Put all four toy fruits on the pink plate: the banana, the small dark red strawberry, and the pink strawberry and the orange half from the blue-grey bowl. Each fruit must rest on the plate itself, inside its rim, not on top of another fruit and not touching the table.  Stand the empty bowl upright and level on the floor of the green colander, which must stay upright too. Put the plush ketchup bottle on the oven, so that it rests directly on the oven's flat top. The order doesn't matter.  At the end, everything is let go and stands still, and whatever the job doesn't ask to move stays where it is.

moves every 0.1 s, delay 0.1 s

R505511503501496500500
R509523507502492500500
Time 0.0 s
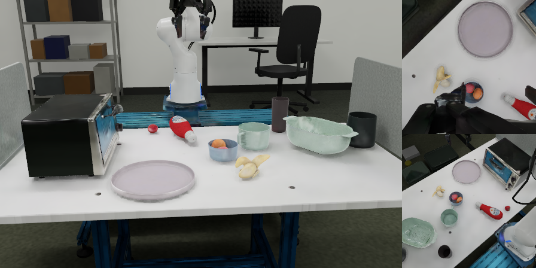C518 R493525562499600499422499563084e484444682

R517542512504485499500
R523557516505479499500
R529570520506474498500
R533578523506472498500
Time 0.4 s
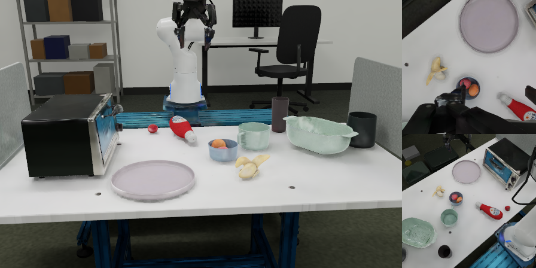C518 R499542567498600505411496545084e486445680

R534581524507470498472
R535581525507470497472
R534580525507469497472
R533580524507469497487
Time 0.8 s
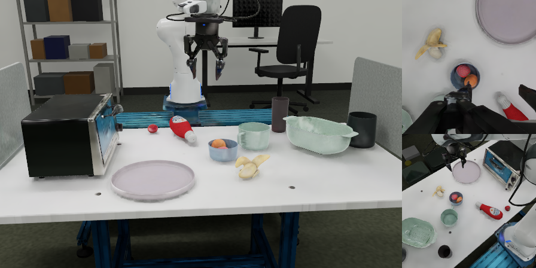C518 R507564573498599512402495520056e488447675

R531580524507470498500
R529580523506470498500
R522575521506471499500
R516570518505473499500
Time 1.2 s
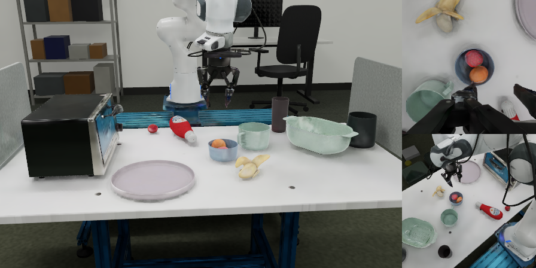C518 R517589581496598519401498490056e491452666

R509562515505476499500
R504555512504478499500
R500542509503482500500
R499531506502486500500
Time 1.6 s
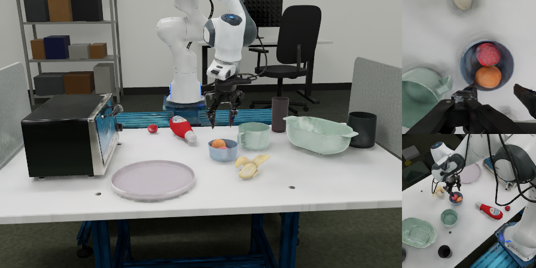C518 R519607586492597523405500469056e494458658

R499516503500491500500
R500506500499494500500
R500499498499496500500
R500497498499497500500
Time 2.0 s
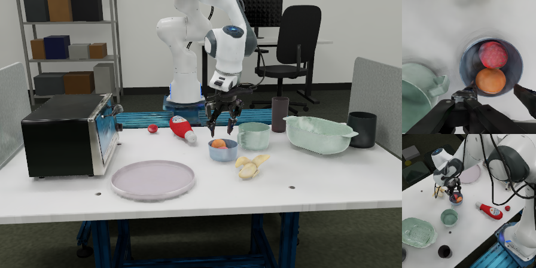C518 R519612587491597524407501464056e495460654

R500497499
R500497499
R500497499
R500497499
R500497499
R500497499
R500497499
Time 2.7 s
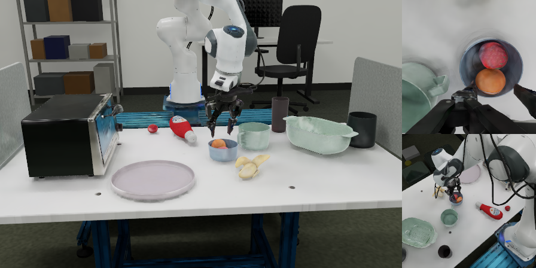C518 R519612587491597523407500462056e495460654

R500497500
R499497500
R499497500
R499497500
R499497500
R499497500
R499497501
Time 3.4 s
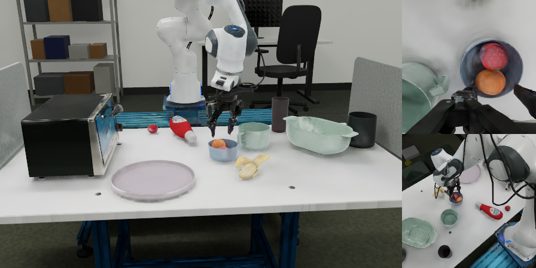C518 R519612586491597523408500461056e495460655

R499498501
R499499502
R499500502
R498501503
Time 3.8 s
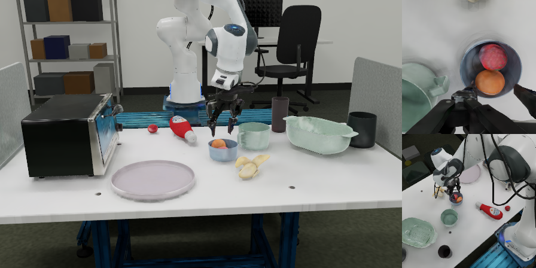C518 R519611586491597522408500461056e495460654

R498501503
R498501503
R498501503
R500505500506496503500
R501510498511492505500
R503515496511493505500
R507522491509494504500
R506527493506497502500
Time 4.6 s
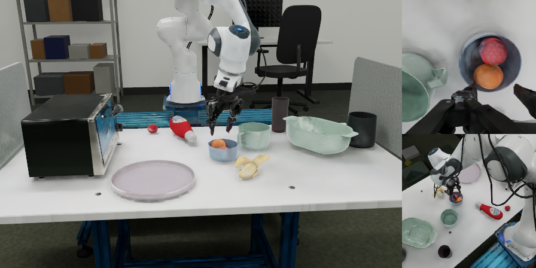C518 R518611587485595529411500455056e496463652

R504528497505498502500
R501525499503499501500
R500521500
R500520500
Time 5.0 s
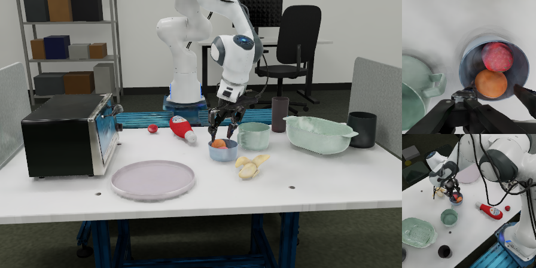C518 R519617588484593532411500454056e497467648

R500520499
R499521500
R498522502
R497520504
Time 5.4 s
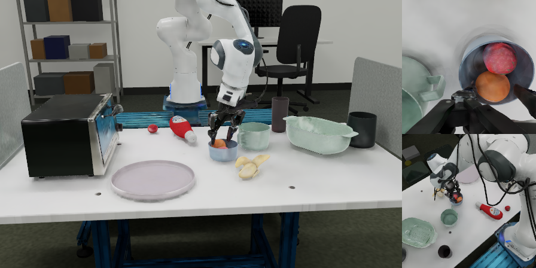C518 R519621588484593532411500454056e497469646

R496519505
R495516505
R495515505
R496513503
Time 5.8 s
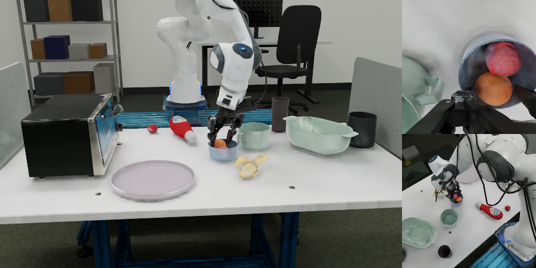C518 R518623589484593532412501453056e497470646

R496512503
R496511503
R496511503
R496511503
R496511503
R496511503
R496511503
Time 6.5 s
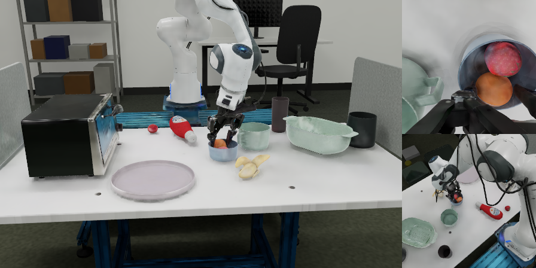C518 R518624589484594531412500453057e497470646

R497510503
R497509503
R497509503
R497509503
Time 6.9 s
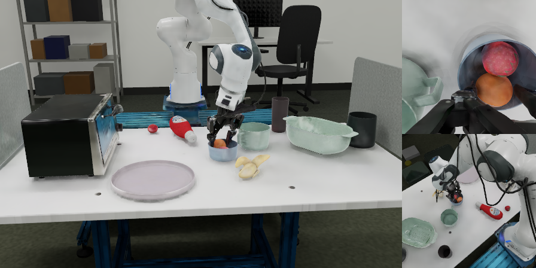C518 R518624590484594531411500453057e497470646

R498509503
R498509503
R498509503
R498509503501501501460
R498509503501501501460
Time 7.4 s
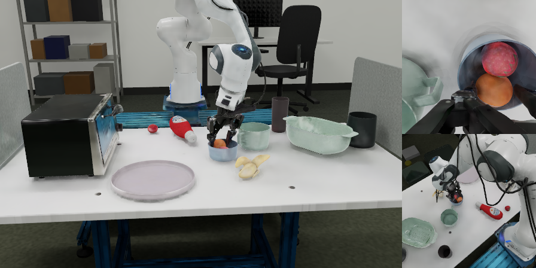C518 R518624590484594531411500453055e497470646

R498509503501501501460
R498509503501501501460
R498509503501501501460
R498509503501501501460
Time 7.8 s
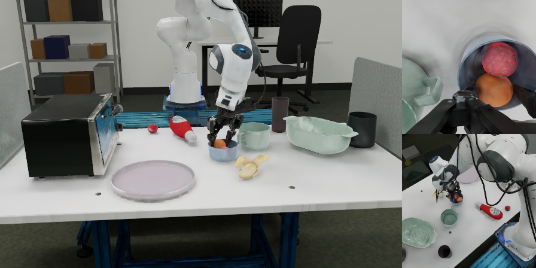C518 R518624590484594531412500453054e497469646

R498509503
R498509503
R498509503
R498509503
R498509503
R498509503
R498509503
R498509503
R498509503
R498509503
R498509503
R498509503
R499499501
R499489499
R501477497
R502465495
R501454491
R501447489499501499490
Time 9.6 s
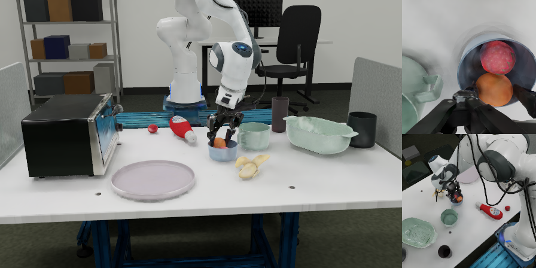C518 R517619589483593532411500454054e497468647

R487451479497500498490
R473458471496500496490
R454469460495501495490
R441478452495501494490
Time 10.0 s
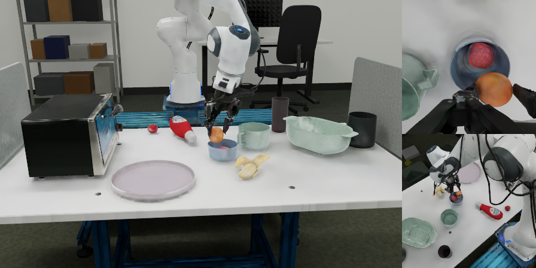C518 R511608581484595527412499453054e493464651

R436486445494501494490
R437491441492501493490
R440495439492501493490
R442499437492501493490
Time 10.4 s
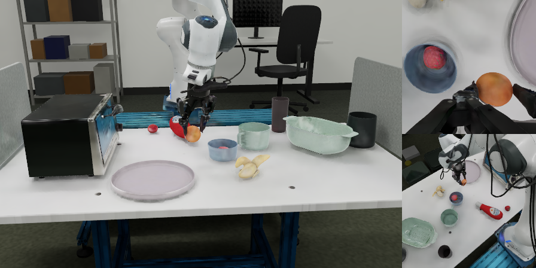C518 R488603566489598519412499453054e485464650

R444503435492501493490
R445505433492501492490
R445508433492501491490
R445510432492501491490
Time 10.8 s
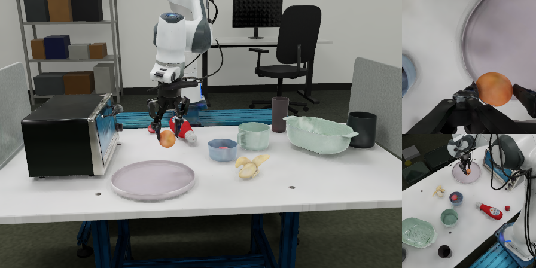C518 R468603550493599511412499453054e477469645

R448515435492501491490
R453519437493501492490
R467529447493501493490
R480537456494500493490
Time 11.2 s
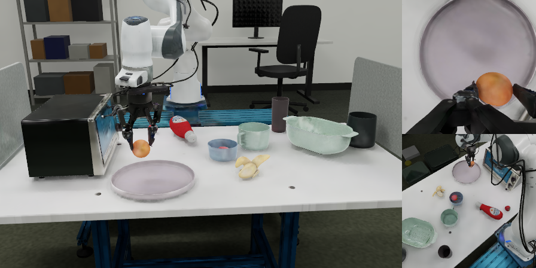C518 R449608535498600504412500453054e469479639

R496539468496500494490
R505538477497500494490
R511528482498501495490
R512519485498501495490
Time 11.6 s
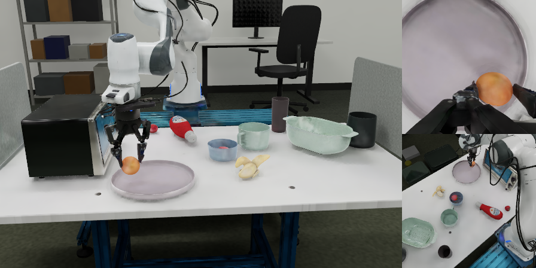C518 R445621531499600502412500453054e466489634

R511512486498501495490
R510508487498501496490
R510505488498501496490
R510502489498501496490
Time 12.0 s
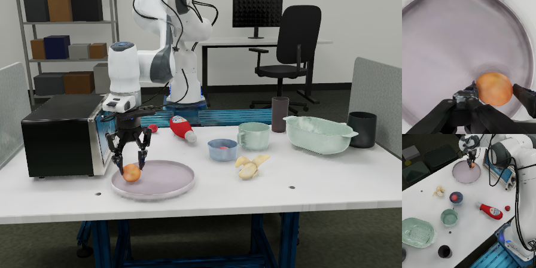C518 R445624530499600501412500453054e465492633

R510501489499501496490
R510501490499501496490
R510501490499501496490
R510501490499501496490
R510501490499501496490
R510501490499501496490
R510501490499501496490
R510501490499501496490
R509501492499501496490
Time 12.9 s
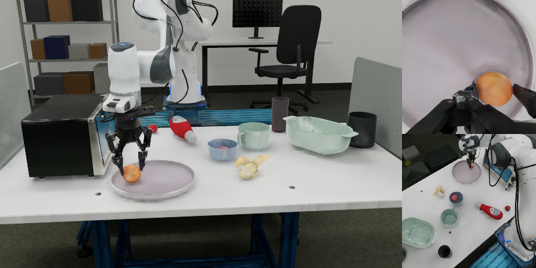C518 R446624529500600500412501453053e465493632

R506501495500500497490
R503501499
R502501501
R502501502
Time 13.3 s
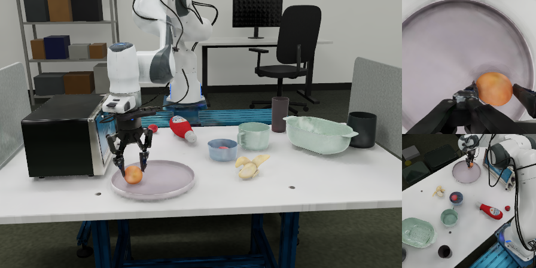C518 R447624527502600500412502453053e465494632

R502501502
R502501502
R502501502
R502501502
R502501502
R502501502
R502501502
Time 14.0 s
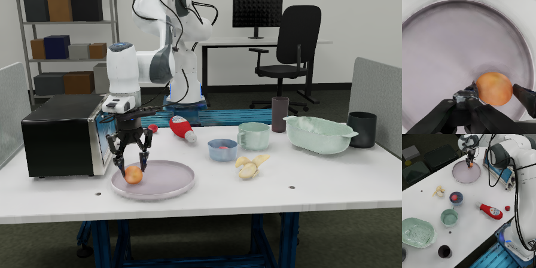C518 R447624527503600500412502453053e465494632

R501501502
R501501502
R501501502
R500501502
R500501502500500500518
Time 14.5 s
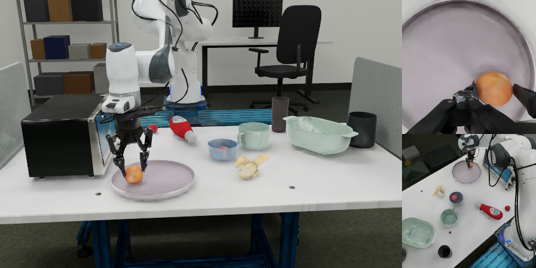C518 R447624527503600500412503453053e465494632

R500501501500500500518
R500500501500500500518
R500499501500500500514
R499485500
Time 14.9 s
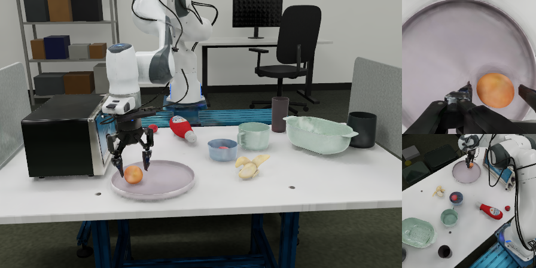C518 R448625528504600501412503453071e465495632

R498470499
R504452504499502501500
R510437511499504501500
R530439528499508501500
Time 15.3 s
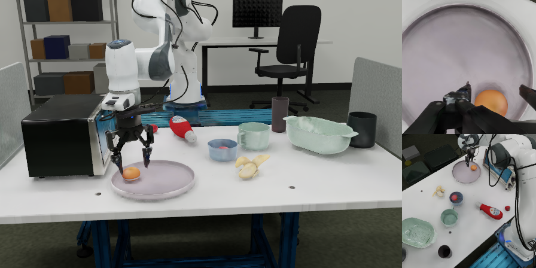C518 R449618526504600499412503453071e466490633

R548447547499511501500
R564463563499513502485
R571474572498514502485
R573483577497514503485
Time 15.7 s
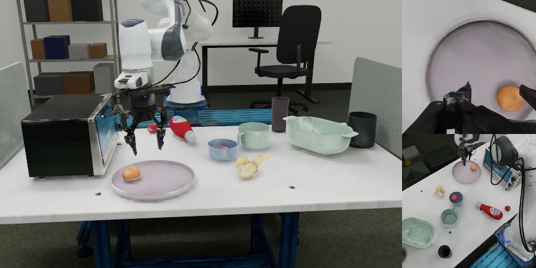C518 R465607534506600498408504462057e471476641

R570487578496515503500
R567488577496515503500
R565488576496515502500
R564489574496515502500
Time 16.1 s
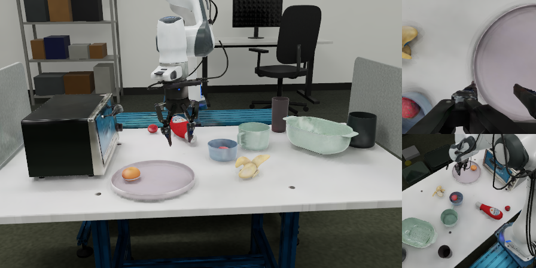C518 R489606552504600495404503473056e481462651

R564490571495515502500
R561494567495514502500
R557497564494514502500
R545503554495512502500
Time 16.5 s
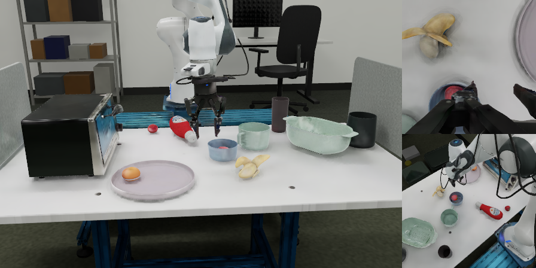C518 R514608572504600493401503487056e489455660

R535509546495510502500
R516512530495507502500
R502513516496505502500
R492507507496504502500
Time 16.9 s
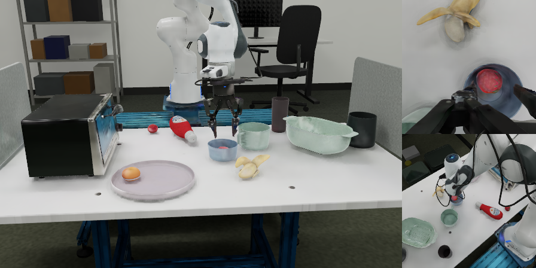C518 R523612580503600491400502493056e493454663

R489503502497503502500
R490500500497502502500
R493498501497502502500
R494497501497502502500
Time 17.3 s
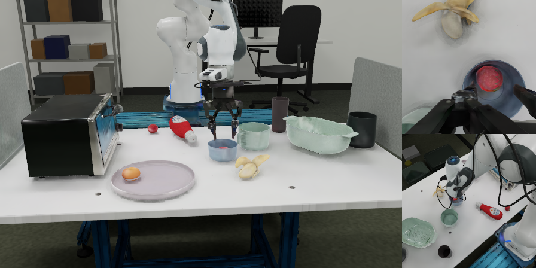C518 R522614581503600491400502494056e493454662

R494497500497502502500
R494497501497501502500
R494497500497501502500
R494497501497501502500
R494497501497501502500
R494497500497501502500
R494497500497501502500
R494497501497501502500
R494497501497501502500
R494497500497501502500
R494497501497501502500
R494497501497501502500
R494497500497501502500
R494497501497501502500
R494497501497501502500
R494497501497501502500
R494497501497501502500
R494497501497501502500
R495497502497501502500
R497497503
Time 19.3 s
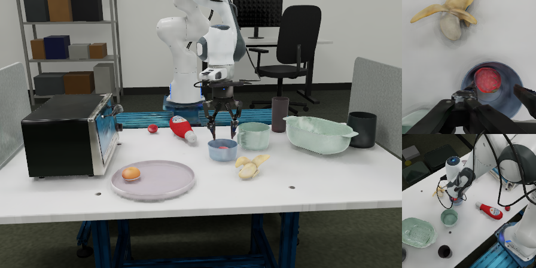C518 R521614580501599489400501494056e493454662

R498496504
R499495503
R498495502
R498495502
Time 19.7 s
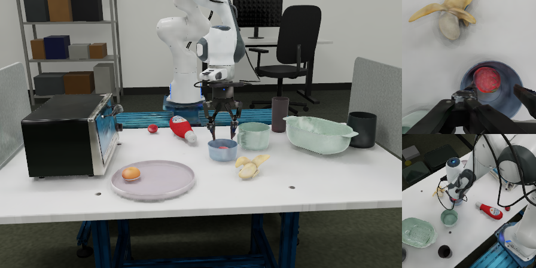C518 R521614580501599489400500495056e494454662

R498495502
R499497503499492500500
R500499505499483500500
R501502506500478500500
R501505506500477500500
R501508504500483499500
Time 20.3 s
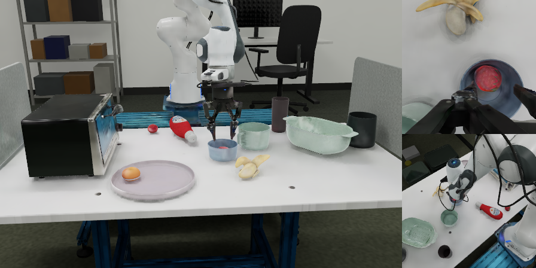C518 R521615581502599488402499478056e493454662

R501512501500489499500
R501516500500494499500
R502519498500496499500
R502521497501497499500
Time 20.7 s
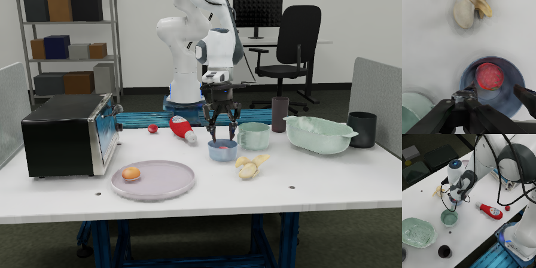C518 R521618582503599488404499471056e493456660

R502521496
R501520493
R501519490
R501517488
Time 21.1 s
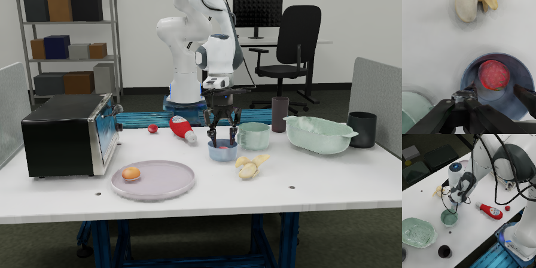C518 R522623583503599489404500471056e493458657

R501515488
R502513488
R502512488
R502509489
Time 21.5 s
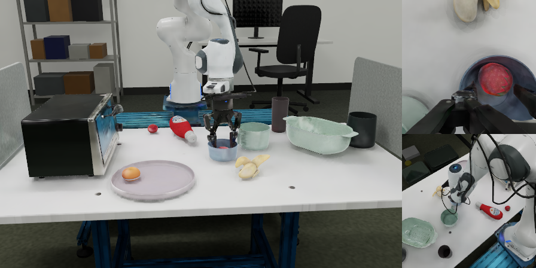C518 R522626582503599489404500470056e494460654

R501507490
R501505492
R501504493
R501503494
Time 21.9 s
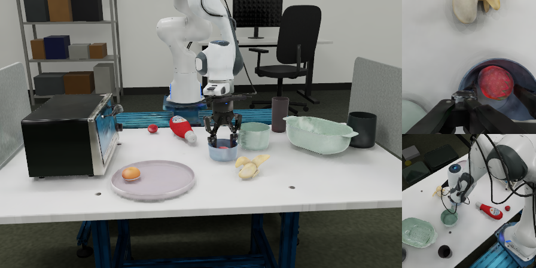C518 R522627581503599489404500470056e494462653

R501503494
R501503494
R501503494
R501503494
R500503494
R500503496
R499502498
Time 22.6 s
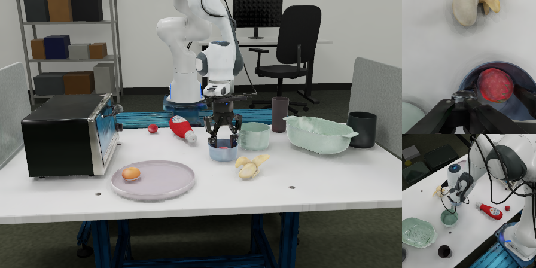C518 R522627579504599489404500470056e494462653

hold
hold
hold
hold
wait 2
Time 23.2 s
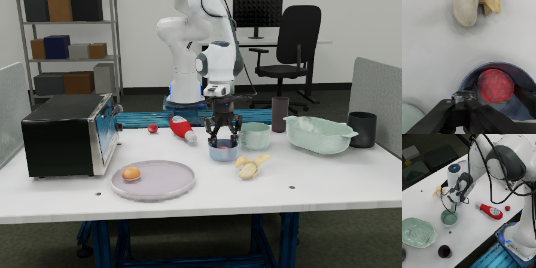C518 R522628579504599489405500470056e494462652

hold
hold
R499500500500500500460
R500500500500500500460
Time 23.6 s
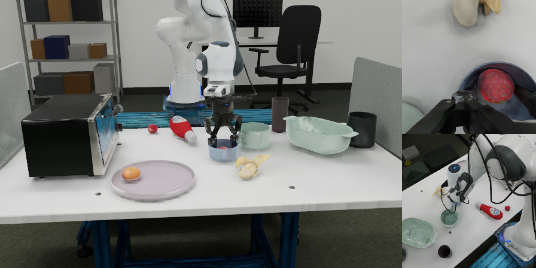C518 R522628579504599489405500469055e494462652

R500500500500500500460
R500501501500500500460
R500501501500500500460
R500500500500500500460
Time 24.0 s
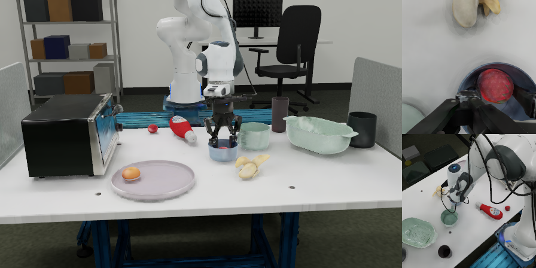C518 R522627579504599489405500469048e494462652

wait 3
R500491502
R499482504
R498470506
R497458509
R497449513
R496444516501502500490
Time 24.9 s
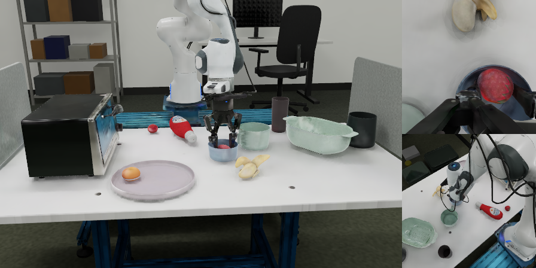C518 R522622577503599488405499469048e493459656

R481448512501506500490
R467454505501510499490
R448465495501513499490
R436475486501515498490
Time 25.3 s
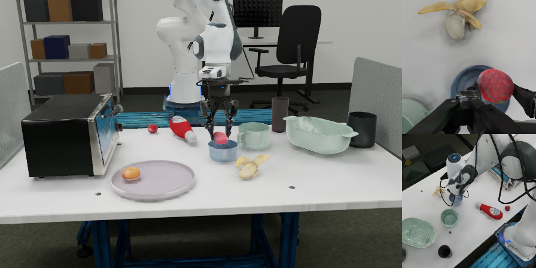C518 R514609575502599488403499475048e489454662

R428484480501517499490
R427489474501518498490
R429492470501518498490
R433497466501517498490
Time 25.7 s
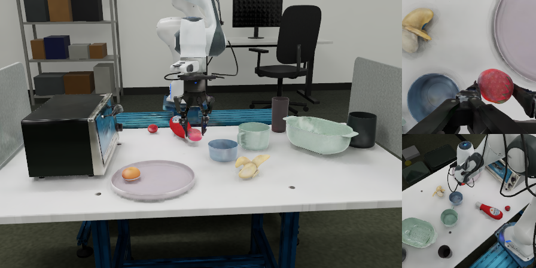C518 R489606568499599487400498492048e483453663

R436505464501517498490
R438512463501517497490
R446522466501516497490
R452529468501515497490
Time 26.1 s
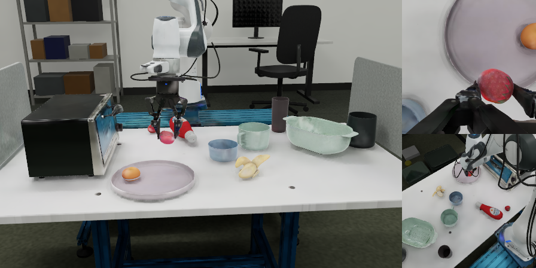C518 R466607558497599487400498509048e477458657

R470537476501512497490
R485542482501511497490
R498540488500508497490
R505535490499506498490
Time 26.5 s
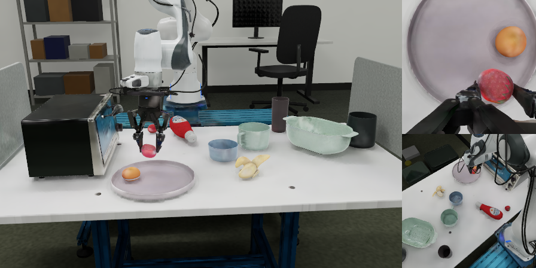C518 R456619553496599489402498517048e473466648

R507525492499505498490
R508516493499504498490
R508510493499504498490
R508507494498504498490
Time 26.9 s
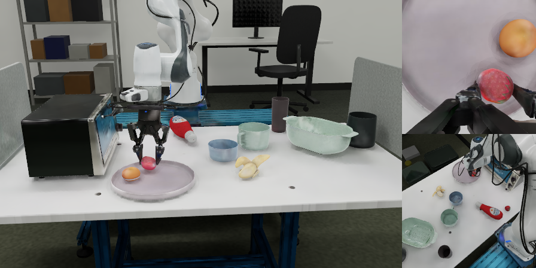C518 R456627553496599490402498518048e472471644

R508503495498504498490
R508501496499504498490
R508501497499504498490
R509501497499504498490
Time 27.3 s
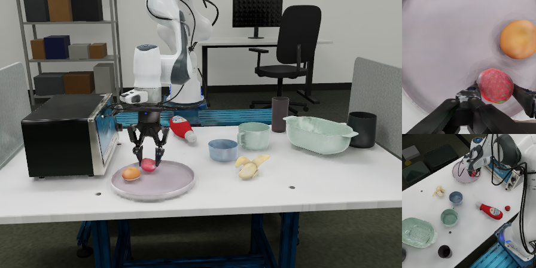C518 R456628552496599489402498518048e472472643

R509501497499504498490
R508501497499504498490
R508501497499504498490
R509501497499504498490
R509501497499504498490
R508501497499504498490
R508501497499504498490
R509501497499504498490
R509501497499504498490
R508501497499504498490
R508501497499504498490
R509501497499504498490
R509501497499504498490
R508501497499504498490
R508501497499504498490
R509501497499504498490
R509501497499504498490
R508501497499504498490
R508501497499504498490
R509501497499504498490
R509501497499504498490
R508501497499504498518
R508501497499504498518
R509500497499504498518
R508499497499504498514
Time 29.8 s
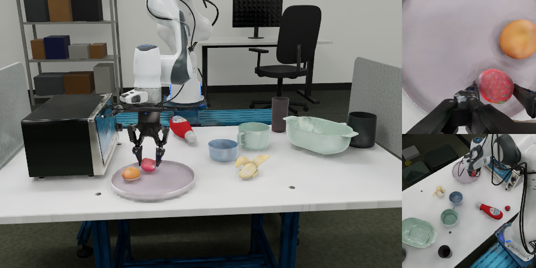C518 R456628552496599489402498518065e472472643

R508487496499504498500
R508475496499504498500
R510457498499505497500
R512441502500506497500
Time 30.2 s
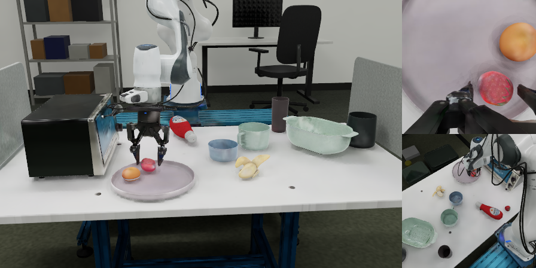C518 R456626550496599488402498518066e472470644

R526432516502508495500
R540430529502509494500
R559443546503510493470
R572457559503510493470
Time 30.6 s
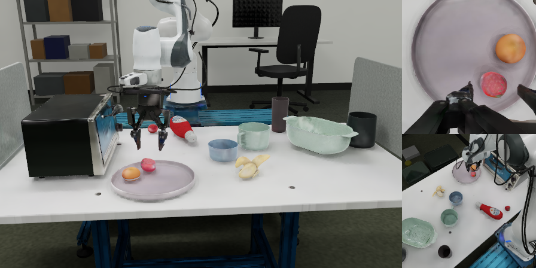C518 R461609552498599489403501523065e475462652

R579473567503510492470
R580482570503511492485
R577489569503511493500
R574492566502511494500
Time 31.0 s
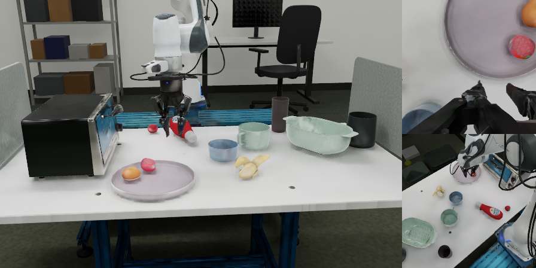C518 R482604568504600494405506530036e480454662

R570496562501511494500
R566500559501510494500
R553507550501510495500
R542512541501509496500
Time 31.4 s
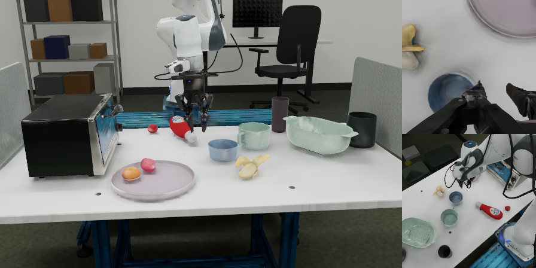C518 R502607583509600496407510536036e485450668

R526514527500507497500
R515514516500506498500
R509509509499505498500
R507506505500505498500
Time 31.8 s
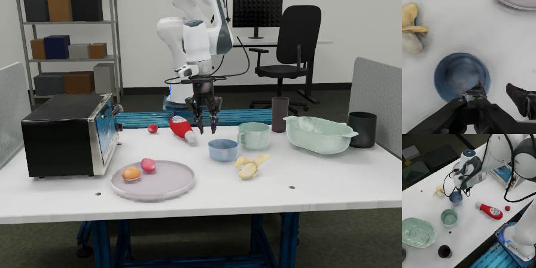C518 R507611588510599496409511539036e486450669

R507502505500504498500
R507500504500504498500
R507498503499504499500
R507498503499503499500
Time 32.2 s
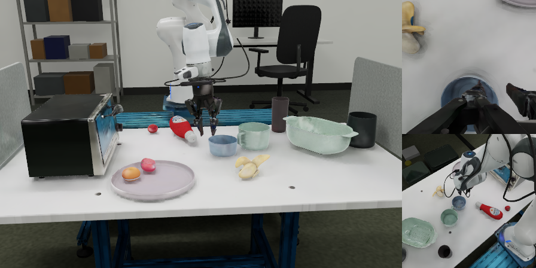C518 R507612589510599496409511540036e487450668

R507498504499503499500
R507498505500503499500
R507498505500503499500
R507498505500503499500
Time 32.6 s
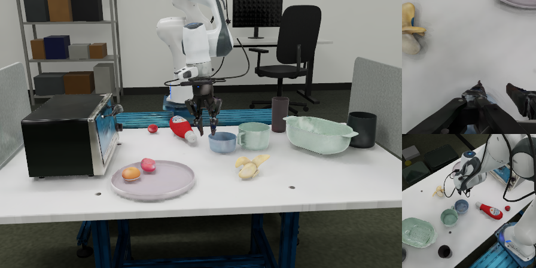C518 R507612588510599496409511540036e487450668

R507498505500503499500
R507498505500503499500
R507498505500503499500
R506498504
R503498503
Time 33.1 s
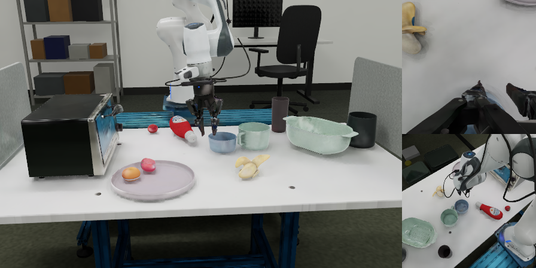C518 R509612589511599496410512542036e487450668

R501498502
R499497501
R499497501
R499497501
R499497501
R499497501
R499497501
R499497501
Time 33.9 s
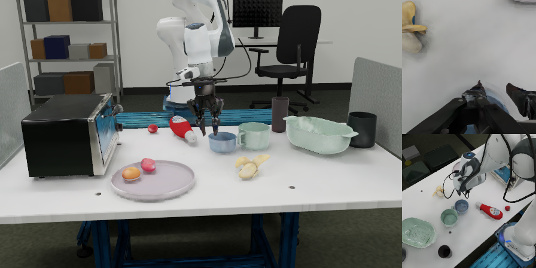C518 R509612589511599496410512542036e487450668

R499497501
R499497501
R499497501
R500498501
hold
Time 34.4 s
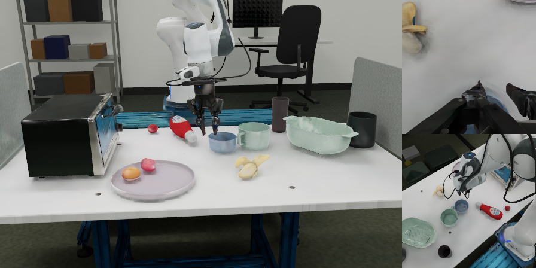C518 R509612590511599495410512542036e487450669

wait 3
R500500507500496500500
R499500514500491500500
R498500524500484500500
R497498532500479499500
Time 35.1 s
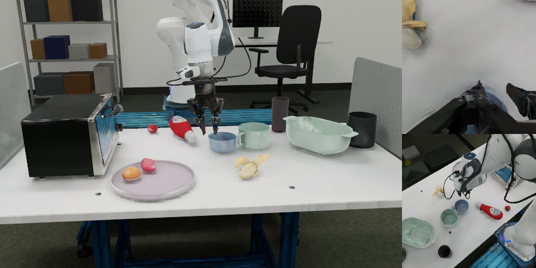C518 R509612593511599496408512537036e487449670

R495498538499475499500
R493497541499473500500
R494505532499480500500
R496512521499487500500
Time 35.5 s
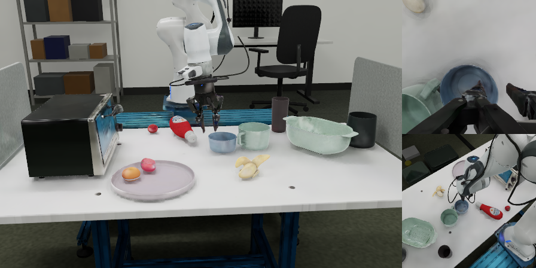C518 R509613605512599499402512514036e487447674

R498520509499493500500
R500526502499496500500
R502531497
R503535496
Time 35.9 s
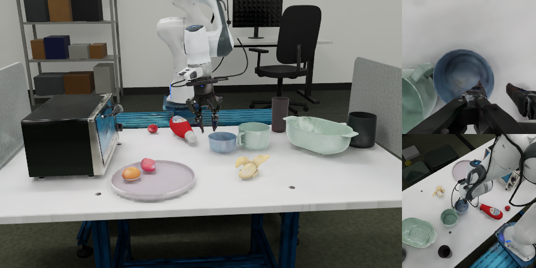C518 R508616608511599498401511511036e487448673

R504532495501498499500
R504528494501498498500
R505520492501497498500
R505514490501497498500
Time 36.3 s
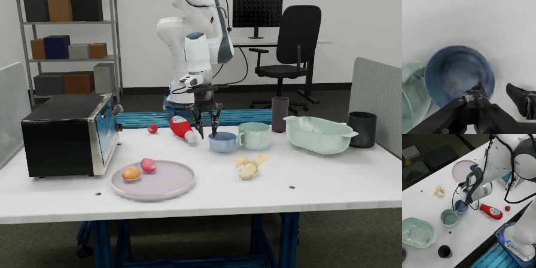C518 R508623609511599499401511511036e487450668

R504510490500498498464
R503508490500498499464
R503508491500498499465
R502508492500498499479
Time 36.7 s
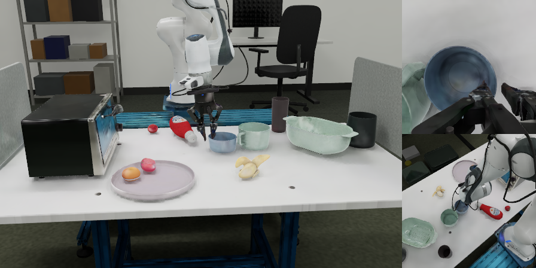C518 R509623608511599499401511511007e487451666

R502508492500498499493
R502509493501498499495
R502509493501498499495
R502509493501498499495
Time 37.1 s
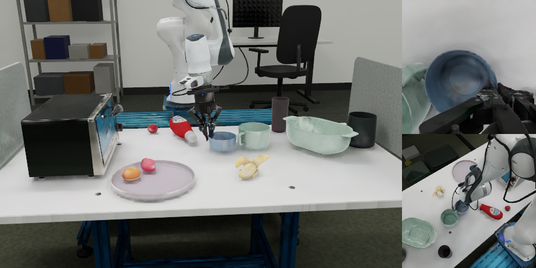C518 R509623608511599498401511511005e487451666

R502509493
R502509493
R502508494
R501508496
R495499497
R490490497
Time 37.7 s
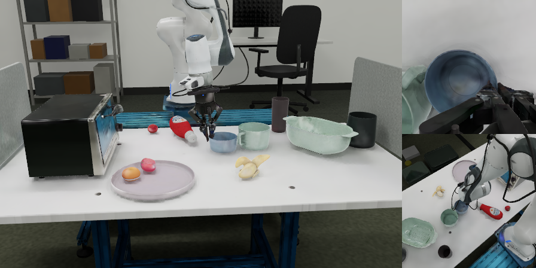C518 R509623607512599498401512510005e487451666

R486472497501501499495
R483454497501503499495
R487430499500505500495
R492413501499508500495
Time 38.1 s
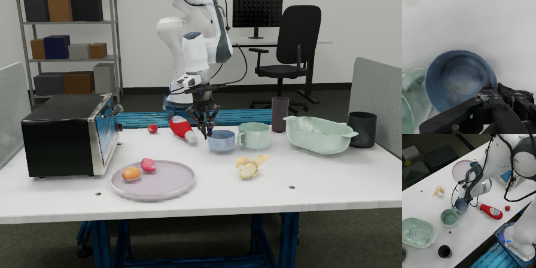C518 R506617605513599500402513513005e486448673

R513409505499510501495
R530413510499512502495
R554437516499512502495
R571460518499512503495
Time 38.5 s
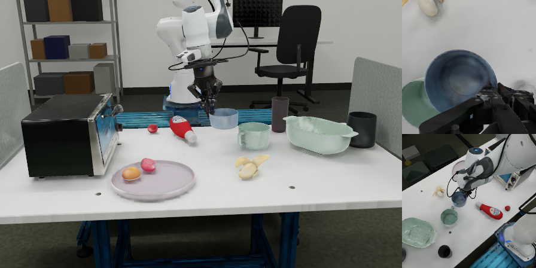C518 R514593604514599498404514524005e488442692

R581482519500513503495
R584495518500513502495
R583499512500513502495
R584500505499513501495
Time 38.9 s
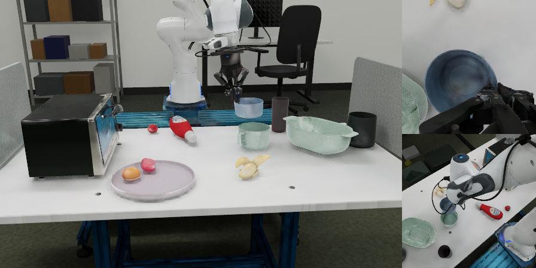C518 R543588612512599496408513537005e493442698

R586501501500513501495
R590503499500513500495
R592504498501513499495
R594505498501513499495
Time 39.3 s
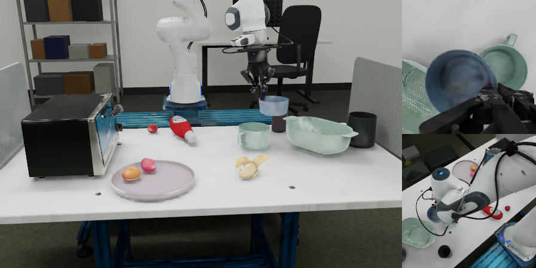C518 R566587614510599493413512547005e496443693

R595506499501513499495
R595508499501513499495
R586516500502512499495
R575524498502511500495
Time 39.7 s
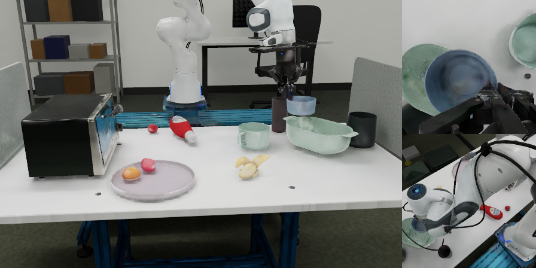C518 R594588617511599492419514557005e503448680

R548535493501509501495
R527543490501507502495
R511547489500504502495
R505546488499503501495
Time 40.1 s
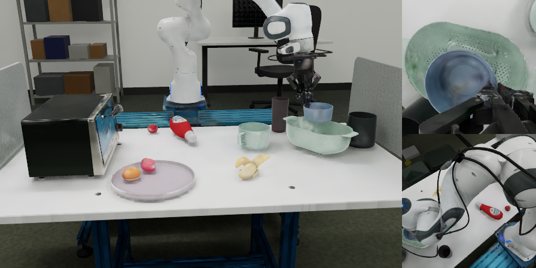C518 R605598618510599494423511563005e511455669

R503544489
R503543491
R504540492
R504538493
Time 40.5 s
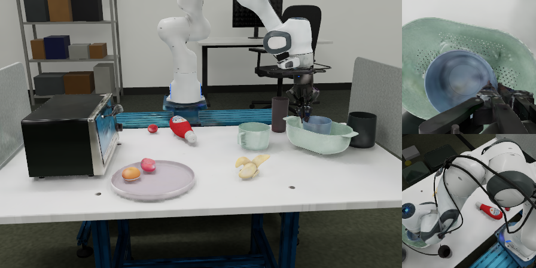C518 R605611617510599495424511564005e515462663

R504531493
R504524493
R504518492
R504514492
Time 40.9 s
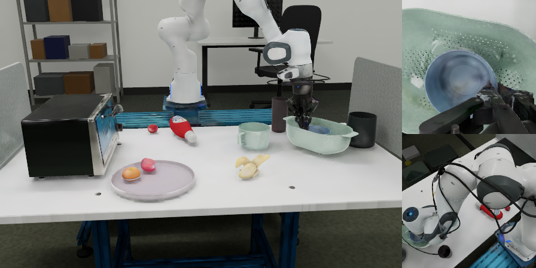C518 R605620617510599495424511564005e519466659

R503509492
R503506493
R502503493
R502503494
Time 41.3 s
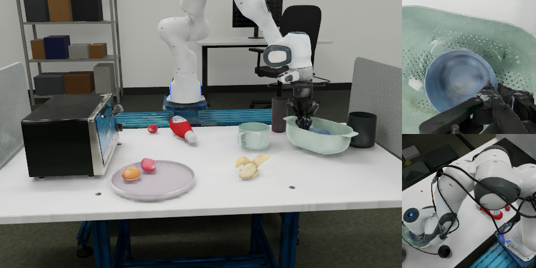C518 R606621617510599495424511564005e520467659

R501503494
R501503494
R501503494
R501503494
R501503494
R502503495
R502502497
R502502499
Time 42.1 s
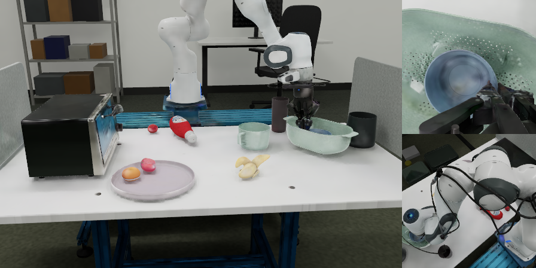C518 R606622616510599493425512564005e520468659

R501502499
R500502500
R500502500
R500502500
R500502500
hold
R500502500
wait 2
R500502501
R500502501
R500502501
R499502501500500500521
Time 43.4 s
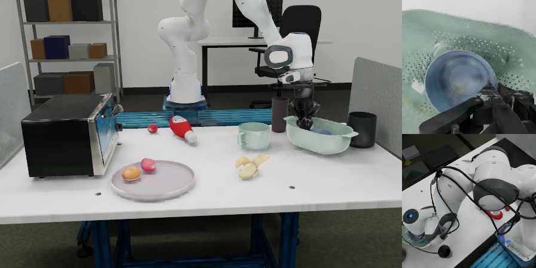C518 R606622615510599492425512564005e521468659

R499502501500500500521
R499501501500500500521
R500499500500500500511
R500496498
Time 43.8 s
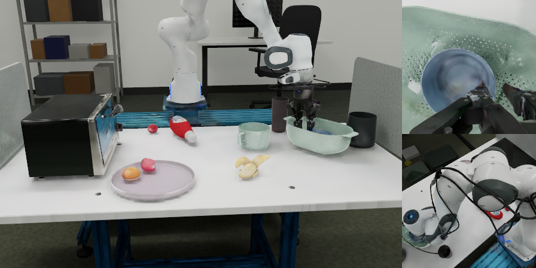C518 R606623616509599493424512564026e521469658

R500493497
R500480497
R500467498
R499449499
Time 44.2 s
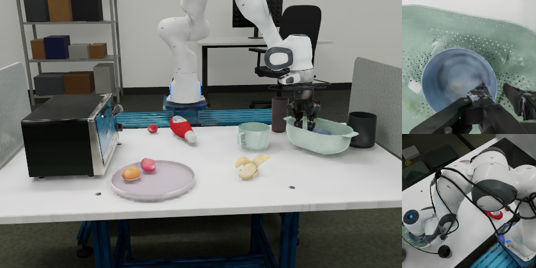C518 R607623615510599492425513564026e521468659

R495433501
R483425494501499502500
R472425486501497502500
R453440470502495503500
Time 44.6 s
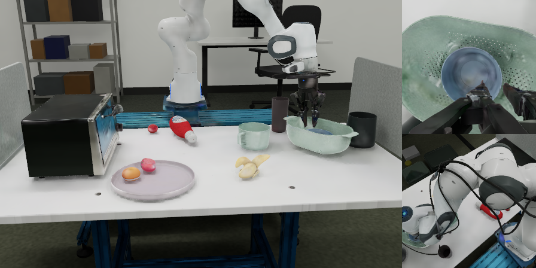C518 R608607612510599492425513565026e516463662

R439457458503494503500
R430474450503494503536
R429484446504494502536
R433489446504494502535
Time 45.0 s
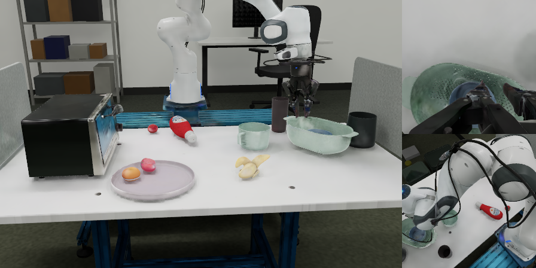C518 R591598594507599492422510561038e507458663

R437489446505493502524
R442490445505493502512
R445493444505493501500
R447496442505493500500
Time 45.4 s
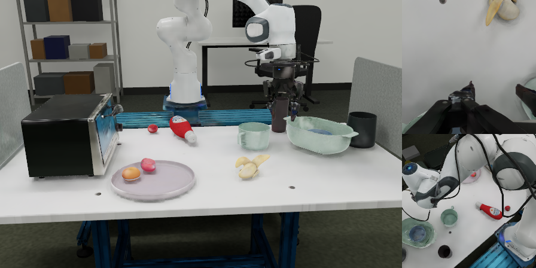C518 R570596575503600493418506557062e500459658

R448498442505493500500
R448502441505494499500
R449504440505494499500
R454511444505494499500
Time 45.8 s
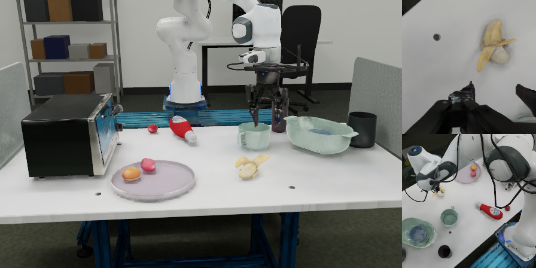C518 R551598556500600495416503554062e496465650

R459516448505493499500
R471526460505494499500
R480532470504494499500
R492530482503495499500
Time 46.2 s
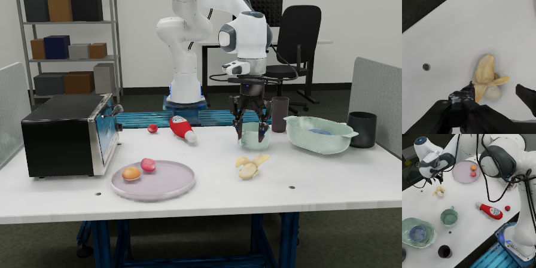C518 R539606542499600499414500551062e493475641

R498524491502495499500
R501509495501496499500
R502497497500496499500
R502489497500496499500
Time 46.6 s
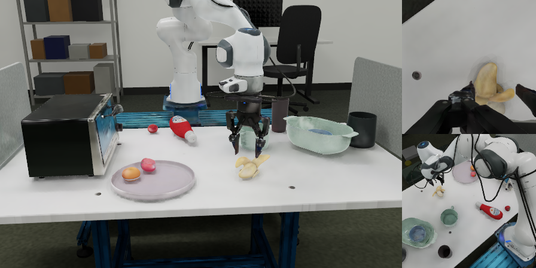C518 R538615541499600501413499550062e493482636

R502487497500497499500
R501488498500497499500
R500489500500497499500
R500490501500497499500
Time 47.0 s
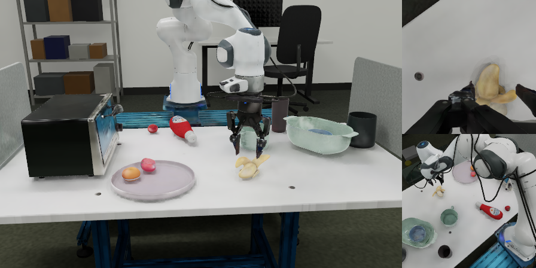C518 R538615540499600500413499550062e493482636

R500490501500497499500
R500490501500497499500
R500490501500497499500
R500490501500497499500
R500490501
R499491502
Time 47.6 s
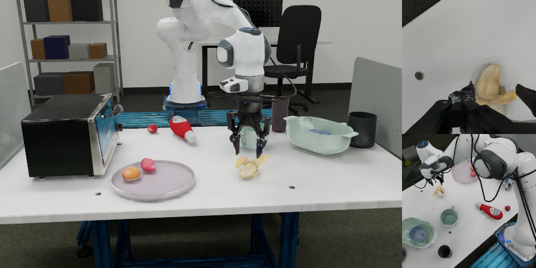C518 R538614539499600499412500548062e493482636

R499492503
R499494504
R499497506
R499498506
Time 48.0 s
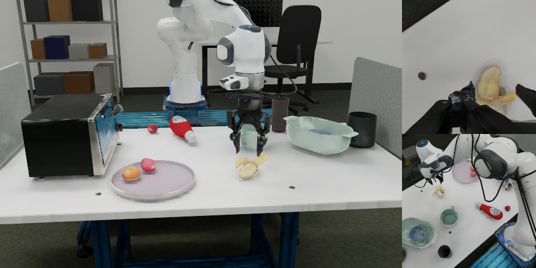C518 R538612538499600499412500547062e493481637

R499499507
R499499507
R499499507
R499499507
R499499507
R499499507
R499499506
R500498505
R501498504
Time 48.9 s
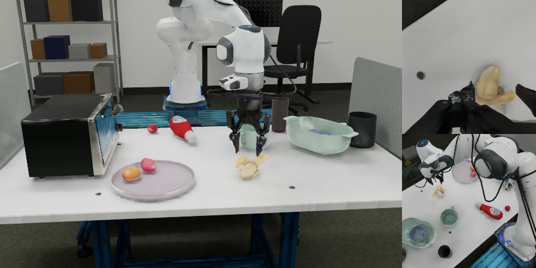C518 R538613539499600499412500547062e493481637

R502498504
R502499503
R502499503
R502499503
R502499503
R503505503501502499500
R504511504501503499500
R505519504501505499500
R506526502500506499500
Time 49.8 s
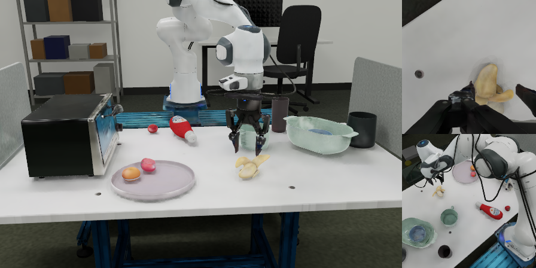C518 R538614541499600501412499548062e493481637

R506531499500506499500
R506534496499505499500
R505535494499504499500
R505535492498504500500
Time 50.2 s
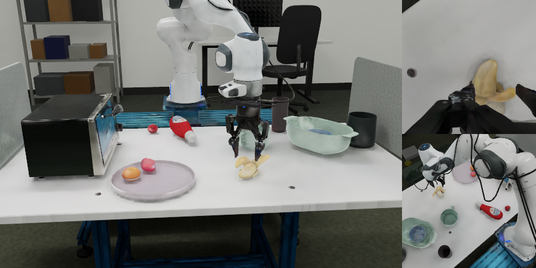C518 R538620543500600502413499549062e493484635

R506533491498503500500
R506531490498503500500
R506526489498503500500
R506521487498503501500
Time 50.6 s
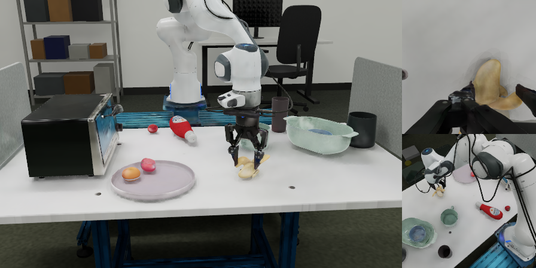C518 R538628544501600503413499550062e493487634

R505515487497503501500
R505512486497503501500
R505509487497502501460
R505509488498502501460
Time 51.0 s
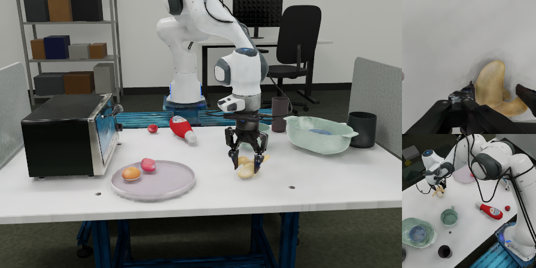C518 R538629544501600502413500550061e494488633

R505509488498502501460
R504509488498502501460
R504510489498502501467
R504510489498502501467
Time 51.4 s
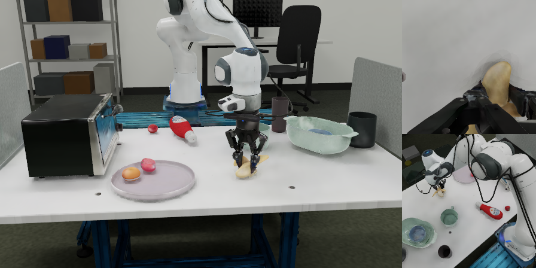C518 R538629543501600502413500550033e494489633

R504510489498502501467
R504509489498502501490
R504509489498502501490
R504509490498502501490
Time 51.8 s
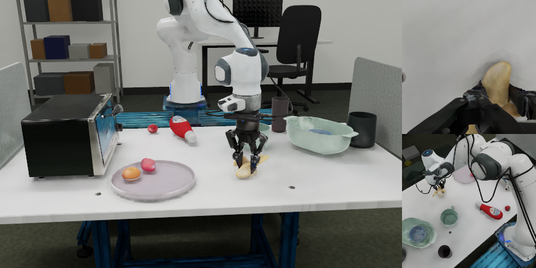C518 R538629543501600502414500550033e494489633

R503509491498502501490
R503499492
R503489492
R498473491499498501490
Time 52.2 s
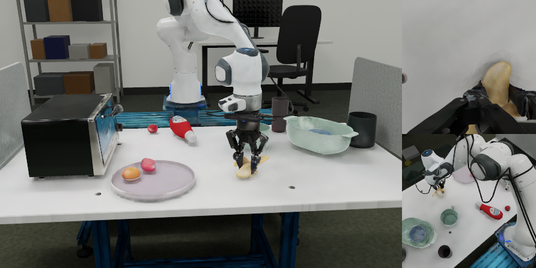C518 R539629542501600501414500550033e494488633

R493459492499493501490
R472452490500486501490
R452451489500480500490
R432462487501477500490
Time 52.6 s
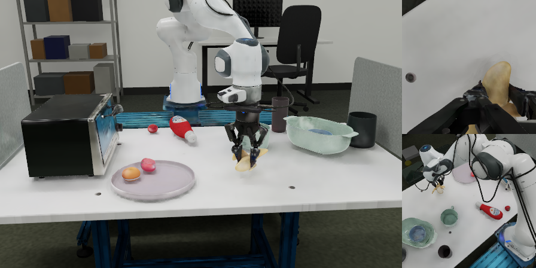C518 R534618538499600500409499541033e491485635

R421475486501475499490
R417488487501475499490
R419496486501474499490
R422501485501474500490
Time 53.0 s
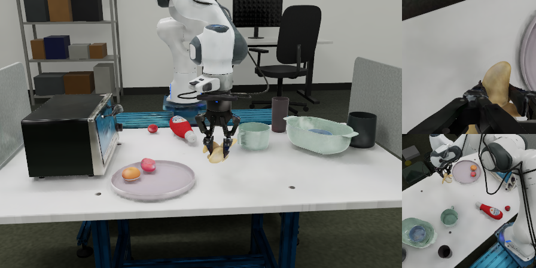C518 R507612532500600500401500516033e481482636

R424503482500473500490
R430509479500474500490
R435515477500476500490
R452527479500480500490
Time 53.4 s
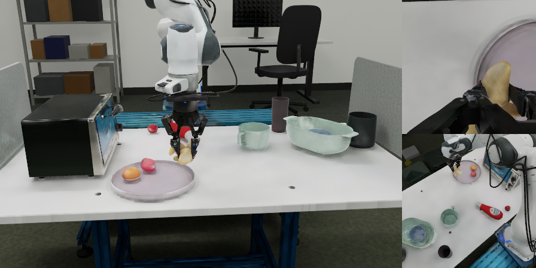C518 R483612529500600501400500490033e472484635

R467536482500484500490
R485540486500489500490
R496539488500494500490
R501531488499497500490
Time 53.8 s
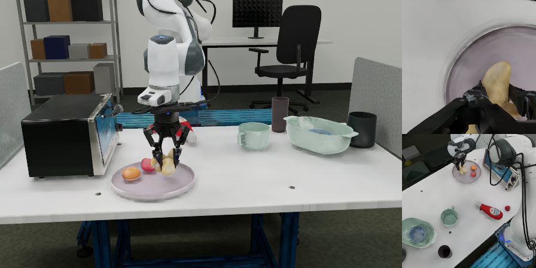C518 R475622528500600502402501478033e467491633

R501523488
R500517488498498500490
R500514489498498501490
R499510489498498501490
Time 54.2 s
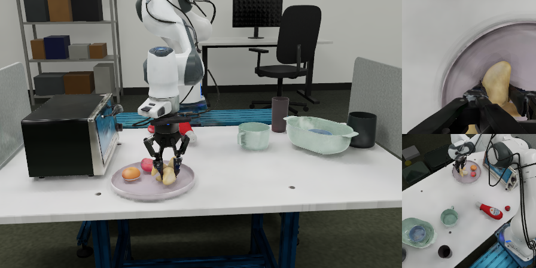C518 R475627527501600502402502478033e467496631

R499508489498498501490
R499506490498498501490
R499506490
R500506491
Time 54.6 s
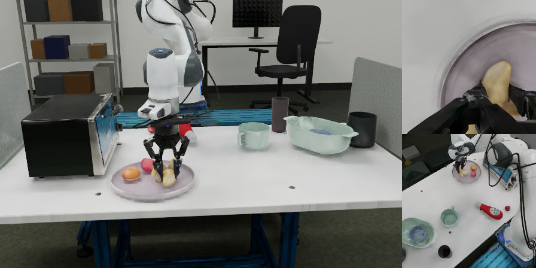C518 R475628527501600502403502478033e467496631

R500506491
R500505491
R500505491
R500505491
R500505491
R500505491
R500505492
R500505494
R500504496
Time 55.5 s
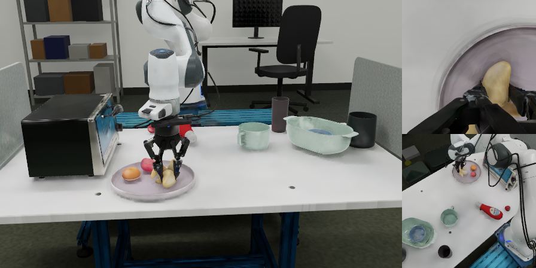C518 R475628525500600501403500476033e467497630

R500504498
R500503499
R500503501
R500504501
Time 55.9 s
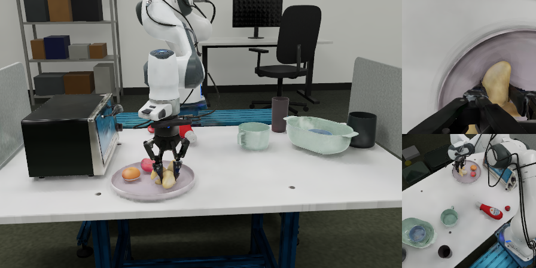C518 R475628524500600500403500476033e467498630

R500504502
R500504502
R500503502500500500525
R500503502500500500525
R500503502500500500525
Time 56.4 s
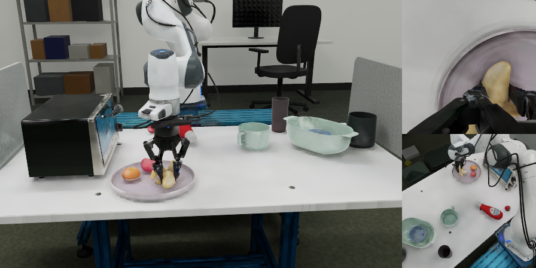C518 R475628524500600500403500476038e467498630

R500503502500500500520
R500500503501500500508
R499497502
R499481501
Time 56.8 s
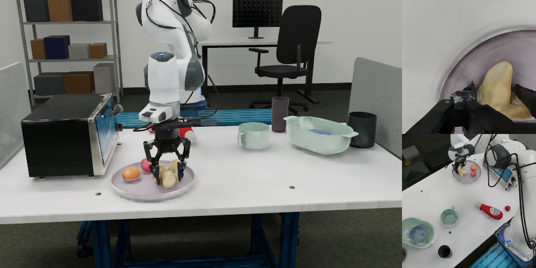C518 R475631524501600500403501476058e467499630

R499468501
R499450504
R499434509
R494430532503496499500
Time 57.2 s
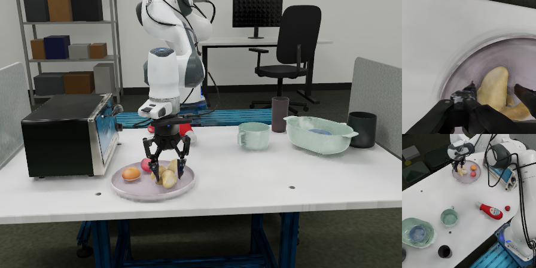C518 R475623521500600498403499476058e466495631

R490433555504494498500
R485449584505492496500
R482463606506492496500
R481475617506492495500
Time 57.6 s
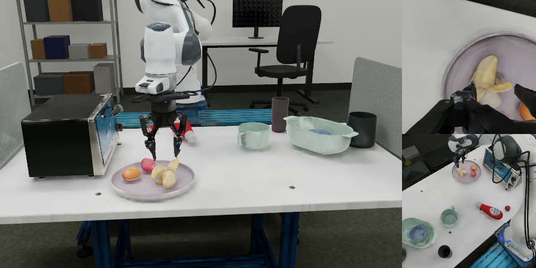C518 R471608531501600500405501468058e464481639

R481482622505492496500
R482486623505493496507
R482488622504493497507
R483489620504493497506
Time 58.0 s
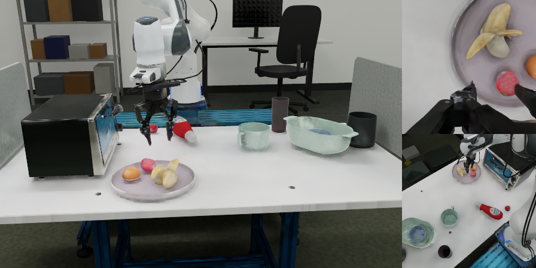C518 R465607559506600504409507459064e460465654

R482489618503493497500
R481488617503493498500
R480488616503494498500
R479489615503494499500
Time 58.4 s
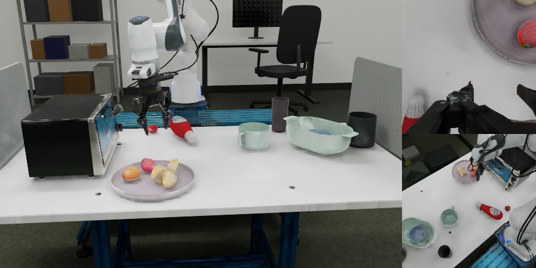C518 R459606587510599508415512449065e462453669

R479489614502494499500
R479490612502494499500
R479490612501494500500
R477491611501495500500
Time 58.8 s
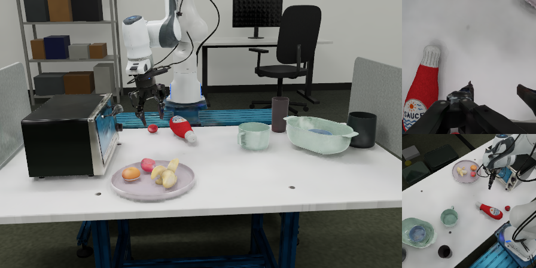C518 R454606614513598512421518441065e469446682

R477493610501495501500
R479496605501495501500
R482500599501496500500
R487507585500497500500
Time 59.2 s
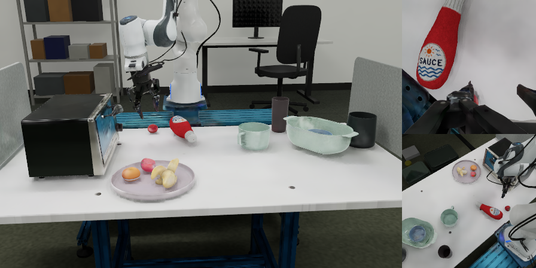C518 R446607642513598516427521434065e477442692

R491514573500497500500
R496517552
R500519537
R503513524
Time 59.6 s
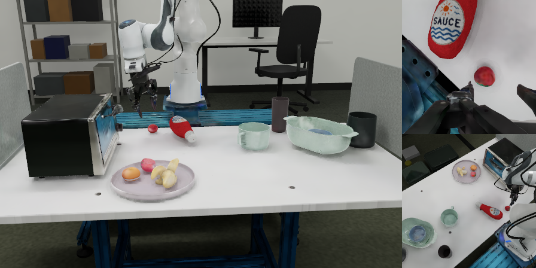C518 R443611656513598516430520431065e478441695

R504509518
R503505515501503499500
R502502515501503500500
R501501515501503500500
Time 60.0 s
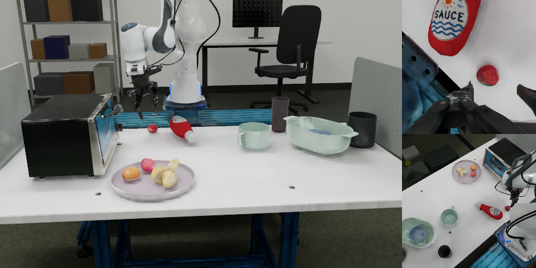C518 R444613657513598516431521430065e477442694

R500500514500503500500
R500500514500503500500
R500500514500503500500
R501500514501503500500
R501500514501503500500
R501500513
R502500513
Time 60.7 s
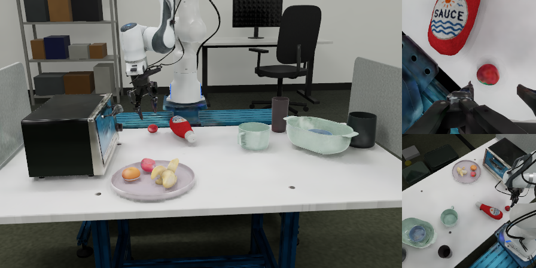C518 R444613658513598516430521431065e476442694

R502500513
R502500512
R502500512
R502500512
R502500512
R502500512
R502500511
R501499508
R499498504
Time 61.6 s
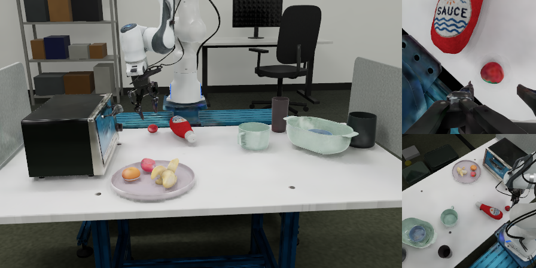C518 R445614660514597517430522432065e476442694

R498497501
R498497501
R498497501
R498497501
R499502497
R501508494
R503514493500500502500
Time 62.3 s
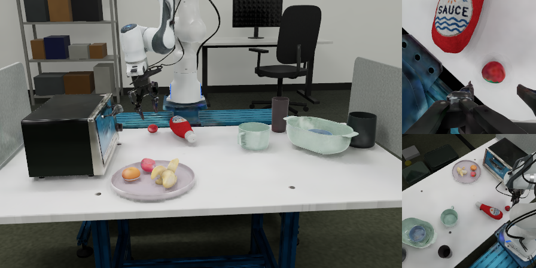C518 R444614660514598517430521432065e475442693

R506520492
R508523493
R510524493
R509523494
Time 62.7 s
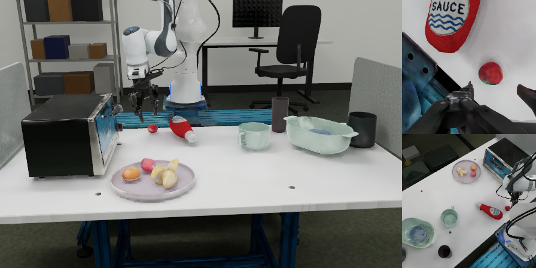C518 R445619659511598517430520431065e471443691

R507522495
R504521496
R502521497
R502521497
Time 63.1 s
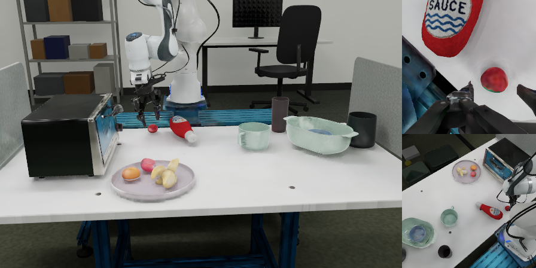C518 R446624660511598517431520431065e464445687

R503521496
R504519495
R504517494
R503513493
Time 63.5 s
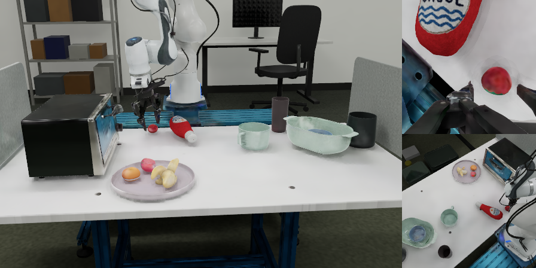C518 R447629661512598516430520431065e458448683

R502509493
R502506493501502501460
R501504494501502501460
R501503494501501501460
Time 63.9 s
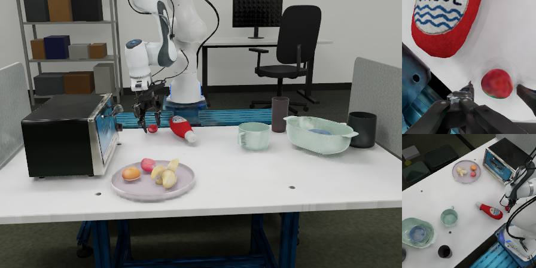C518 R447630661512598517430520432050e457449682

R501503494501501500460
R501503494501502500460
R501503494501502500460
R501503495501502500460
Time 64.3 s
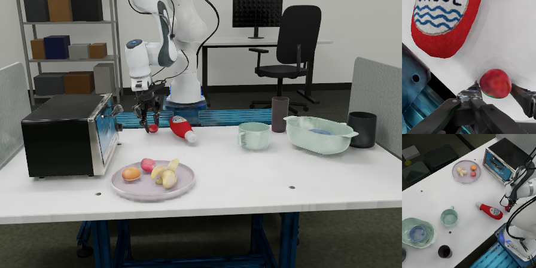C518 R447630661512598517430520431046e457449682

R502504495
R502504495
R502504495
R502504495
R502496495
R502488496
R502479496
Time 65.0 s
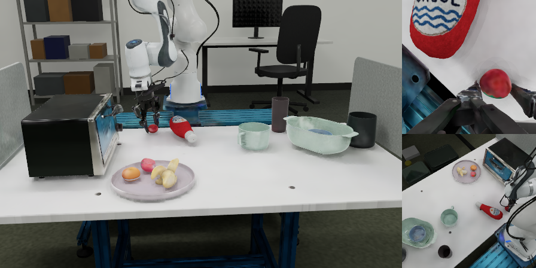C518 R447629660512598517430521432046e458448682

R501470497501502500490
R498455498500504501490
R496443499500506502490
R497429494500508503490
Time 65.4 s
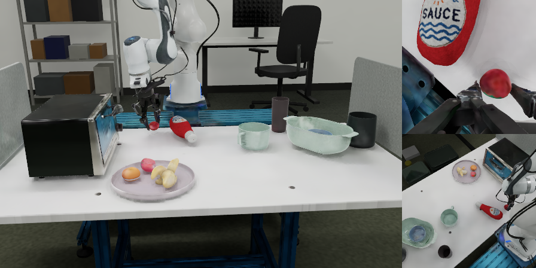C518 R448622658516597517427523436046e467445688

R498419489500509503490
R501417473499511503490
R505419457498511503490
R508432437498513502490
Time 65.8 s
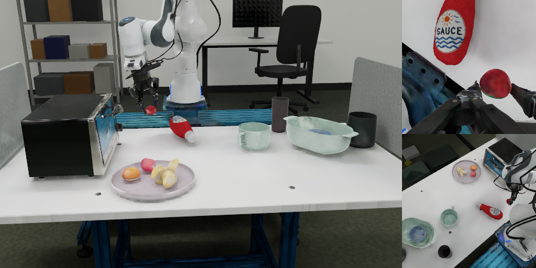C518 R446601653515597517420522444046e485441699

R512445424498515501490
R515463412499516499490
R517478406499516497490
R518491402500516495490
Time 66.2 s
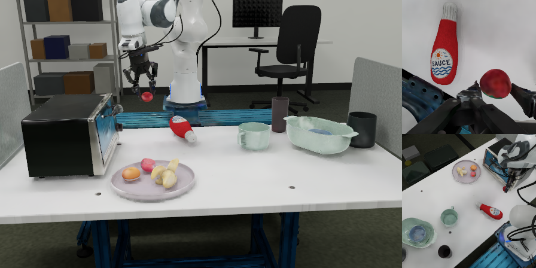C518 R446586631511599512412515455046e489441701

R519501399501516493490
R518506398501516493490
R515507399502516494490
R513506399502515495490
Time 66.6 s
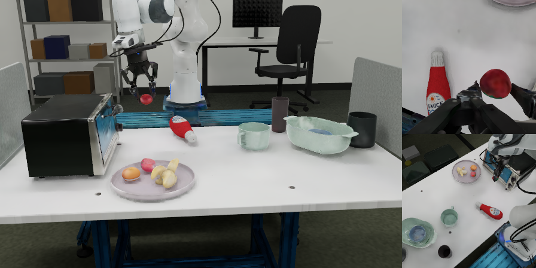C518 R449585604515599508406516470046e477443688

R512504400502515495490
R512503400502515496490
R512502400502515496490
R511502401502515497490
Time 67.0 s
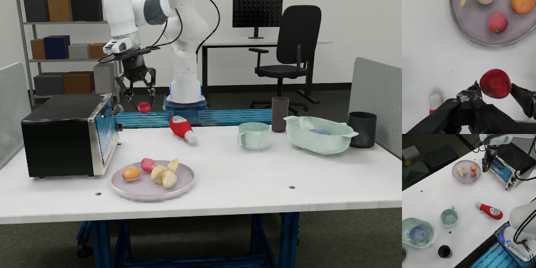C518 R451585576518598505403518484046e464451672

R510502401503515497490
R509506401503515498490
R508510400502515498490
R508521403502515498490
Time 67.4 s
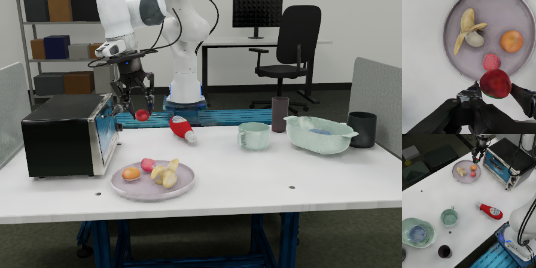C518 R453585549519598502402519499046e458464655

R507531406502515498490
R506543418502514498490
R506551428502513498490
R505560443501513498490
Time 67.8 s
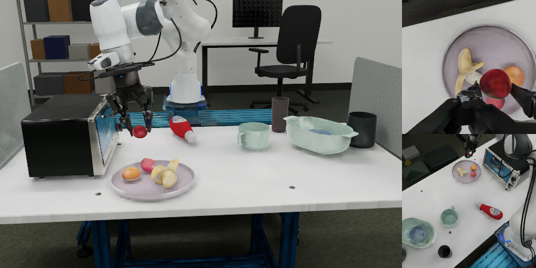C518 R455595526520598500403520513046e457484640

R504564455501513499490
R503562469501511499490
R503558478500510500490
R503548484500507500490
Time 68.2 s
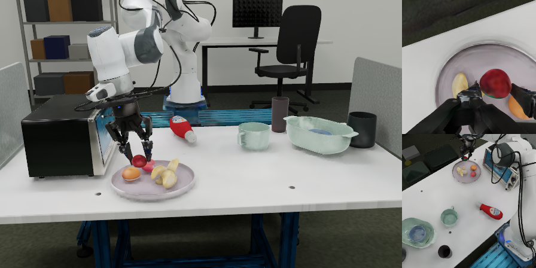C518 R455615517521598500405520524046e458504631

R504539487499505500490
R504526490499503500490
R504518490
R504513492
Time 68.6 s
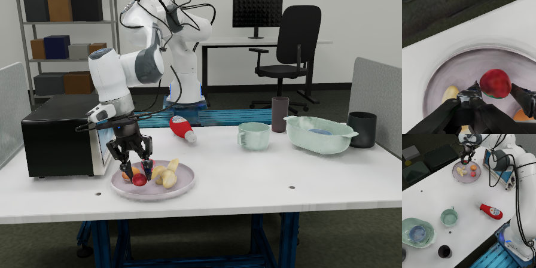C518 R455626516521598499406520527046e459513629

R504511492
R505508493
R505505493
R505503493
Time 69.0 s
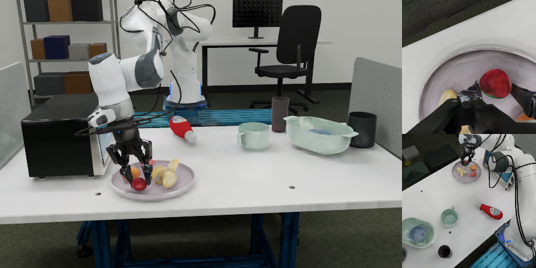C518 R455629516521598499406520527046e459516629

R505501493
R505501494
R505502495
R505502495
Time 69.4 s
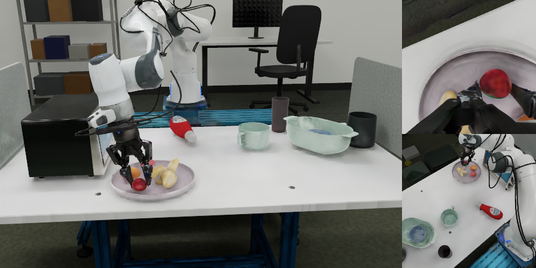C518 R455628515521598498406520527046e459516629

R505502495
R505502495
R505502495
R505502495
R505502496
R504502498
R502501499
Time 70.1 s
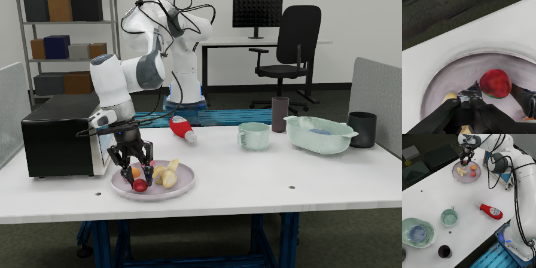C518 R456629514521598498406520527046e460517628

hold
hold
R501500500501501500518
R501500500501501500518
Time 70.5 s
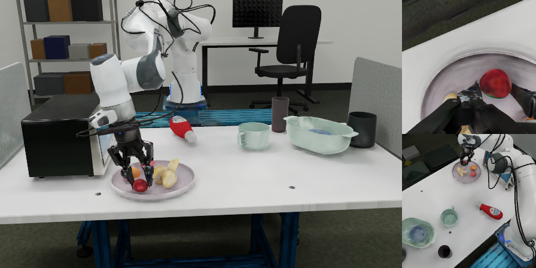C518 R456629514520598498406520527046e460517628

R501500500501500500518
R501499501501500499514
R501487502
R501475502
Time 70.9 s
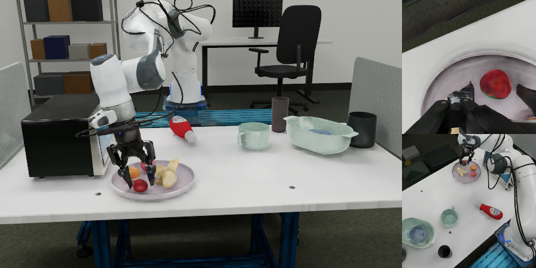C518 R456629513520598497406520528063e460517628

R502456504501498500500
R504439507502497500500
R508428523502494500500
R511424539503491500500
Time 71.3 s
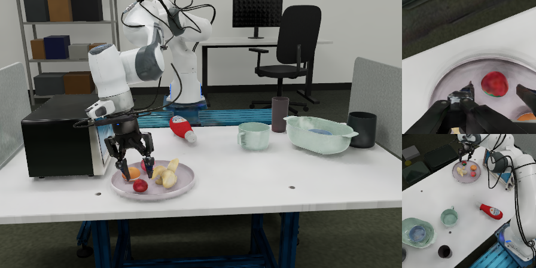C518 R455617511519598496405520526063e460510630

R516435565504488500500
R519447587505487500500
R522463603505486500500
R524475613504486501500
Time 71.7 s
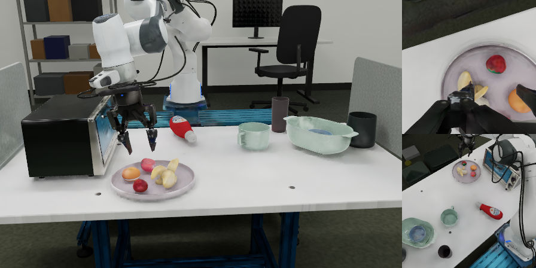C518 R458600523518598500403517518063e460489637

R525485618503486501521
R525491620502486501521
R525493619502486501521
R525494617502487500509
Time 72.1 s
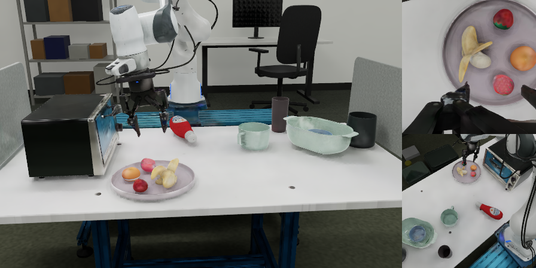C518 R463597550515599505401514505085e462467651

R525493614501488500500
R524493612500488500500
R522493610500488501500
R520493610500488501500
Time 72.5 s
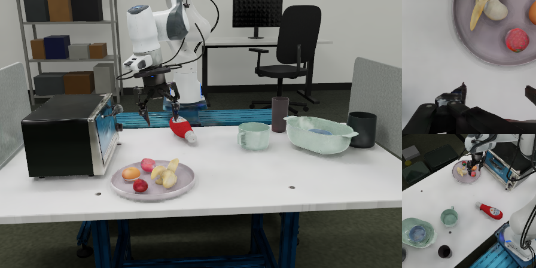C518 R469597577513599509401514493084e469453666

R519493609500488502500
R518493608499488502500
R517495607499489502500
R516497606499489503500
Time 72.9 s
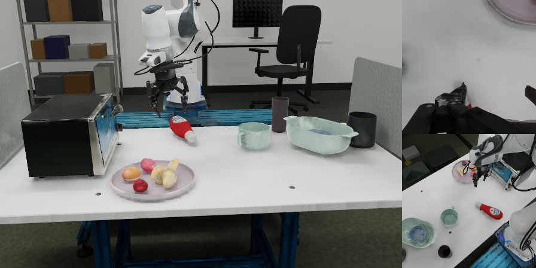C518 R476597604512599512403514481084e478445683

R514501601499489503500
R514504595498489504500
R511511580497491503500
R508517568497492503500
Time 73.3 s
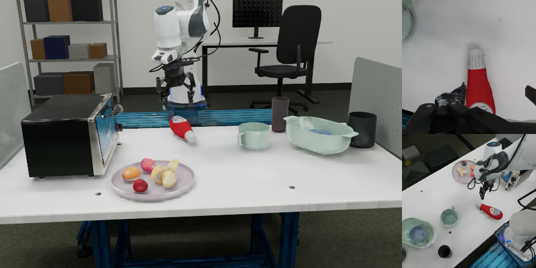C518 R481599629508598515405513471084e488441699

R503520548497495502500
R500521532498497501500
R499515519
R500509513
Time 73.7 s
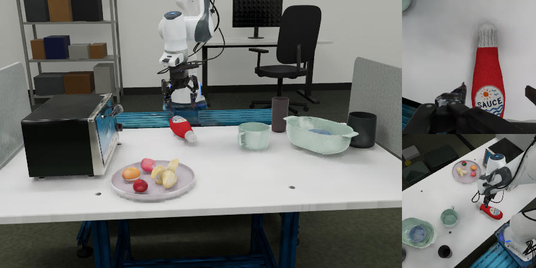C518 R481604638505599514406509467084e491441705

R501506511
R502505510
R502505510
R502505510
R502505510
R502505510
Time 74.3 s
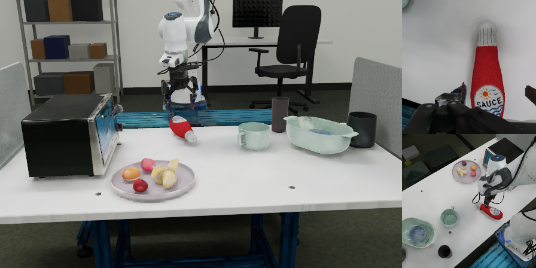C518 R481604638505599514406510467084e491441705

R501505510
R499503508
R499501505
R498499502
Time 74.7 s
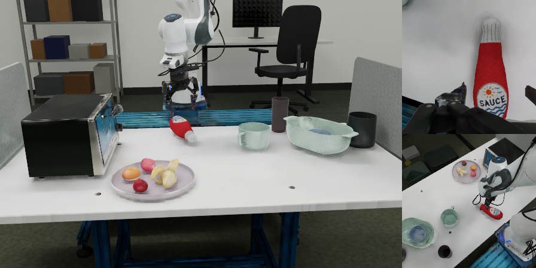C518 R482606641506599514406510466084e491441705

R499499501
R499499500
R499499500
R499499501
R499499501
R499499501
R499499501
R499499501
R498499501
R498499501
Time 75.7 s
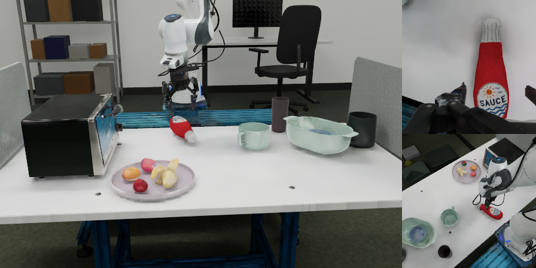C518 R482606641506599514406511466084e491441705

R498498501
R498498500
R498498500
R498505502499499500500
R497512503499497500500
R497520505499496500500
R499527507500495499500
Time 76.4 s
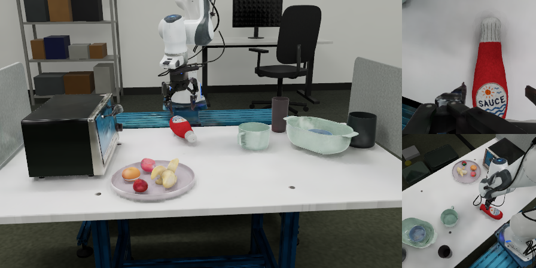C518 R481607641505599512407509464084e490441703

R500529506501496499500
R501528506502497499500
R501526504502498499500
R500524503
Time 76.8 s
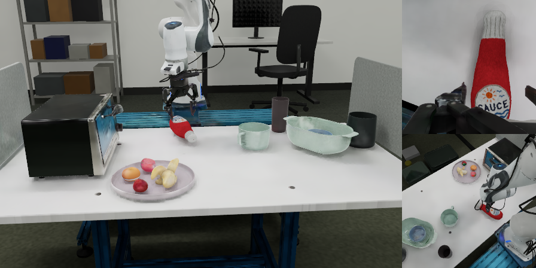C518 R482615643506599511408510461084e486442694

R499523502
R499522502
R500522502
R501522501
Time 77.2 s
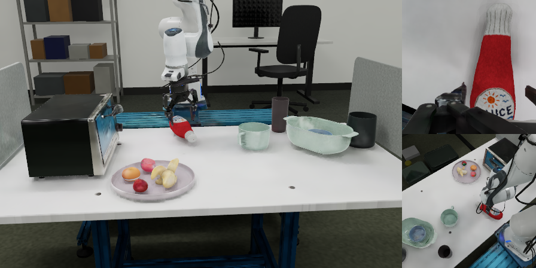C518 R481620644506599511409510459084e482443686

R501522501
R501523501
R500520500
R501518499
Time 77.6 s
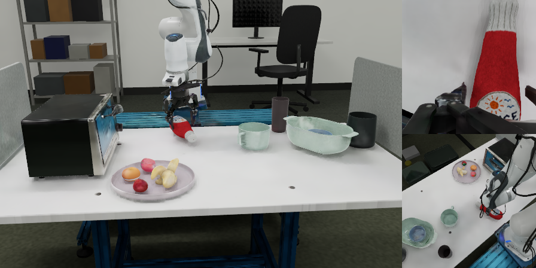C518 R481625645506599512409510460084e478445679

R502513498
R503509497
R502506497501501501460
R501504496501501501460
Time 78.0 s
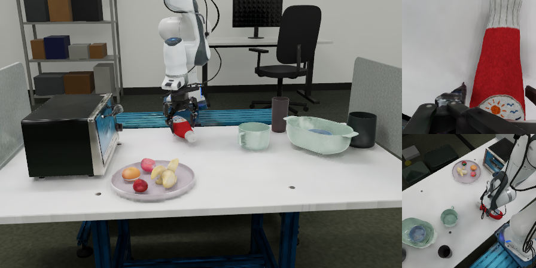C518 R482628645506599512409511460084e476447675

R501503497501501501460
R501503497501501501460
R500503498501501500460
R500503498501501500460
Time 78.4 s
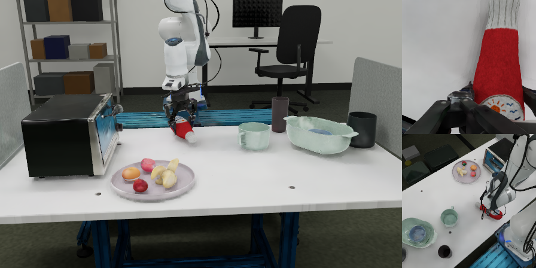C518 R482628645506599512409510460064e476447674

R500503498501501500460
R500503498
R500503498
R500503498
R500503499
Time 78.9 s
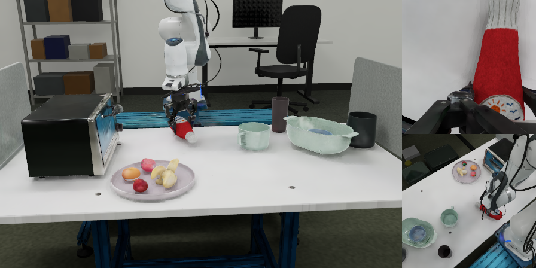C518 R482628644506599512409510460064e476448674

R500495496
R500488492
R500479489
R500472488
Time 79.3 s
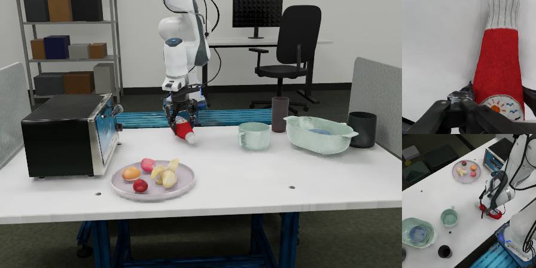C518 R483627642507599514408512462064e476447676

R498458490500501501490
R496446493
R495429494498501503490
R494417494497502503490
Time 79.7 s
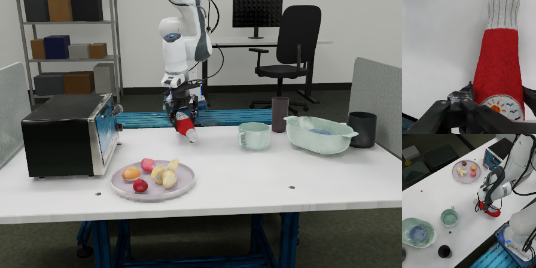C518 R484619639509598516407514465064e482444686

R495407494496502503490
R497402493495503502490
R495403490495503501490
R493406487495504500490
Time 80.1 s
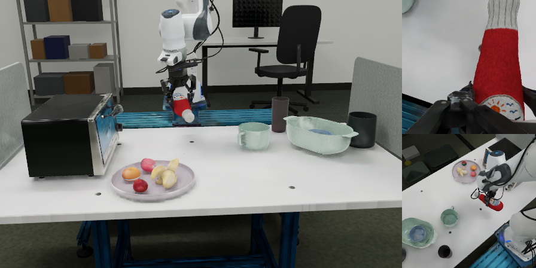C518 R480594636506598516406511468064e493442709

R484414482496505499490
R475421479497504499490
R457433475498505499490
R445442471499505499490
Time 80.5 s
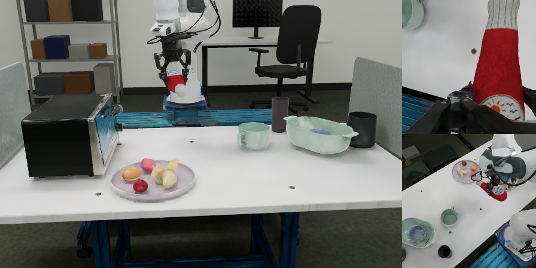C518 R472570630506599512404509473064e498444722

R435457467500505499490
R431470464501504497490
R429485461501503496490
R427494460502502496490
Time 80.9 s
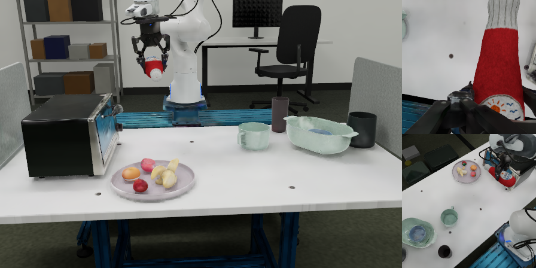C518 R450559621505599510402507481064e493442715

R425499459502502496490
R425500457501502496490
R425498455501502497490
R425497455500501497490
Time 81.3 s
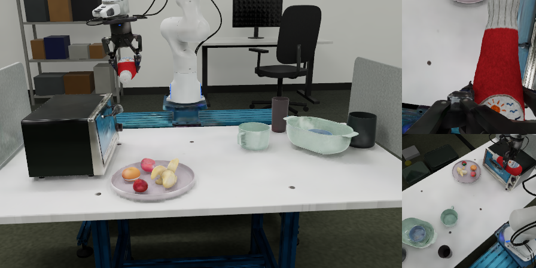C518 R425560610507599511401508488064e479442697

R425497456500501497490
R426497456500501497490
R430500458500501497490
R434503459500501497490
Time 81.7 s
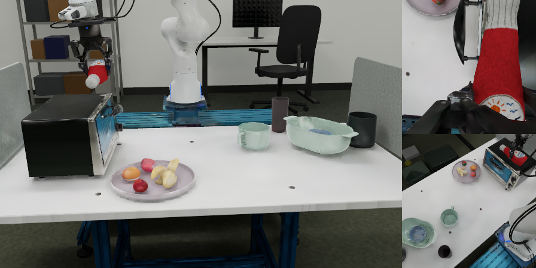C518 R401561600508599510401508494064e464447682

R449511465
R462518470500499498490
R481523479500498498490
R495523485499497498490
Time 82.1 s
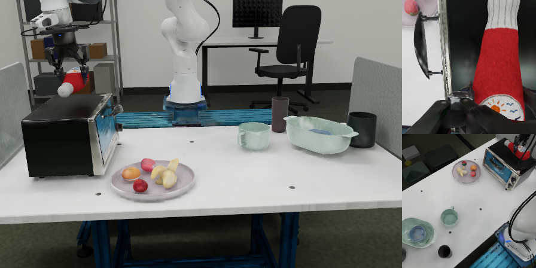C518 R385569593509599511400509498064e453455671

R503516489499496499490
R505508490498496499490
R506502491497496499490
R507500491497496499490
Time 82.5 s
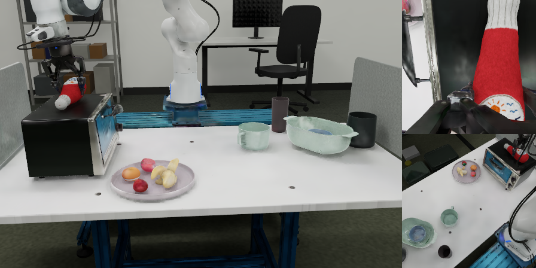C518 R384577592510599512401510498064e449459667

R507498491497496500490
R507498492497496499490
R507498492497496499490
R508498492497496499490
R508497492497496499490
R508497492497496499490
R508497492497496499490
R508497492497496499490
R508497492497496499490
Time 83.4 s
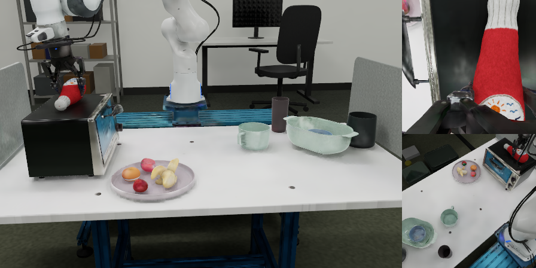C518 R384577592510599512401510498064e449459667

R508497493498497499490
R509498494498498499490
R508498496
R508498497
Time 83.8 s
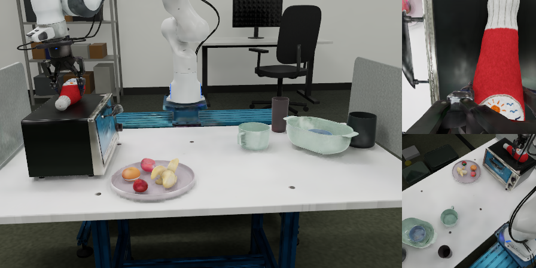C518 R384577591509599511401510495064e449459667

R508498498
R508498498
R508498498
R507498498
R507498499
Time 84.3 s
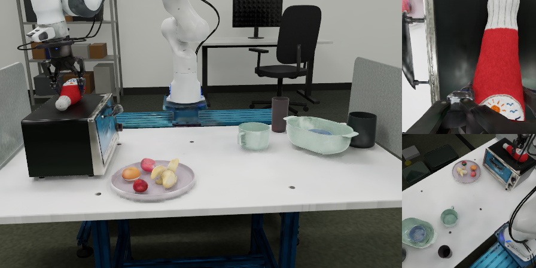C518 R384577590509599511401510495064e449459667

R506498500
R505498501
R505498501
R505497501
R504498501
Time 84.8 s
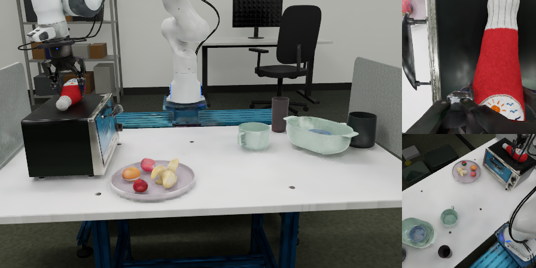C518 R385577590510599510401510495064e450459667

R503498501
R501498501
R501498501
R501498501
R501498501500500500521
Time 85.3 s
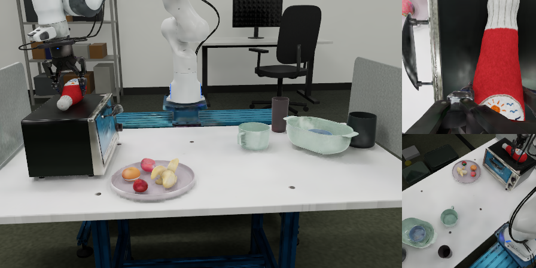C518 R386577590510599510401511495064e450459667

R501498501500500500521
R501498501500500500521
R500497501500500500517
R499495501
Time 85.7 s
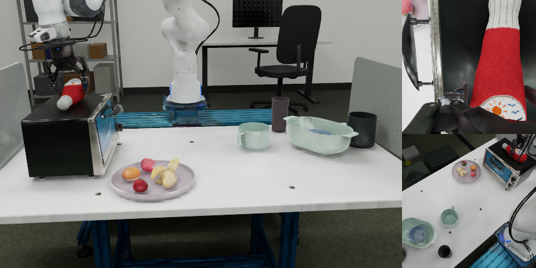C518 R386577590510599510401511495084e450458667

R499494500
R498484499
R497473498
R495457497
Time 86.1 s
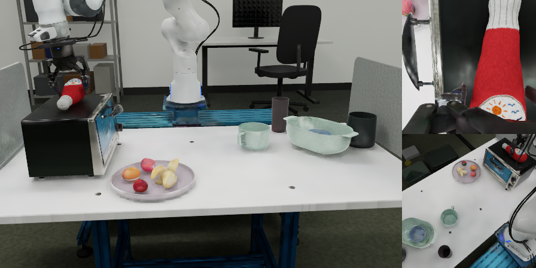C518 R386574590510599510401510494084e451458668

R494445496
R493440495
R492441494
R493453495
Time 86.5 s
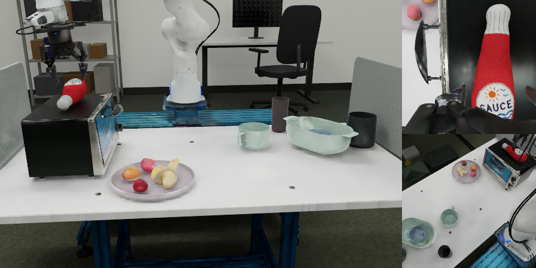C518 R385560589509599509401510494084e452456670

R493464496
R494480498
R495489499
R495495500
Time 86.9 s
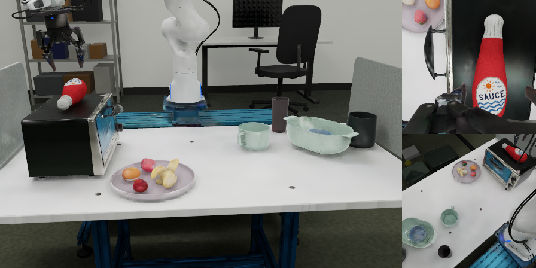C518 R385552587509599509401510494084e452456670

R495497500
R495497500
R495497500
R495497500
R495497500
R495498499
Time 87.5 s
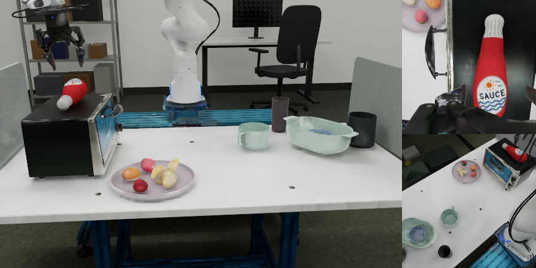C518 R385551588510599509401510494084e452456670

R494499498
R495501499
R496502499
R497502500
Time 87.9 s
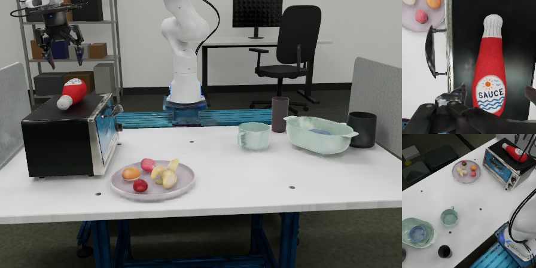C518 R384551588510599510401511494084e452456670

R498501500
R498501500
R498501500
R498501500
R498501500
R498500500
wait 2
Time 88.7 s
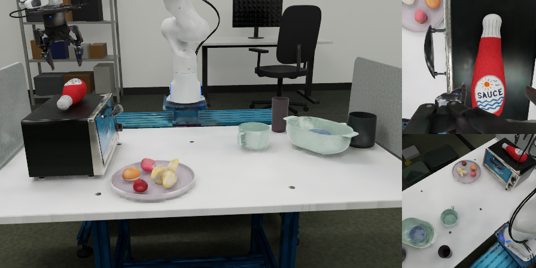C518 R383551588510599510401511495084e451457669

hold
hold
hold
hold
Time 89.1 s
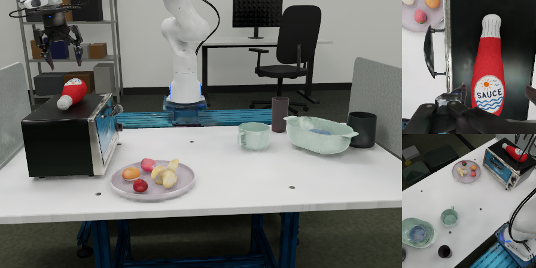C518 R383551588510599510401511495084e451457669

hold
hold
hold
hold
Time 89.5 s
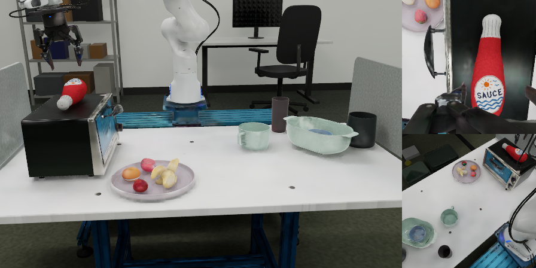C518 R383551588510599510401511495084e451457669

hold
hold
hold
hold
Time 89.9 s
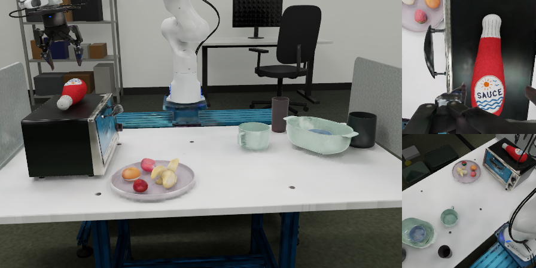C518 R383551588510599510401511495084e451457669

done
